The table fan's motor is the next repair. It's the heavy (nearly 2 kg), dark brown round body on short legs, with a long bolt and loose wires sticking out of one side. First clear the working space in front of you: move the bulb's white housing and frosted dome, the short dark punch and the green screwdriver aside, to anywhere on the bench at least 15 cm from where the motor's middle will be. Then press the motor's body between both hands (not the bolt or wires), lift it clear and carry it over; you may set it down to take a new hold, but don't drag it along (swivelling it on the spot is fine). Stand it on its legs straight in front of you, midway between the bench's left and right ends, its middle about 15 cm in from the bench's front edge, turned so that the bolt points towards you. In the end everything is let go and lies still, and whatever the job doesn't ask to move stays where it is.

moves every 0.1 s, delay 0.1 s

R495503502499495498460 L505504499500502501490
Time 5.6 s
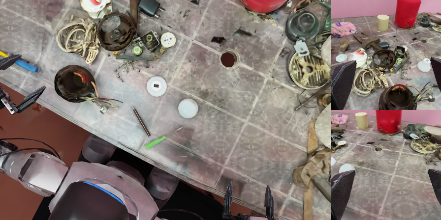C591 R549707202508525597599505491082e505715153 L430691269576523560563494422082e398708217

R491506504498490497460 L511508499499503503490
R480513509495478492468 L524517498499508506494
R472519512493469489487e506490488 L534524497498511509500
R464524515491460486500e512488488 L543532496498514511500e503504496
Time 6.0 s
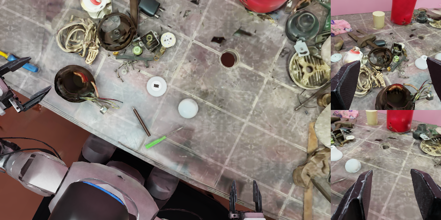C591 R545710204494528596600500506040e506714152 L435695268579527555558494419073e399709217

R458526517491456485500 L548535495498516512500e501501499
R456527519492453485500 L552536493497518512500
R457529517491453484500 L552536493498518512500
R457529516491453484500 L551537493498518512500
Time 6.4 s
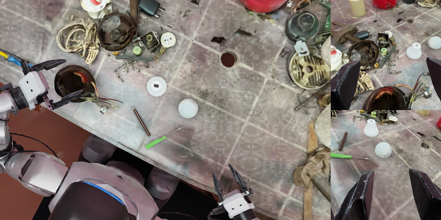C591 R533718209459541581586488550038e511711149 L448706267582538542546499411073e400710217

R457530515491454485500 L550538494498517512500
R457530514490454485500 L550537494497517513500
R458531513490454485500 L549538494497516513500e511492540
R459531511489454485500 L547541493496515514500e517492541
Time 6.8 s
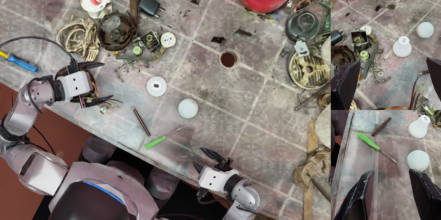C591 R517729216431561538535483592038e526707157 L468719264583552521524502403073e404710229

R459532510488454485500 L548542491495516513500
R462531507488458486500 L546538491495516512500
R465530505488461487500 L540537493496514512500
R474524502490470490500 L530530494498511509500
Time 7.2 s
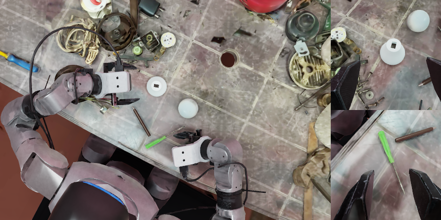C591 R503738222435576494480491598038e536705176 L484732262576564503504500400073e412708243

R481519501492476492500 L523522496499508507500
R489513500495485494500 L515512499500505504500
R493507502498490496500 L512505501501504502500
R497503503500495498500e502493512 L507500502
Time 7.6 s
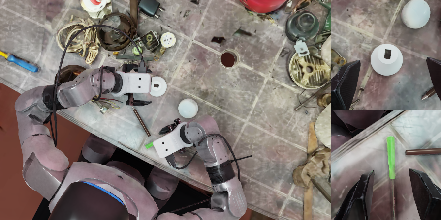C591 R497744222447580470454503589038e537704190 L490740260570571495496497400073e419709248

R499499504e503493508 L506496502
R500497504 L505493502502501498500
R500497504 L505492503502501497500
R500496505 L504492503502500498500
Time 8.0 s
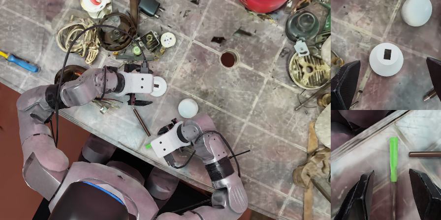C591 R496745222450580467451505587038e537703192 L491742260569572494495496400073e420709248

R500496505 L505492503503500497500
R500496505 L504492503503500498500
R501496505 L505491503503501497500
R501496505 L504492503502501497500
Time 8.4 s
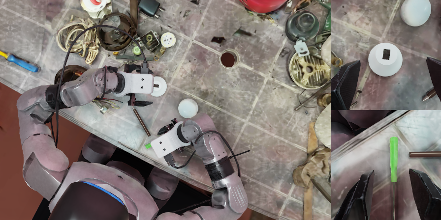C591 R496745222450580467451505587038e537703192 L491742259569572493494496400073e420709248

R501496505 L504492503502501497500
R500496505 L504492504503500498500
R500496505 L503493504503500498500
R500496505 L503493504503500498500
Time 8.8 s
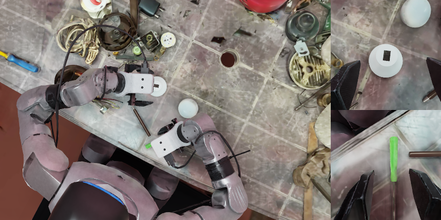C591 R496745222450580467451505587038e537703192 L491742259569572493494496400073e420709248

R500496505 L504492503503500498500
R500496505 L504492503502500498500
R500497504 L504492503502500498500
R500497504 L505491503502501497500
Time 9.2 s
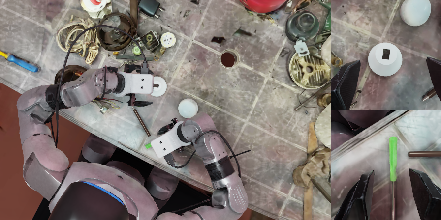C591 R496745222450580468451504587038e537702192 L491742259568573493494496400073e420709248

R500497503 L505491504503501497500
R500498503 L505491504503501497500
R500498503 L504492504503500498500
R500498503 L504492504503500498500
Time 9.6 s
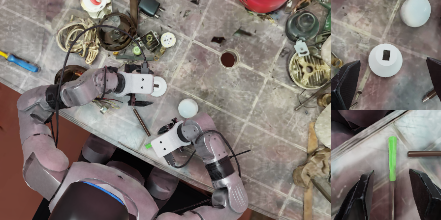C591 R496745222450580468451504587038e537702193 L491742259569572493494496400073e420709248

R500498503 L504492504503500498500
R500498503 L504491503502501497500
R500498503 L504491503502501497500
R500499502 L505491504503501497500
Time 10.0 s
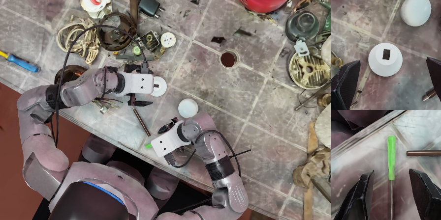C591 R496744223450581468451503587038e537702193 L491742259569572493494496400073e420709248

L504492504503500498500
L504492504503500498500
L504492504503500498500
L504492503502501497500
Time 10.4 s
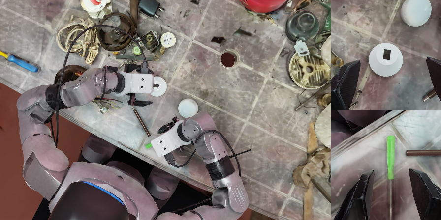C591 R496744223450581469451503587038e537702193 L491742259569572493494496400073e420709248

L504492503502501497500
R499505500 L506499504503500497500
R498511499 L506507504502500498500
R498518498 L508514505503500498500
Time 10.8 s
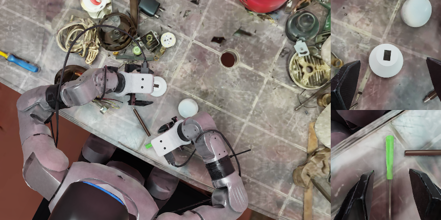C591 R496745224449580469451502587038e537702193 L491743259569572493494496400073e420709248

R499522496e500498503 L509517505503501498500
R499518497499501499500e503494505 L509513505503501498500
R500514496 L508508505503500498500
R499508495 L506501504502500498500
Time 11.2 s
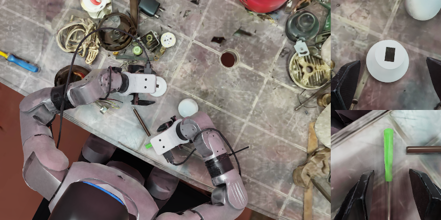C591 R495750224449581470452502588038e537702194 L493750260569572493494496400073e421711246

R500504497 L505496503502500498500
R500502497 L505493503502501497500
R500501498 L505493503502501497500
R500501498 L505492503502501497500
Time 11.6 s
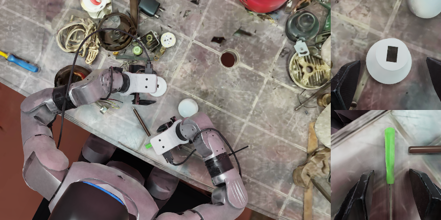C591 R495752223449581470452503588038e537702194 L493752260569572493494496400073e421712246

R500501498 L504493503503500498500
R500501498 L504493503503500498500
R500501498 L504492503502500498500
R500501498 L505492503502501498500
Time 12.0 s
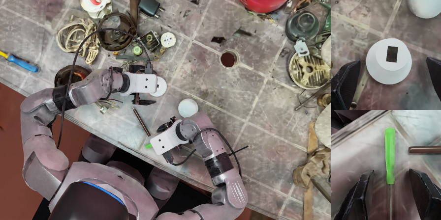C591 R495752223449581470452503588038e537702194 L493752260569572493494496400073e421712246

L505492503502501498500
L505492503502501497500
L505492503502500497500
L505491503503500497500
L505492503503500498500
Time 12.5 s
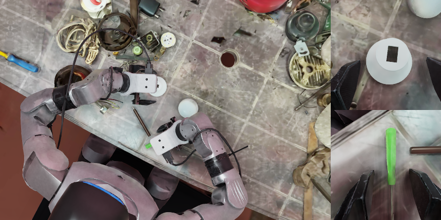C591 R495752223449580469452503588038e537702194 L493752260569572493494496400073e421712246

L505491503502501498500
L505492504502501498500
L505491503502501497500
L505492503502500497500
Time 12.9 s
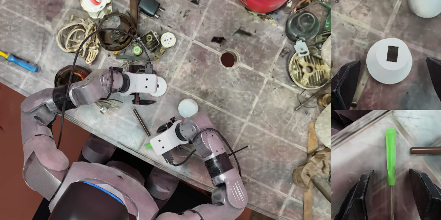C591 R495752223449580469452503588038e537702194 L493752260569572494495496400073e421712246

L505491503503500497500
L505491504503500497500
L505491503502501497500
L505492504502501498500
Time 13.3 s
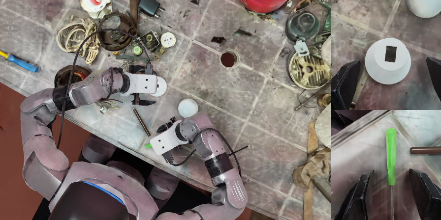C591 R495752223449580469452503588038e537702194 L493752260569572493494496400073e421712246

L505492504502500498500
L505492504503500498500
L505492503502500497500
L506491503502501497500
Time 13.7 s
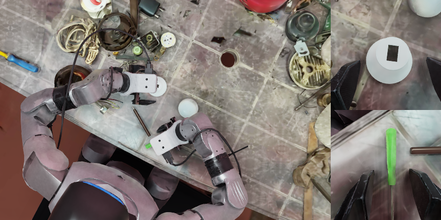C591 R495752223449580469452503588038e537702194 L493752260568573494495496400073e421712246

L505491503502501497500
L505491503502501497500
L505491504503501497500
L505491504503500497500
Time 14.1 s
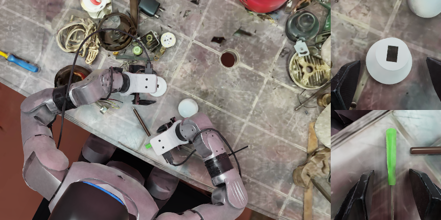C591 R495752223449580469452503588038e537702194 L493752260569572493495496400073e421712246

L505492504503500498500
L505492504502500498500
L505492503502501498500
L505491503502501497500
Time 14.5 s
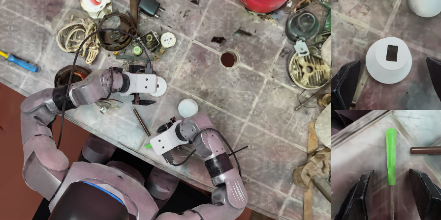C591 R495752223449580469452503588038e537702194 L493752260569573493495496400073e421712246

L505491503503501497500
L505491504503500497500
L505491504503500498500
L505492503502501498500
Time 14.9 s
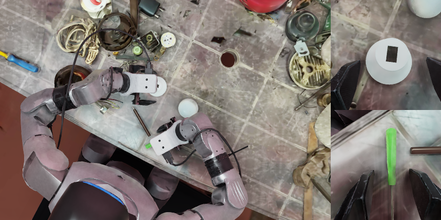C591 R495752223449580469452503588038e537702194 L493752260569572493494496400073e421712246

L505492503502501498500
L506491503502501497500
L505491504503500497500
R500500500500500500462 L508487506503500497500
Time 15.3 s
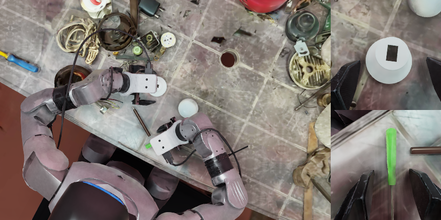C591 R495752223449580469452503588038e537702194 L493752260568573493495496400073e421712246

R500500500500500500462 L511484508503501497500
R500500500500500500476 L510485507502501497500
R500500500500500500491e502495503 L507489505501500497500
R500500500500500500491e502495503 L505492503
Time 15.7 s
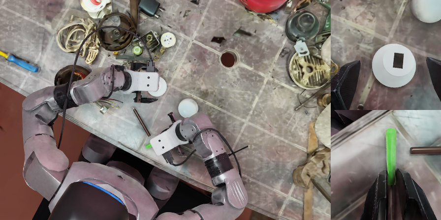C591 R495752223449581469452503588009e537702194 L494750262569572495495498400073e423711247

R500501499500500500491 L505491503502500497500
L505491503502501498500
L505491502502501498500
L505491502502501497500
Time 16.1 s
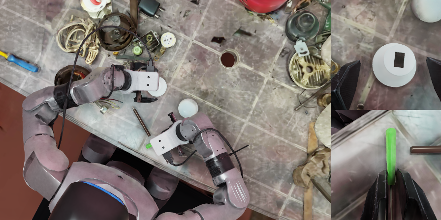C591 R495752223449581470452503588009e537701195 L494750262569573495495497400073e423711247

L505492502502501497500
L506491502502501497500
L505491503502501497500
L505491502
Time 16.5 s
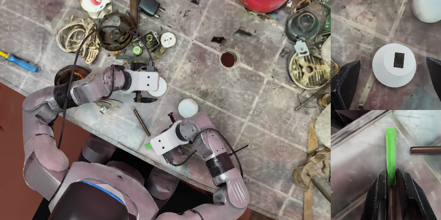C591 R495752223449581470452503588009e537701195 L494750262569572495495497400073e423711247

L505491503502501498500
L505492503
L505492503
L505492502502500497500
L505491502502500497500
L505491502502500497500
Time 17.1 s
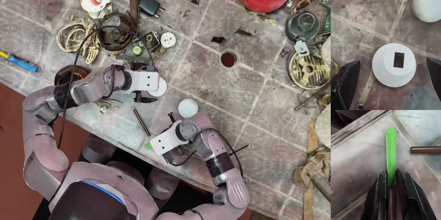C591 R495752223449581470452503588009e537701195 L494751262568573494495497400073e423711247

L506490503502501497500
L506491503502501497500
L506491503502501497500
L506491503502501497460
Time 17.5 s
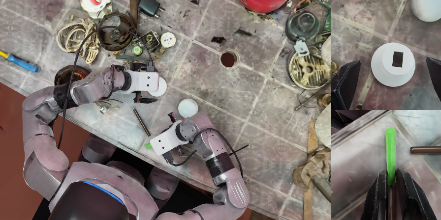C591 R495752223449581470452503588009e537701195 L494751261568573494495497400073e423711247

L506491503502500497460
L506490503502500497471
L506490503502501497484
L505490503502501497484
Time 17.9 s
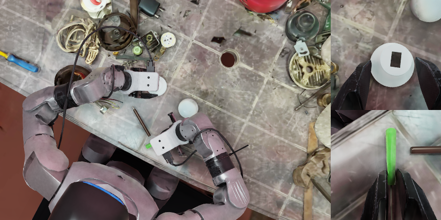C591 R495752223449581470452503588009e537701195 L494751261568573494495497400047e423711247

L506490504502501497484
R500492500 L506484504502500497490
R501484499 L505478504502500497490
R516477492500508500491 L516471514502493497490
R531473487501516501491 L526468525502487497490
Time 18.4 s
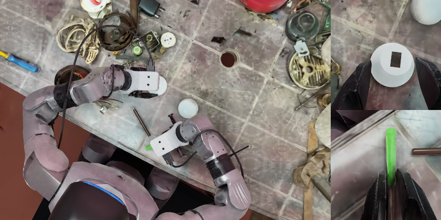C591 R496750221449581469453504588009e539699192 L495748262569573495496497400047e425711248

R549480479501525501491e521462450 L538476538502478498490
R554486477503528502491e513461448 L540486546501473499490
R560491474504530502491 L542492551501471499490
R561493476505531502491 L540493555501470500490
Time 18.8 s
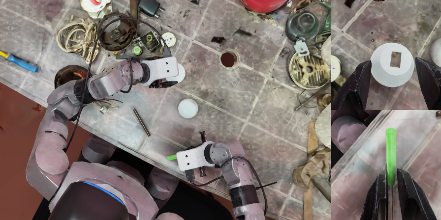C591 R512745213445581481477508597009e545689178 L507742270570571507514496401047e438711251

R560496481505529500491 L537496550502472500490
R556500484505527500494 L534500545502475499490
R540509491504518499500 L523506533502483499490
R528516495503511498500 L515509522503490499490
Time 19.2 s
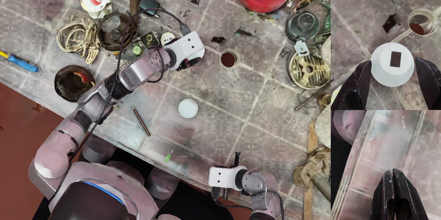C591 R532746202440580504514506599000e544682167 L521744287562573531549496413047e457707249

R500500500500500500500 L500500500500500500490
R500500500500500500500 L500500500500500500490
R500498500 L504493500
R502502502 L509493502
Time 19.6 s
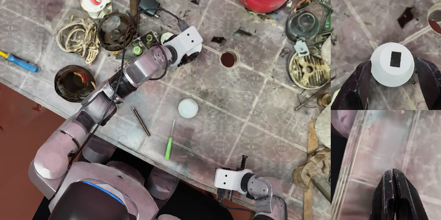C591 R534748201439579507518505598000e544683167 L519750290557575533555496417047e459706249

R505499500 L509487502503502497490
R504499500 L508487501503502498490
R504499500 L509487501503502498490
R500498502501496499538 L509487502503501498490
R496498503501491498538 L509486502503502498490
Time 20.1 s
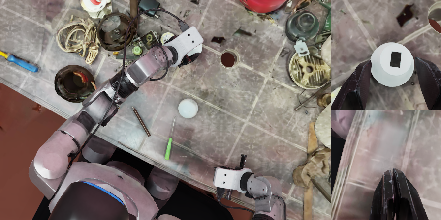C591 R534749202439579508518504598004e544684167 L519750290557576533555495417047e460706249

R488498507502479496528 L510485502503502497490
R480497508502469495509 L511484502503502497490
R473497511502460494500 L512483503503502498490
R470497510502455494500 L513482504503502498490
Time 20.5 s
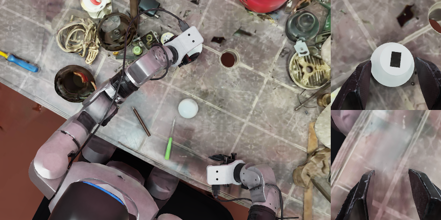C591 R530748205441581498498501600037e544685170 L519750290556576533555495417047e460706249

R469498511502453493500 L514483504503502497490
R470498511502453493500 L515484503503502497490
R471498511503453493500 L515485503503502497490
R471497512503453493500 L515485504504502497490
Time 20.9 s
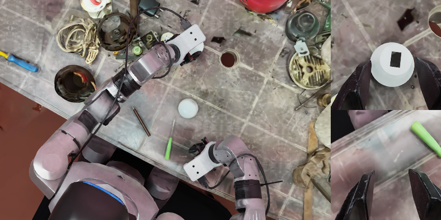C591 R516747211458585469439498579037e544691183 L521750291556576533556495417047e462703249

R475497511503456493500 L514487504504502497490
R477497511503460493500e487499546 L513487504504502497490
R484499507502469494500 L512487503504502497490
R488500504501476496500 L512487503504502497490
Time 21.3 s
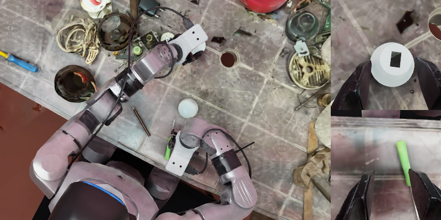C591 R506746216484589458408501538037e540694198 L522750291556576533556495417047e463702249

R492500502500485498500 L511486502504502497490
R496499504501490498500 L510487502503502497490
R499499503500496498500e498491510 L510486502503502497490
R501499503e500492507 L510487502503502497490
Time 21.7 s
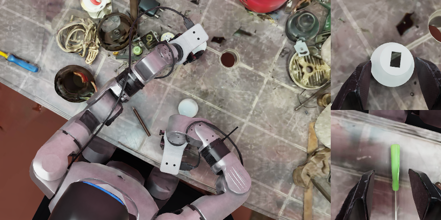C591 R503746216494589456402504520037e537693205 L523750292556576533556495417047e464702249

R501499502 L509487501503502498490
L509486501503502498490
R500498503 L509486501503502498490
R500498503 L509486501503502498490
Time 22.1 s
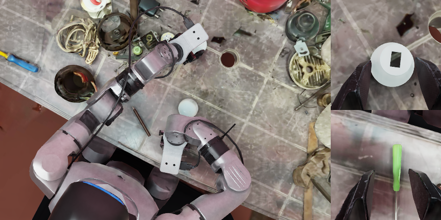C591 R503746216496589455402505518037e537692206 L523750292557575533556495417047e464702249

R501498503 L509486501503502498490
R501498503 L509486501503502498490
R501498503 L509486501503502498490
R500498503 L509486501503502498490
R500498503 L509486501503502498490
R500498503 L508488501503502498490
R500498503 L506491501503502498490
R500498503 L503496501
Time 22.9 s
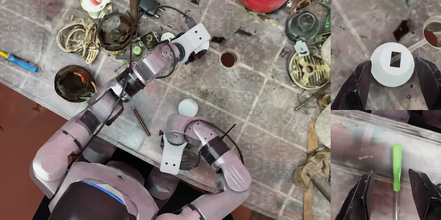C591 R503746216496589455402505519037e537691206 L524748292558574534555495416047e464701249

R500499503 L502497501
R500499503
R500499503
R500499502
R500499502
R500499502
R500499502
R499505501
R498510500
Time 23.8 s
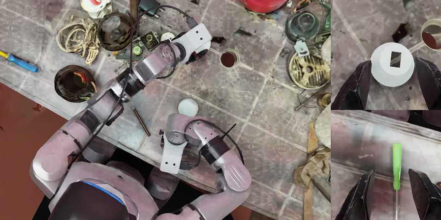C591 R504746216496589455402505519037e537691207 L525747292559573534554496416047e464701249

R498516499501501500500
R499519499e497501504
R499516499e498496506
R501513498500500499500
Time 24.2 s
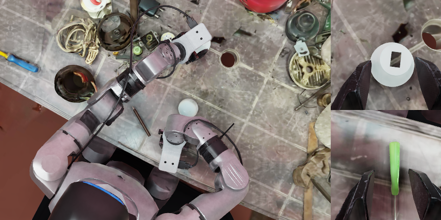C591 R502750216494590456402504521037e536693207 L525747292559573534554496416047e464701249

R500508497
R500504499
hold
R500502499
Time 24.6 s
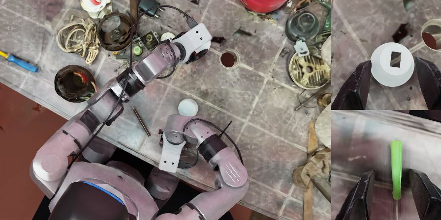C591 R503753216495590456402504521037e536692208 L525747292559573534554496416047e464701249

R500502499
R500502499
R500502499
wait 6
R500502499500500500462 L500504500
R500503499500500500463 L500508500
R501501499500500499476 L500511500
R501501499500500500490e500492505 L500511498
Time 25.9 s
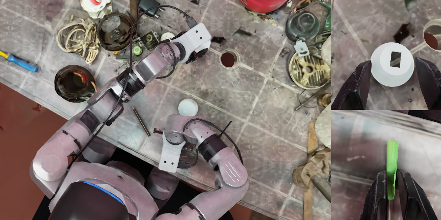C591 R502753216494590456402504521010e535692208 L525748293559573535554496416047e464701249

R501501499500500500490e500492505 L501507498
R501501498499501499490 L501504498
R501501498 L501502498
R502501499
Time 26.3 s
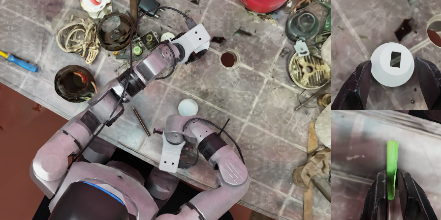C591 R502753216494590457402503520010e535690209 L525750292559573535554496416047e464701249

R502501499
R502501499 L501500498
R502501499
R502501499
R502501499
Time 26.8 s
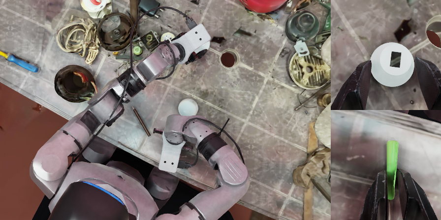C591 R502753216494590457402504520010e535690209 L525750292559573535554496416047e464701249

R502501498
R502501499
R502501499
R502501499
R501501499 L500500500500500500516
R502501499 L500501500500500500516
R502501499 L500501500500500500512
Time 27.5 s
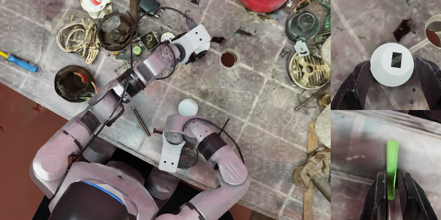C591 R502753216494590457402504520010e535690209 L525750292559573534554496416055e464701249

R502501499
R502501498
R501501499
R502501499
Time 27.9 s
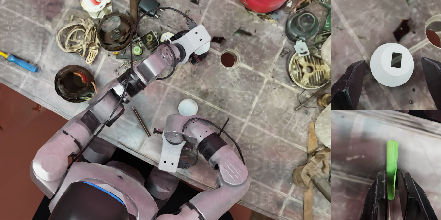C591 R502753216494590457402504520010e535690209 L525750292559573534554496416062e464701249

R502496499 L498491499
R502491499 L496482498
R506483496500507500490 L487462494500501500500
R509476495500513501490 L478448492500502500500
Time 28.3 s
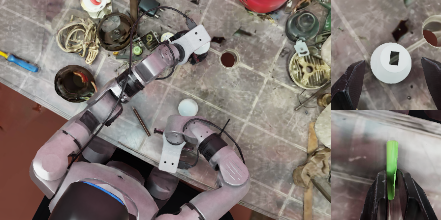C591 R503751216494590456403505523010e537689208 L524747291559573534553497415062e462702250

R514479493500521501490e519477477 L465438488500505499500
R514485493500524501490e517479474 L458437484499508499500
R516492491500527501490 L445449480499511499500
R516495490500527501490 L439461474498514499500
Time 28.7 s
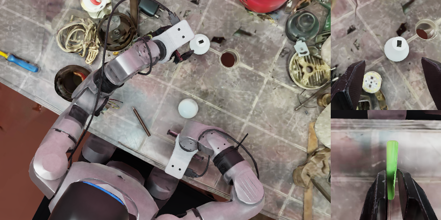C591 R509746213484590459412505546010e543682200 L510727291560573534550499413062e451701255

R516496491500527501490 L436477466497518497500
R516497493501527501490 L435489462497519496500
R517497493501527501490 L433492468499518495500
R518497493501528501490 L434486473501517494500e412466456
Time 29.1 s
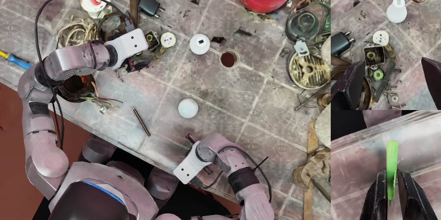C591 R516745209471590466432506573010e546678189 L484722281563575521535497406062e423694256

R518497494501528501490 L434483478504516493500e425461443
R518497494501528501490 L436479481506517492500
R519498494501528500490 L439472487510518490500
R520498493500528500490 L435466497514516491500
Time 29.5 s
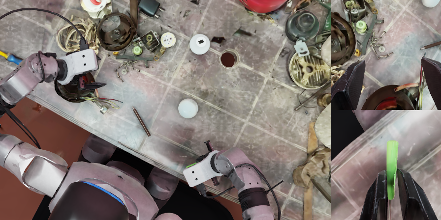C591 R522745206461590478460505591010e547674180 L458725268569573502517486403062e397686237

R521500493500528500490 L428483498513514495500
R521501492500529500490 L424501494510513499500
R521506492500528500490 L434523491507511501500
R520511492500526500490 L443538490505509502500e498504487
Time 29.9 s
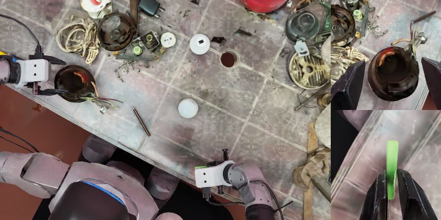C591 R528745203457590490488505599010e546671174 L438721265575566497501494400062e391691223

R514515495500518500490e499509493 L457538491502506502500e498497496
R510516497500510499490e500512496 L466531492501505501500
R507511504501504499490 L478518496
R507506506502501498490 L483512498
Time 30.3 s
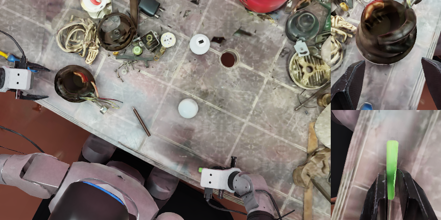C591 R531751200454589500511506599010e545674171 L422735262574566491490498400062e391693220

R505503501 L489504500
R503501498 L492499501
R502500499 L494497502
R502500499 L495496502
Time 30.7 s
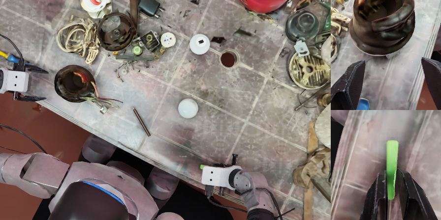C591 R532752202455589501512505599010e545675172 L420738261575566491489498401062e391694221

R502500499 L495496502
R502500499 L495496503
R502500499 L495496503
R502500499 L494496502
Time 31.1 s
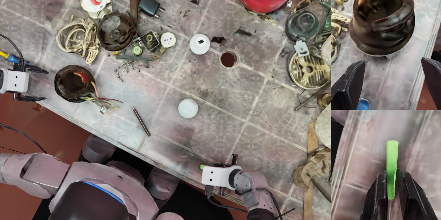C591 R532752202455589501512505599010e545675172 L420738261575566490489498401062e391694221

R502500499 L494496502
R502500499 L494496503
R502500499 L495496503
R502500499 L494496502
L495496502
L495496503
L495496503
L494496502
R500499499500500500528 L494496502
R500499499500500500528 L495496503
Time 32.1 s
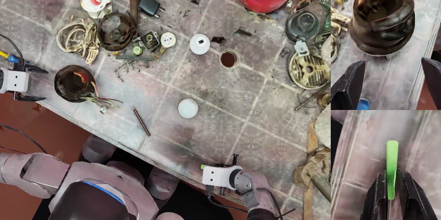C591 R533752202455589501512505599013e545675171 L420738261575566490489498401062e391693221

R501490499500500500522 L495496503
R502482500500501500505 L495496503
R483478514501511502500 L494496502
R459479527503520504500 L494496502
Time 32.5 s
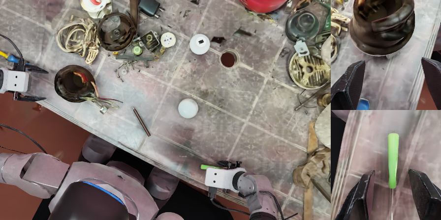C591 R534749201457590502515505599037e545673170 L420738261575566490489498401062e391693221

R438487537503528505500 L495496502
R430494541503532505500 L495496503
R426499541502534505500 L495496503
R427499538501534505500 L494496503
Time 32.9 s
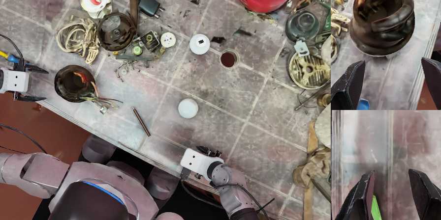C591 R515745216456587522547501588037e545674173 L420738261575566490489498401062e391693221

R433499532499532504500e493566548 L494497502
R439499528499530503500e478571550 L494497502
R455497523500523501500 L495496502
R470496520500518499500 L495496502
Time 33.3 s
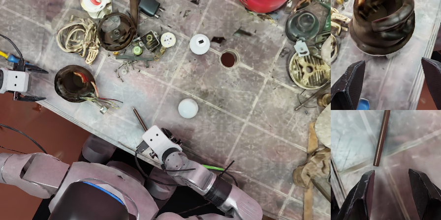C591 R490746229462584540576504564037e542694188 L420738261575566490489498401062e391693221

R483498512500512499500 L495496502
R485498509501508501500 L495496503
R492498504501504501500 L494496503
R493497501 L496497503
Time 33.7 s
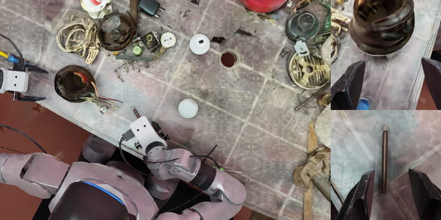C591 R484746234471584545585502552037e536702196 L420737261575566490489498401062e391693221

R495497500 L496497502
R495497500 L496497502
R495497500 L496497502
R494496500 L496497502
R495496500 L496497502
R494496500 L497497502
R494497500 L497497502
R494496500 L497497502
R495496500 L497497502
R494496500 L496497502
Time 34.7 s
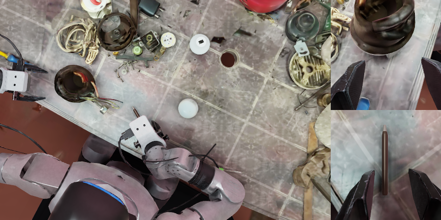C591 R484746234471585545586502551037e535703196 L420737261575566491489498401062e391693221

R494496500 L497498502
R494496500 L498499501
R494496500 L498499501
R494496500
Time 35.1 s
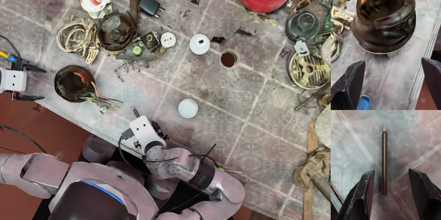C591 R484746234471585545586502551037e535703196 L419737262575566492490499400062e391693221

R495497500
R496497500
R498498500
hold
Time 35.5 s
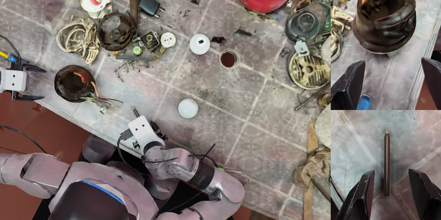C591 R483745234470584545586503551037e535703197 L419737262575566492490499400062e391693221

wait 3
R498505501
R497511503
R497518505
R497520506
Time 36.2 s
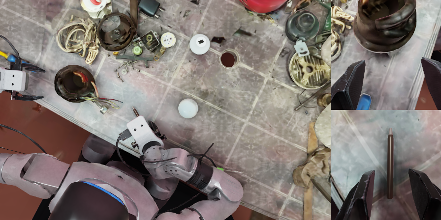C591 R482747234469584545585504552037e534704197 L419736262574566492491499400062e391693221

R499517505
R500513504
R500508502
R501505501
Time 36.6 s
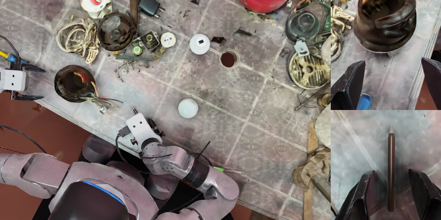C591 R481752235470584545586503552037e532706196 L419736262574566492491499400062e391693221

hold
hold
hold
hold
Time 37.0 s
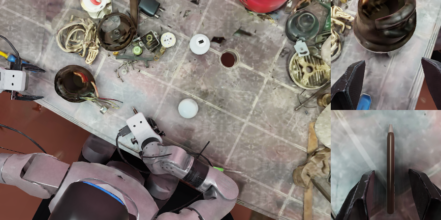C591 R481753236470584546586503551037e532707196 L419736262574566492491499400062e391693221

hold
hold
R500500500500500500463
R500500499500500500463
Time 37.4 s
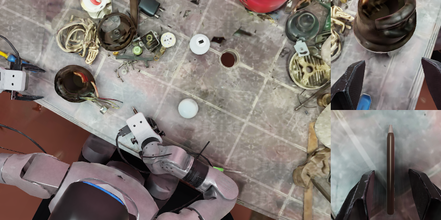C591 R481753236470584546586503551030e532707196 L419736262574566492491499400062e391693221

R501500499500499499476
R500500499500499499492
R500500499500499500492
R500500499500499500492
hold
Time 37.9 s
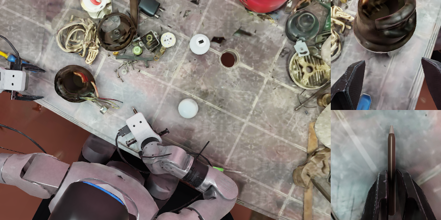C591 R481753236469584546586503551008e532707196 L419736262574566492491499400062e391693221

hold
R501491499 L501502499
R502482499 L501503499500498500500
R521473494500496500492 L501506497501494500500
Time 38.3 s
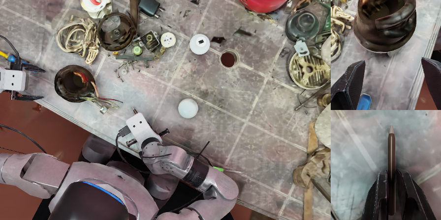C591 R481752235470584545585503552008e533705195 L419737262574566492491499400062e391692221

R539471489500492501492 L501509495501491500500e496490489
R560480482501487500492 L501511495501490500500e495488488
R562486481502483502492 L503510496501490498500
R571492483504482501492 L504510496502488497500
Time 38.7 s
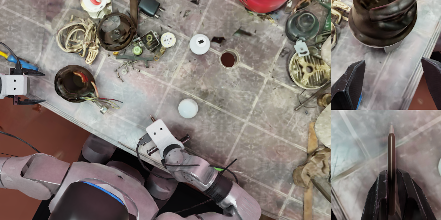C591 R498746229467586539581504559008e543692186 L418740260574567499500499400062e390690217

R569491485505481502492 L503511494501488498500
R573493486505480501492 L502512494501488499500
R575495484504480500492e496488481 L501512495501488500500
R574499483503482499492e498506492 L501512494500489500500
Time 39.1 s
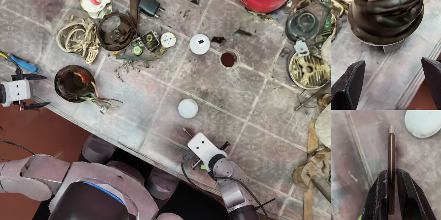C591 R523744221456584533567506574008e545677170 L420743258575565511515500401062e390690212

R575501485504485498492 L501511494500490500500
R556508493504490497492 L501510495500492500500
R538518494502494497492 L500509494500493500500
R520517496501498497492 L500507495499495500500
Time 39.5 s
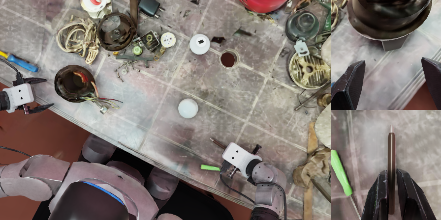C591 R542748216450583526553506584008e544683170 L420746257573565520526501403062e390691207

R513513499 L500506495499497500500
R510505499 L500504496
R507501501 L500503497
R506499500 L500503497
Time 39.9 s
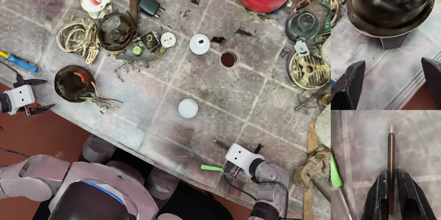C591 R544752216449583525551505586008e544688172 L420747257573564523529501404062e390691206

R506499501 L500503497
R506499501 L500503497
R506500500 L500503497
R506499501 L500502497
R506499501 L500502497
R506499500 L500502498
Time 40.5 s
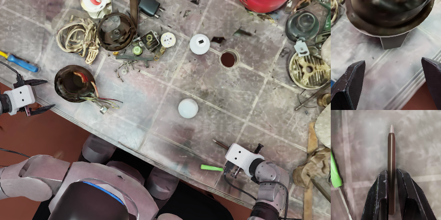C591 R544752216449583525550505586008e544688172 L420747257573565523529501404062e390691206

R506499501 L500502498
R506499501 L500502498
R506500500 L500502498
R506499500 L500502498
R506499501 L500502498
R506499501 L500501498
R506500500 L500501498
R506499501
R506499501
R506500500
R506499501
R506499501
R506499500
R506499501500502499540
R506498501500502499540
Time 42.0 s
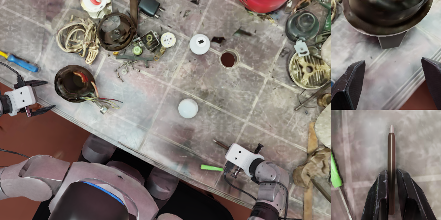C591 R544752216449583525550505586012e544688172 L420747256573565523529500404062e390691205

R509491500501503498540
R511484499501503498540
R497476514502506500532
R479472531504509502518
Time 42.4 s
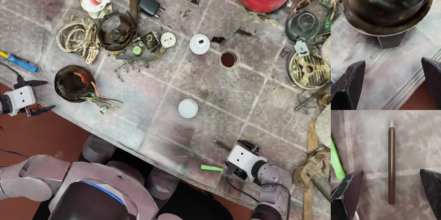C591 R546750215451584524552505585070e544686172 L420747256573565523529500404062e390691205

R460478546504512503505
R449486552505514504500
R448492551504514504500
R451495546503513503500
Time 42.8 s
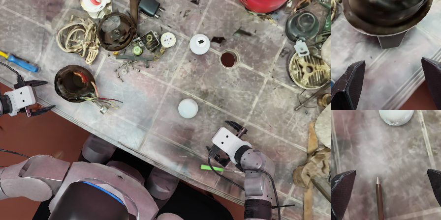C591 R531744230451580534561503579081e545683173 L420747256573565523529500404062e390691205

R464496535501511502500e497522520
R474497526500509501500e496521517
R488495519502507500500
R495494515502505499500
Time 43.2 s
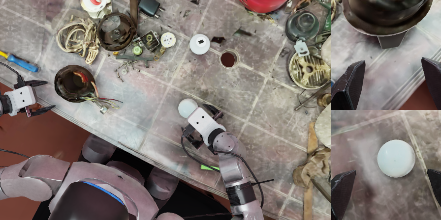C591 R517744241452578540569506572081e544690180 L420747256573565523529500404062e390691205

R500495510502503499500
R501495508502502499500
R503495505
R502495505
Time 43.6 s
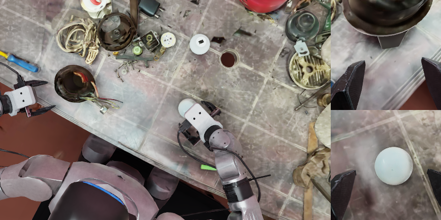C591 R516744243454578541571505571081e544692182 L420747256573565523529500404062e390691205

R502494505
R503495505
R502495505
R502495505
R502495505
R502495505
R502495505
R502495504
R502496504
R502496504
R502496504
R502496504
R502496503
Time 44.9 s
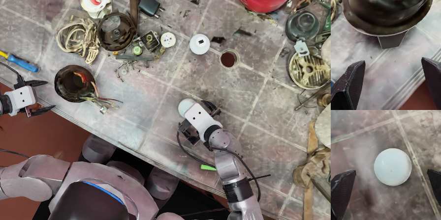C591 R516743243454578542571504570081e544692182 L420747256573565523529500404062e390691205

R502497503
R502497503
R502497503
R502497503
R502497503
R501504504
R500510506
R498518507
R499523505
R499520504
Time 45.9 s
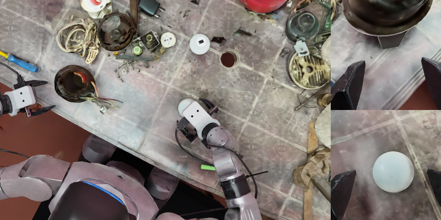C591 R514747245453577542571505570081e543694183 L420747256573565523529500404062e390691205

R501515503
R502507502
R502503501
R502501501
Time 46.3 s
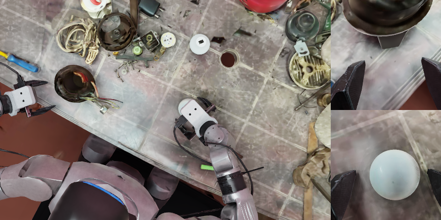C591 R514752246454578542571504570081e541697184 L420747256573565523529500404062e390691205

R502501501
hold
hold
hold
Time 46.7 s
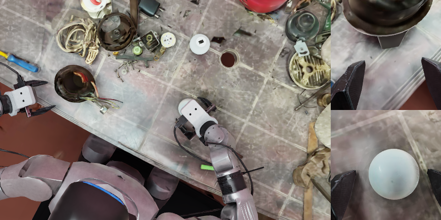C591 R514752246454578543571504570081e541697184 L420747256573565523529500404062e390691205

R500500501500500500461
R500501500500500500461
R500501500500500500473
R500500500500500500488
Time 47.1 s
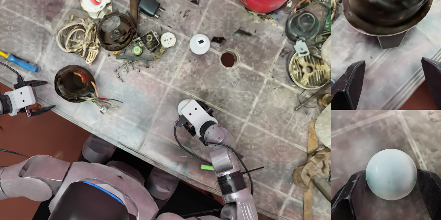C591 R514752246454578543571504570055e541697184 L420748256573565523529500404062e390691205

R501492500500500500488 L501501501
R502484500500500500488 L503503501
R520478497500497500490 L507506503500498500500
R537477494501493501490 L511508504
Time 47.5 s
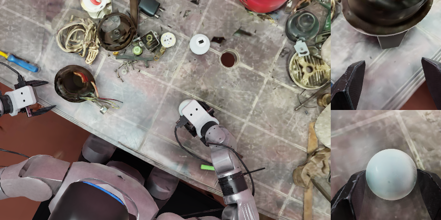C591 R515750245454578542571503570055e542696184 L420748256573565523530500405062e390691206

R557484490501490501490 L514509505500498500500
R568491490502488500490 L516510505499498500500
R569497490502489499490 L516508505
R565502489501490499490 L516506505
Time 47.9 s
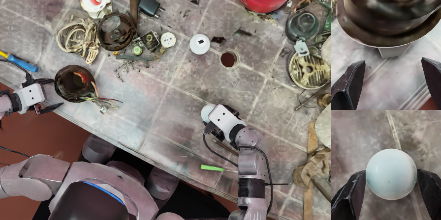C591 R533745242448577537562505578055e544691183 L425751258572565525533500405062e391693206

R545510490501493499490 L513504504
R532517490500497498490 L510502503
R518516491 L507501502
R510512493 L505500502
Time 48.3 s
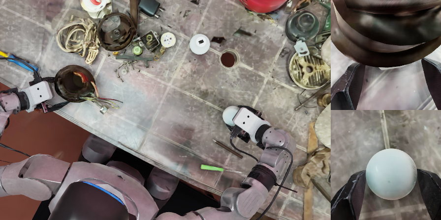C591 R546749241445576533555503584055e541695194 L429753259572565525534499406062e391694208

R508506494 L503500502
R505502497 L502499502
R504499500 L502499502
R503499500 L502499502
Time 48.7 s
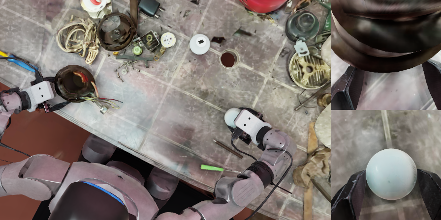C591 R548752239446577533556503583055e538697199 L430753259572565525534499406062e391695208

R503499500 L502499502
R502499500 L502499501
L502499501
L501499501
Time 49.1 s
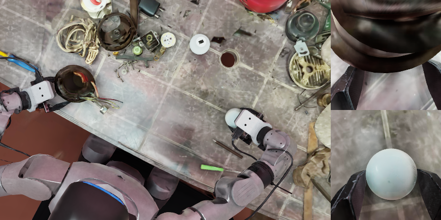C591 R548752239447578533556503583055e538697199 L430753259572565525534499406062e391695208

L501499501
L501499501
L501499501
L501499501
L501499501
R501499500500500500520 L502499502501500500460
R500499500500500500520 L503500503501500500460
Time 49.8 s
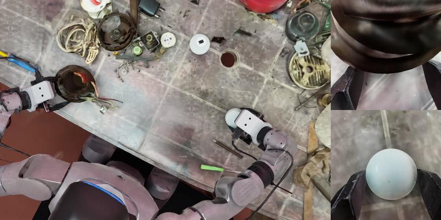C591 R548752239447578533556503583057e539696199 L430753259572565525533499406055e391695208

R500491500500500500514 L502500502501500500460
R499483500 L502500502501500500473
R487466500500500502500e521479452 L502500501500500500473
R471453504500500504500 L502500501500500500473
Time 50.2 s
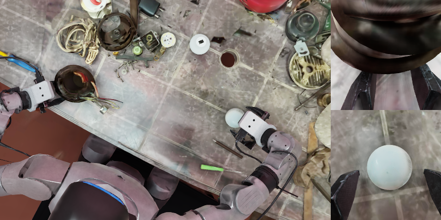C591 R550747237448579533557503582073e541694194 L430753259572565525534499406034e391695208

R442463510501501511500
R423480511501502515500
R412491510501503517500 L502500499500495500490
R415491510502503516500 L502500497500490500490
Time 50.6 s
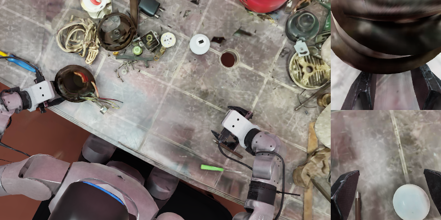C591 R535738239441574533557509581073e545688181 L430753259571566525533499406034e391695208

R416492509502504516500e493522499 L504499495501478499490
R417492509502504516500e489530505 L505499493500470499490
R418490510502504515500 L506499493500465499490
R421490510502504514500 L507499494500465500490
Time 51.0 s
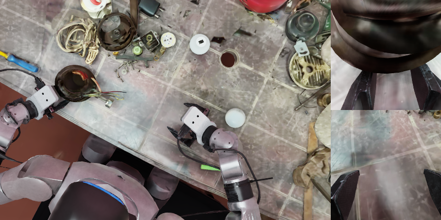C591 R502736242428559537558522579073e542695181 L431753258562565544557500418034e392694199

R424493507501504514500 L508499494500465500490
R429495504501504513500 L509499494500465500490
R445496503501503510500 L509499494499470500490e522517476
R457496502501502508500e474525507 L509499495499476500490
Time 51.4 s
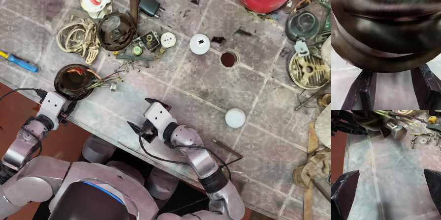C591 R476734245421546541557530576073e535706187 L433753257538565566586501450034e398697189

R473497501501502505500e480518503 L508499496500485500490
R482497502501502503500 L506499497500491499490
R493496503502502501500 L505499498500496499490
R495495502 L504499499
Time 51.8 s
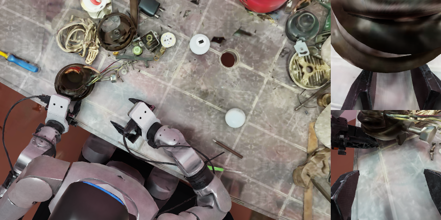C591 R467735245420543542557534575073e529712189 L434753256525566571594500467034e403701185

R497495501 L504499499
R498496501 L504499499
R498496501 L504499499
R497495501 L503499499
R497495501 L504499499
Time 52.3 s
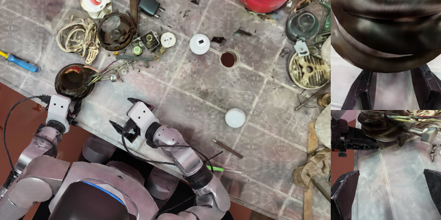C591 R466735245420542542557534575073e528712189 L434753256524566571595501468034e403701185

R497495501 L503499499
R498495501 L503499499
R498496501 L503499499
R497495501 L503499499
R497495501 L503499499
R497495501 L503499499
R498495501e508492504 L503499499
R498495501e517482510 L503499499
R496495500e521474516 L503499499
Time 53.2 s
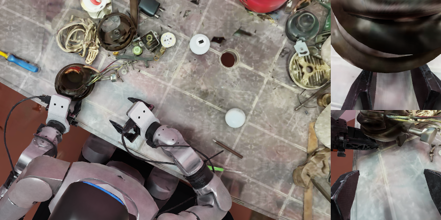C591 R467735246420543542558533575073e530711190 L434753256524566571595501468034e403701185

R494496498500500504500e515477515 L503499499
R494497498500500504500 L503499499
R494497498500501504500 L502499499
R495496500 L502499499
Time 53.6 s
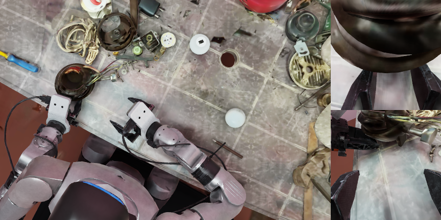C591 R467734245420543542557533576073e536703195 L434753256523566571595501469034e403701185

R496495501 L502499499
R496495501
R496495501
R497495501
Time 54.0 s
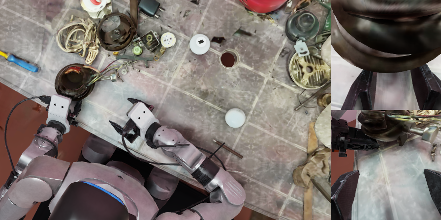C591 R466735245420542542557534575073e536703195 L434753256523566571595501469034e404701185

R497495501
R497495501
R497495501
R497495501
R497495501
R498495501
R499497501
hold
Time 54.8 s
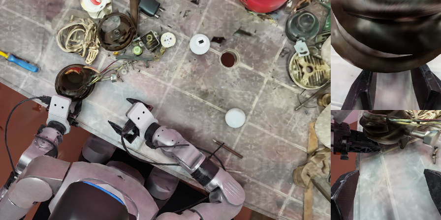C591 R466734245419541543557534575073e535704195 L435753256523566571595501469034e404701185

hold
hold
R500499500500500500469 L500499501501500500540
R500499500500500500469 L500499501501500500540
R500499500500500500480 L498501501500499501540
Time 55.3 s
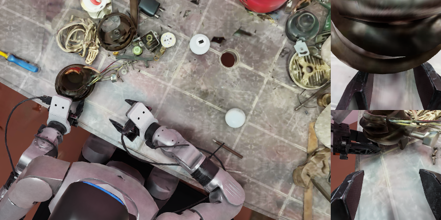C591 R466734245419540543557534575054e535704195 L436752256525565571594499467050e404701185

L495503500499498502522
L494505499499498502508
L494505499499498502500
L494505499499498502500
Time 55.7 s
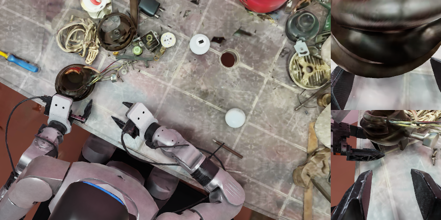C591 R466733245419540543557534575042e535704195 L437752256526564572594499467082e404701185

L493506498498498503500
L493506498498498503500
L493506498498498503500
L493506498498498503500
R498502501 L491500493498499503500
R496503503 L490493487
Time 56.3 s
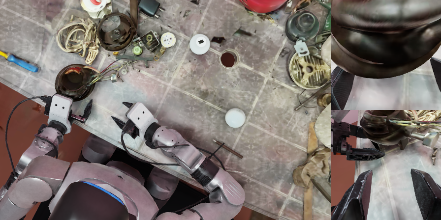C591 R466733245419540543557534575042e535704195 L436752256526565572594499467082e403700184

R491506506 L484484490500516501500
R488509508 L480478498502531498500
R485512510500502499500 L474480510502542498500
R484514511 L472482518502545498500
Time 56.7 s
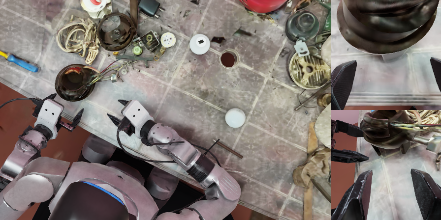C591 R463734247419539543556534575042e533705197 L432748251537567565587500450082e399691184

R483515511499502499500 L474485524502547499500
R483515512499502499500 L476486526502546499500
R485513512 L481487527502543499500
R485512511500502499500 L483489526502540499500
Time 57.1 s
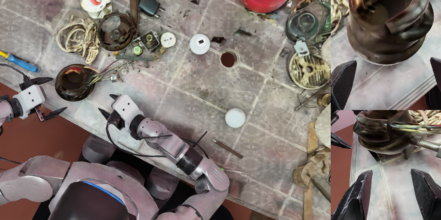C591 R455738251420540544558534574042e527709201 L427743258572564527536498407082e390689203

R489510508 L487494520501531500500
R491508506 L489498514499522501500
R495506504500501499500 L494503507499512501500
R495504502 L498504506500505501500
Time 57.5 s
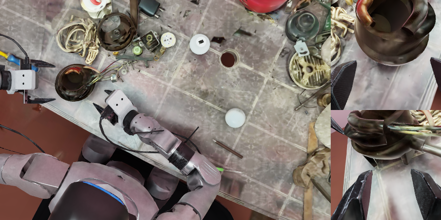C591 R452741254421541546559534573042e522711203 L425741263578562497497498400082e392694221

R497502501 L499502504e500495508
R497502500 L499499505e499493506
R498501499 L499496508502498499500
R498501499 L499495509503497498500
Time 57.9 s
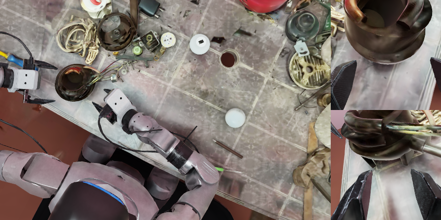C591 R451742255421541546560534572042e521711204 L425743262577564491492496400082e392693224

R498501499 L498494510503497499500
R498501499 L498494510503497499500
R498501499 L498494510503497499500
R498501499 L498494510503497499500
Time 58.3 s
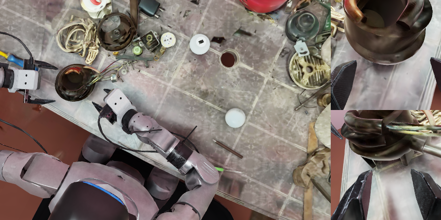C591 R451742255421541546560534572042e521711204 L425743262577563491492496400082e392694224

R498501499 L498494510503497499500
L498494510503497499500
L498494510503497499500
L498494510503497499500
L498494510503497499500
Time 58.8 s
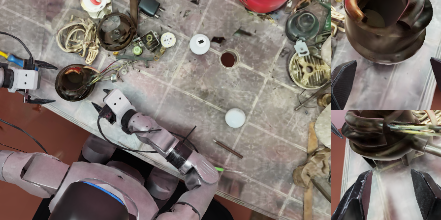C591 R451742255421541546560534573042e521711204 L425743262577563491492496400082e392694224

L499495508502498499500
L500497505
L500499502
L499499501
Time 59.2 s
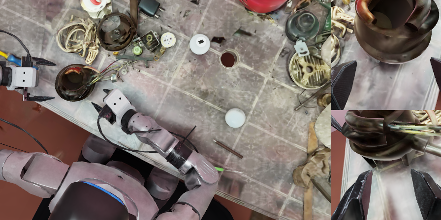C591 R451742254421541546560534573042e521711204 L425742264578562494494498400082e392694224

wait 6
R495501502500499500500 L505505500500498500500
R490503505500497500500 L510509500500497501500
R487505507500496500500 L514513498500496501500
R488507509500496499500 L515515495499496501500
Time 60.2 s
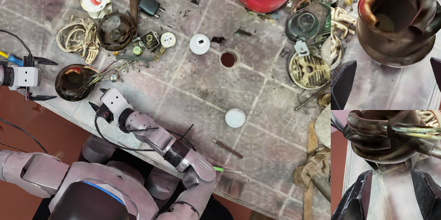C591 R449742255420540545559534573042e520712205 L426742265578562496496499400082e392694224

R489503508501498500500 L513512494499498500500
R490498506502499501500 L511508493499501499500
R487483507505499505500 L511503492499503497500
R482471509507498509500 L512500491499505496500e500499502
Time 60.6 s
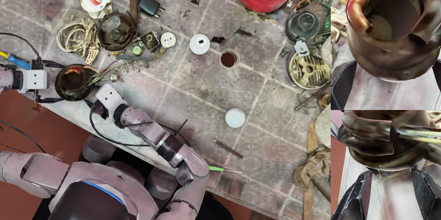C591 R444744257419541542556534575042e515712208 L430746263578562498499498400082e392694223

R477461511509498512500 L514495494500506495500e500498503
R472451512512497515500 L516491495501506493500
R472441511513497516500 L517483495502507492500
R470431510513496518500 L518476495503508492500
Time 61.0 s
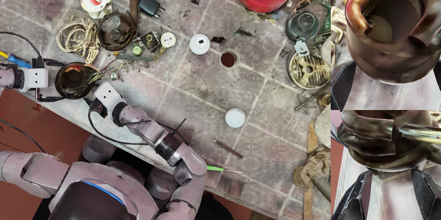C591 R444745258420542542557533575042e514711209 L431746265578562500501498400083e392693223

R472424507512496518500 L518467494504509492500
R474421505512496518500 L518462493504510492500
R479425502511498517500 L522464490503512492500
R484429501511499517500 L526468489503514492500
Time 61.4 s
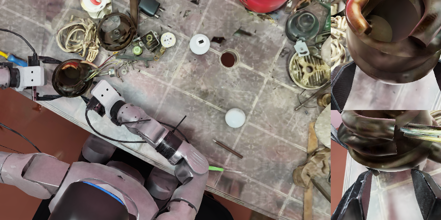C591 R444738259420542544558531576042e516710210 L431740266578562501502500400083e391689223

R494437499511503517500 L534475485502517492500
R502442497511507516500 L541480482501520493500
R513447495511512516500 L550484478500525493500
R521450494512515515500 L556487474500528492500
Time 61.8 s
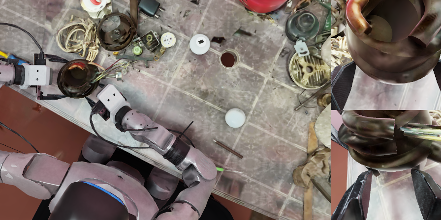C591 R449734258423540550563531572042e520710207 L436735266579561497495500400083e391686225

R529453493513518514500 L563489469499531492500
R533454492514520513500 L565491465497532493500
R537453493515521512500 L567494462496534494500
R539451495517522512500 L565498459494534496500
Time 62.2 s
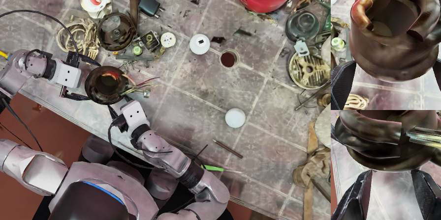C591 R467734251441541569580531551042e528712190 L458732262577558475467504406083e397689236

R539449497518522512500 L562501459493534498500
R538449498519521512500 L559500458494535499500
R535448502520519511500 L553499460495534499500
R533448505521518509500 L549498461495533498500
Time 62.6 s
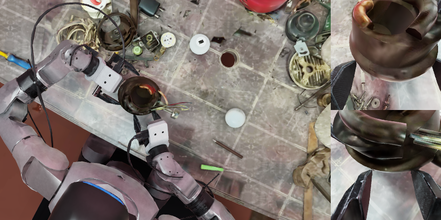C591 R483735245461542582591530528042e532709174 L477732257569558456445503417083e409698248

R527448508521515508500 L541498464496530498500
R523449511522513508500 L536498465496528498500
R514451516523508508500 L525500468497523498500e534499511
R509453519523505507500 L518502471497520498500e526497508
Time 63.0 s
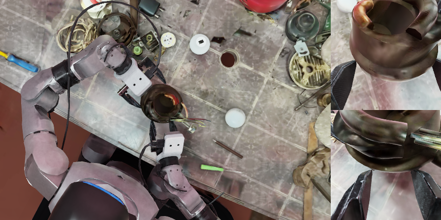C591 R495735240479542588595529509042e533705164 L492733253557558442428502430083e426702255

R502458522523502506500 L510506472496516497500
R500461523523501506500 L507508472495514496500
R498461526524500507500 L505509473496513496500
R499461527525501508500 L506509473497514496500
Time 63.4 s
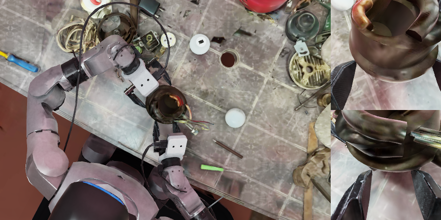C591 R498739239483543589596529505043e531705161 L495737253554559439425501434083e430702257

R499460526525501508500 L506509473497514496500
R499459526525502508500 L506508472497514496500e511503500
R499464519520502507500 L502507475497513498500e508500501
R499471512515502506500 L497508477497511501500
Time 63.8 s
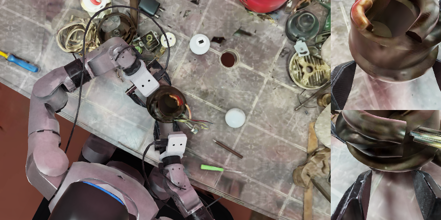C591 R498745239483543589595530504043e529707161 L495744253554560440425501434083e432703256

R497483502508499503500 L495507483498508502500
R496494496502498502500 L495504489500507502500
R497496492501498501500 L494502496501505503500
R496498488499498502500 L493499501501504503500
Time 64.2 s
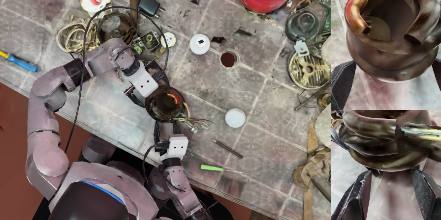C591 R498744238483540590595532504043e529707160 L494746253552561440425500434083e431703256

R497495484 L491495505501503503500
R499494480 L492489508501503501500
R498495485 L499489507e500489506
R497496493 L504490504502502498500e502491505
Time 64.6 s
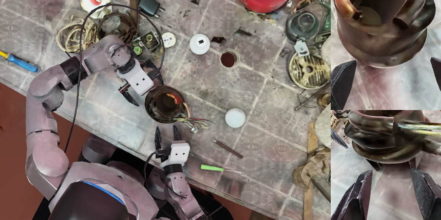C591 R498743234482540590594533504042e530704157 L489746254548562438423496436083e430702257

R496499497 L504495500
R496500496 L505496499
R496500496 L505496500
R496500496 L505496500
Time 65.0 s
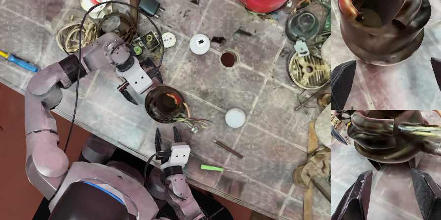C591 R499742233482539590594533505042e530703156 L489745255547562438422496437083e430700258

R496501496 L505496500
R496501496 L505496500
R496501496 L505496500
R496501496 L505496500
R496501496 L505496500
R496501496 L505496500
R496501496 L505496500
R498501497 L505496500
R499501497 L504497500
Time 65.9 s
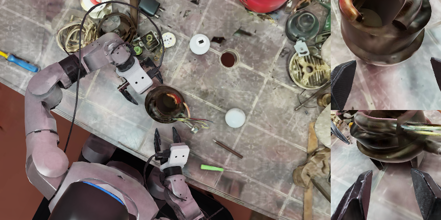C591 R498742233481539590594534505042e530703156 L489744255547562438422496437083e430700258

R499501498 L503498500
L502498500
L502499500
L502499500
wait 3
R502497499500499497500 L497496503500497500500
R504492499501497494500 L493494507500493500500
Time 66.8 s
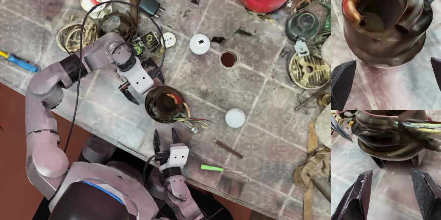C591 R497742232481540590594534505042e530703156 L490744255547563438422497438083e431700258

R507482498503493487500 L492496502500479500500
R510473499505490482500 L493500496500467500500
R517467496506487479500 L495503487500457500500
R523464494506487480500 L500503483501453500500
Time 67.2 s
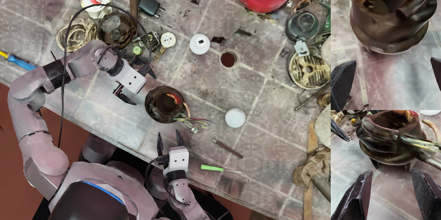C591 R500737231480541589597521513042e534697156 L486744256559564451438497422083e421698256

R531469489505490487500 L502504479501451500500
R534473488505493494500 L502505478502451501500
R537479488504496499500 L503508477501454501500
R539482489504498500500 L504510478501457502500e508550464
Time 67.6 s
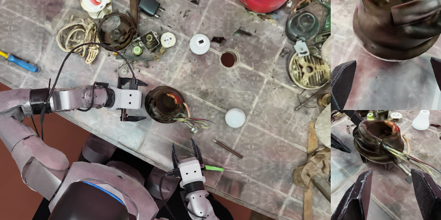C591 R511728225475544586596501528042e540675157 L487747249576564498500497400083e409700246

R533485493504499501500 L508512484501467502500e518549468
R528488495503500500500 L510512494503476503500
R520493497 L508512503503488504500
R515496497 L507513499501496503500
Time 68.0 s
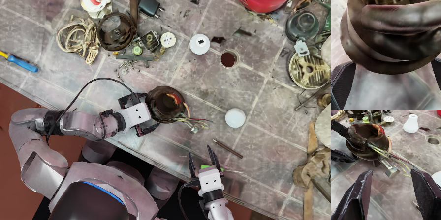C591 R520723221472541587595502530042e540665160 L492750245571564528538498408083e414715237

R510498499 L501509499
R508500499 L500505496
R506501500 L499502496
R506501500 L499501496
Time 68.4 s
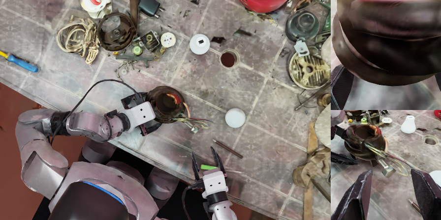C591 R522722220472541587595502530042e540664161 L493753246569566530541499409083e417717236

R506501500 L500501496
R506501500 L500501495
R506501500 L499501495
R506501500 L499501495
R506501500 L499501495
R504500500 L499501495
R502500501 L499501495
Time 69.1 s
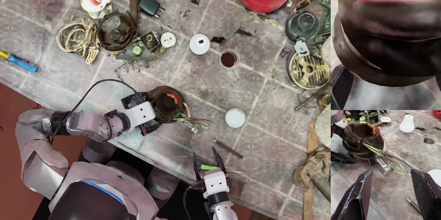C591 R523723220473541587596501529042e540664161 L493753246569566530541499409083e417717236

L499501495
L499501495
L500501495
L500501497
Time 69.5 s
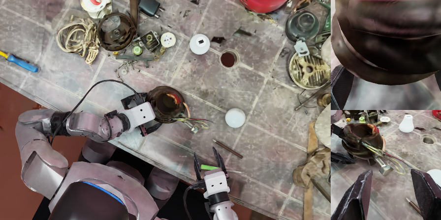C591 R523723220473541587596501529042e540664161 L493753246569566530540499408083e417717236

hold
hold
L499500498499500500460
L499500497499500500460
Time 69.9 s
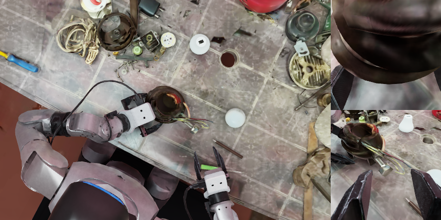C591 R523723220473541587596501529042e540664161 L493753246569566530540499408076e416717236

L499500497499500500460
L501500498500501499460
L502498499500501499468
L502498500500500499473
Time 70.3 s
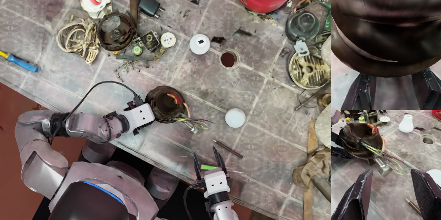C591 R523723221473541587596501529042e540664161 L492753245568567529540499408034e416717236

L502498501500500499473
L502498500500500499473
L502498500
L502498501
L501498502500505499490
L501498503500511499490
L501498506500522499490
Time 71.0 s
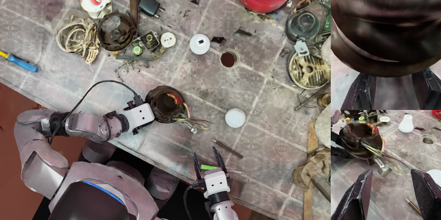C591 R523723221473541587596501529042e540664161 L492753245569567529539500408034e416716236

L501498508500530499490
L501498509500535498490
L502498509499536498490
L504499508499537498490
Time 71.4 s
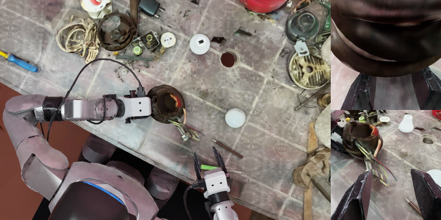C591 R523723221473541587596501529042e540664161 L491753248574567501502499400034e414707246

L504499508499537499490
L505498507499537499490
L505498507499537499490
L506498507499537499490e537506512
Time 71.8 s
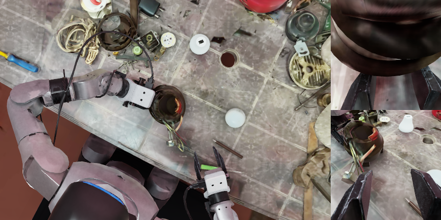C591 R523723221473541587596501529042e540664161 L493754250568566468459498409034e420703252

L506499507499537499490e544507510
L504498508500531499490
L503498508500526499490
L500498507500517499490
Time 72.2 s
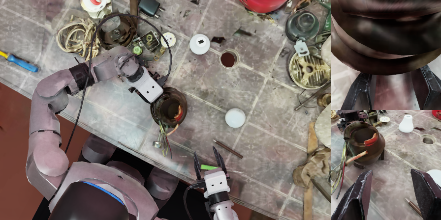C591 R523723221473541587596501529042e540664161 L495754251550565442425498434034e434705255

L500498506500511499490
L499498506501505500490
L499498505
L499497505
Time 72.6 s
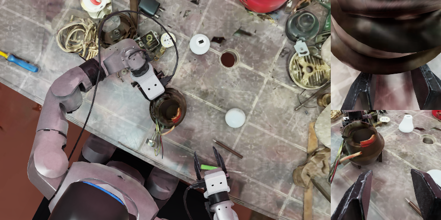C591 R523723221473541587596501529042e540664161 L496753251542564435417498445034e441705256

L500497505
L500497505
L500497505
L500497505
L500497505
L500497504
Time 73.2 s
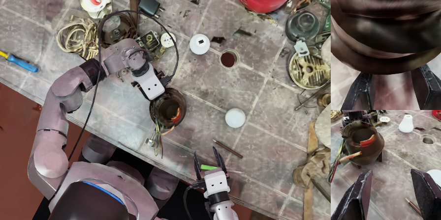C591 R523723221473541587596501529042e540664161 L496754251541564435417498445034e441704256

L500498504
L500498503
L500498503
L500498503
L500498503
L500498503
L500498503
L501498503
L501498502
L501498502
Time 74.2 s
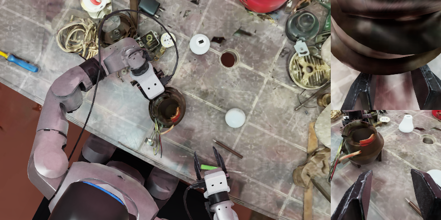C591 R523723221473541587596501529042e540664161 L495754252541565436416498445034e441704256

L502498501
L502498501
L502498501
L502497501500499499523
L502497501500499499523
L503497501500500498519
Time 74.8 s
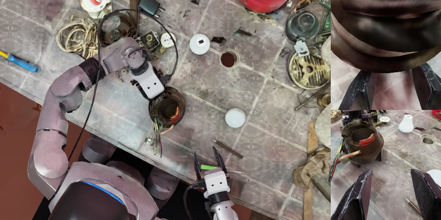C591 R523723221473541587596501529042e540664161 L494753253540566436417497444045e441704256

L505499497
L501494502
L497488506
L483475511499493497500
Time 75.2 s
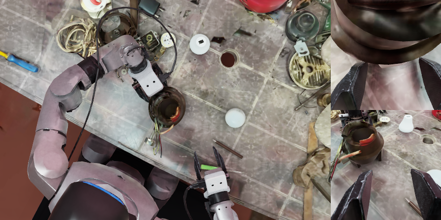C591 R523723221473541587596501529042e540664161 L494752254540566436417497444056e439703257

L471464512499486497500
L463458506498479496500e430469498
L467457496497477495500e434464487
L473466492496480495500
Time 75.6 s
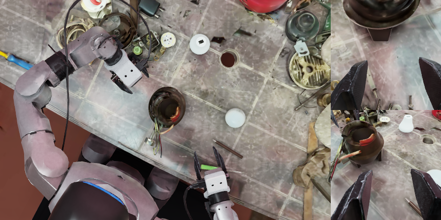C591 R523723221473541587596501529042e540664161 L480741261552567447430498429056e423695257

L483473491496485495500
L494480496498490495500
L496486499499493496500
L500493499499496497500
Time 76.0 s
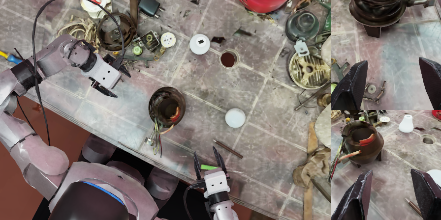C591 R523723221473541587596501529042e540664161 L472733259562564455443497418056e409686252

L501497500500498498500
L503499500
L502500500
L502500500
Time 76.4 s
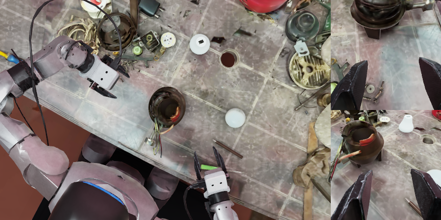C591 R523723221473541587596501529042e540664161 L472732259563564455444497417056e408685252

L502500501
L502500501
L502500501
L502500501
L502500501
L502500501
L502500501
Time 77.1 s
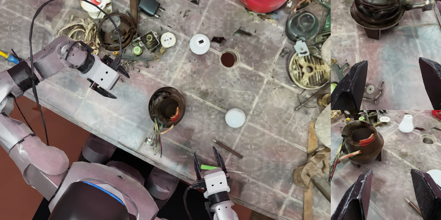C591 R523723221473541587596501529042e540664161 L472732259563564455444497417056e408685252

hold
hold
hold
hold
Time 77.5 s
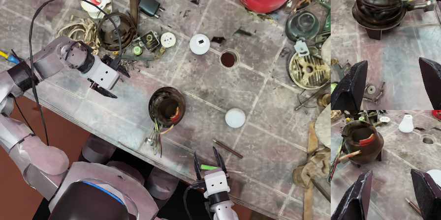C591 R523723221473541587596501529042e540664161 L472732259564563456445497417056e408685251

hold
hold
hold
hold
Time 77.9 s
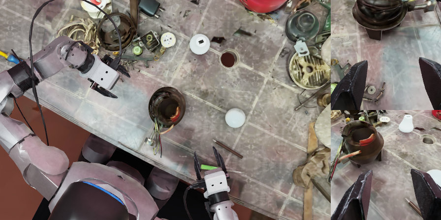C591 R523723221473541587596501529042e540664161 L472732259564563456445498417056e408685251

hold
hold
hold
hold
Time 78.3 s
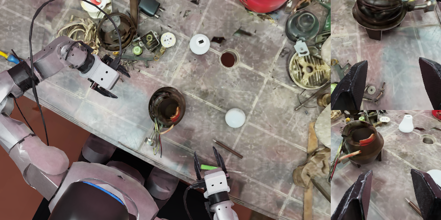C591 R523723221473541587596501529042e540664161 L472732259564563456445498417056e408685251

hold
hold
hold
hold
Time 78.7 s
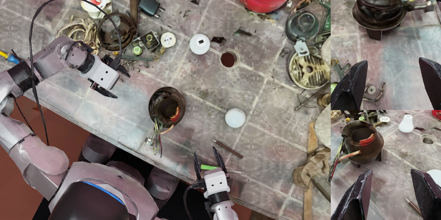C591 R523723221473541587596501529042e540664161 L472732259564563456445498417056e408685251

done
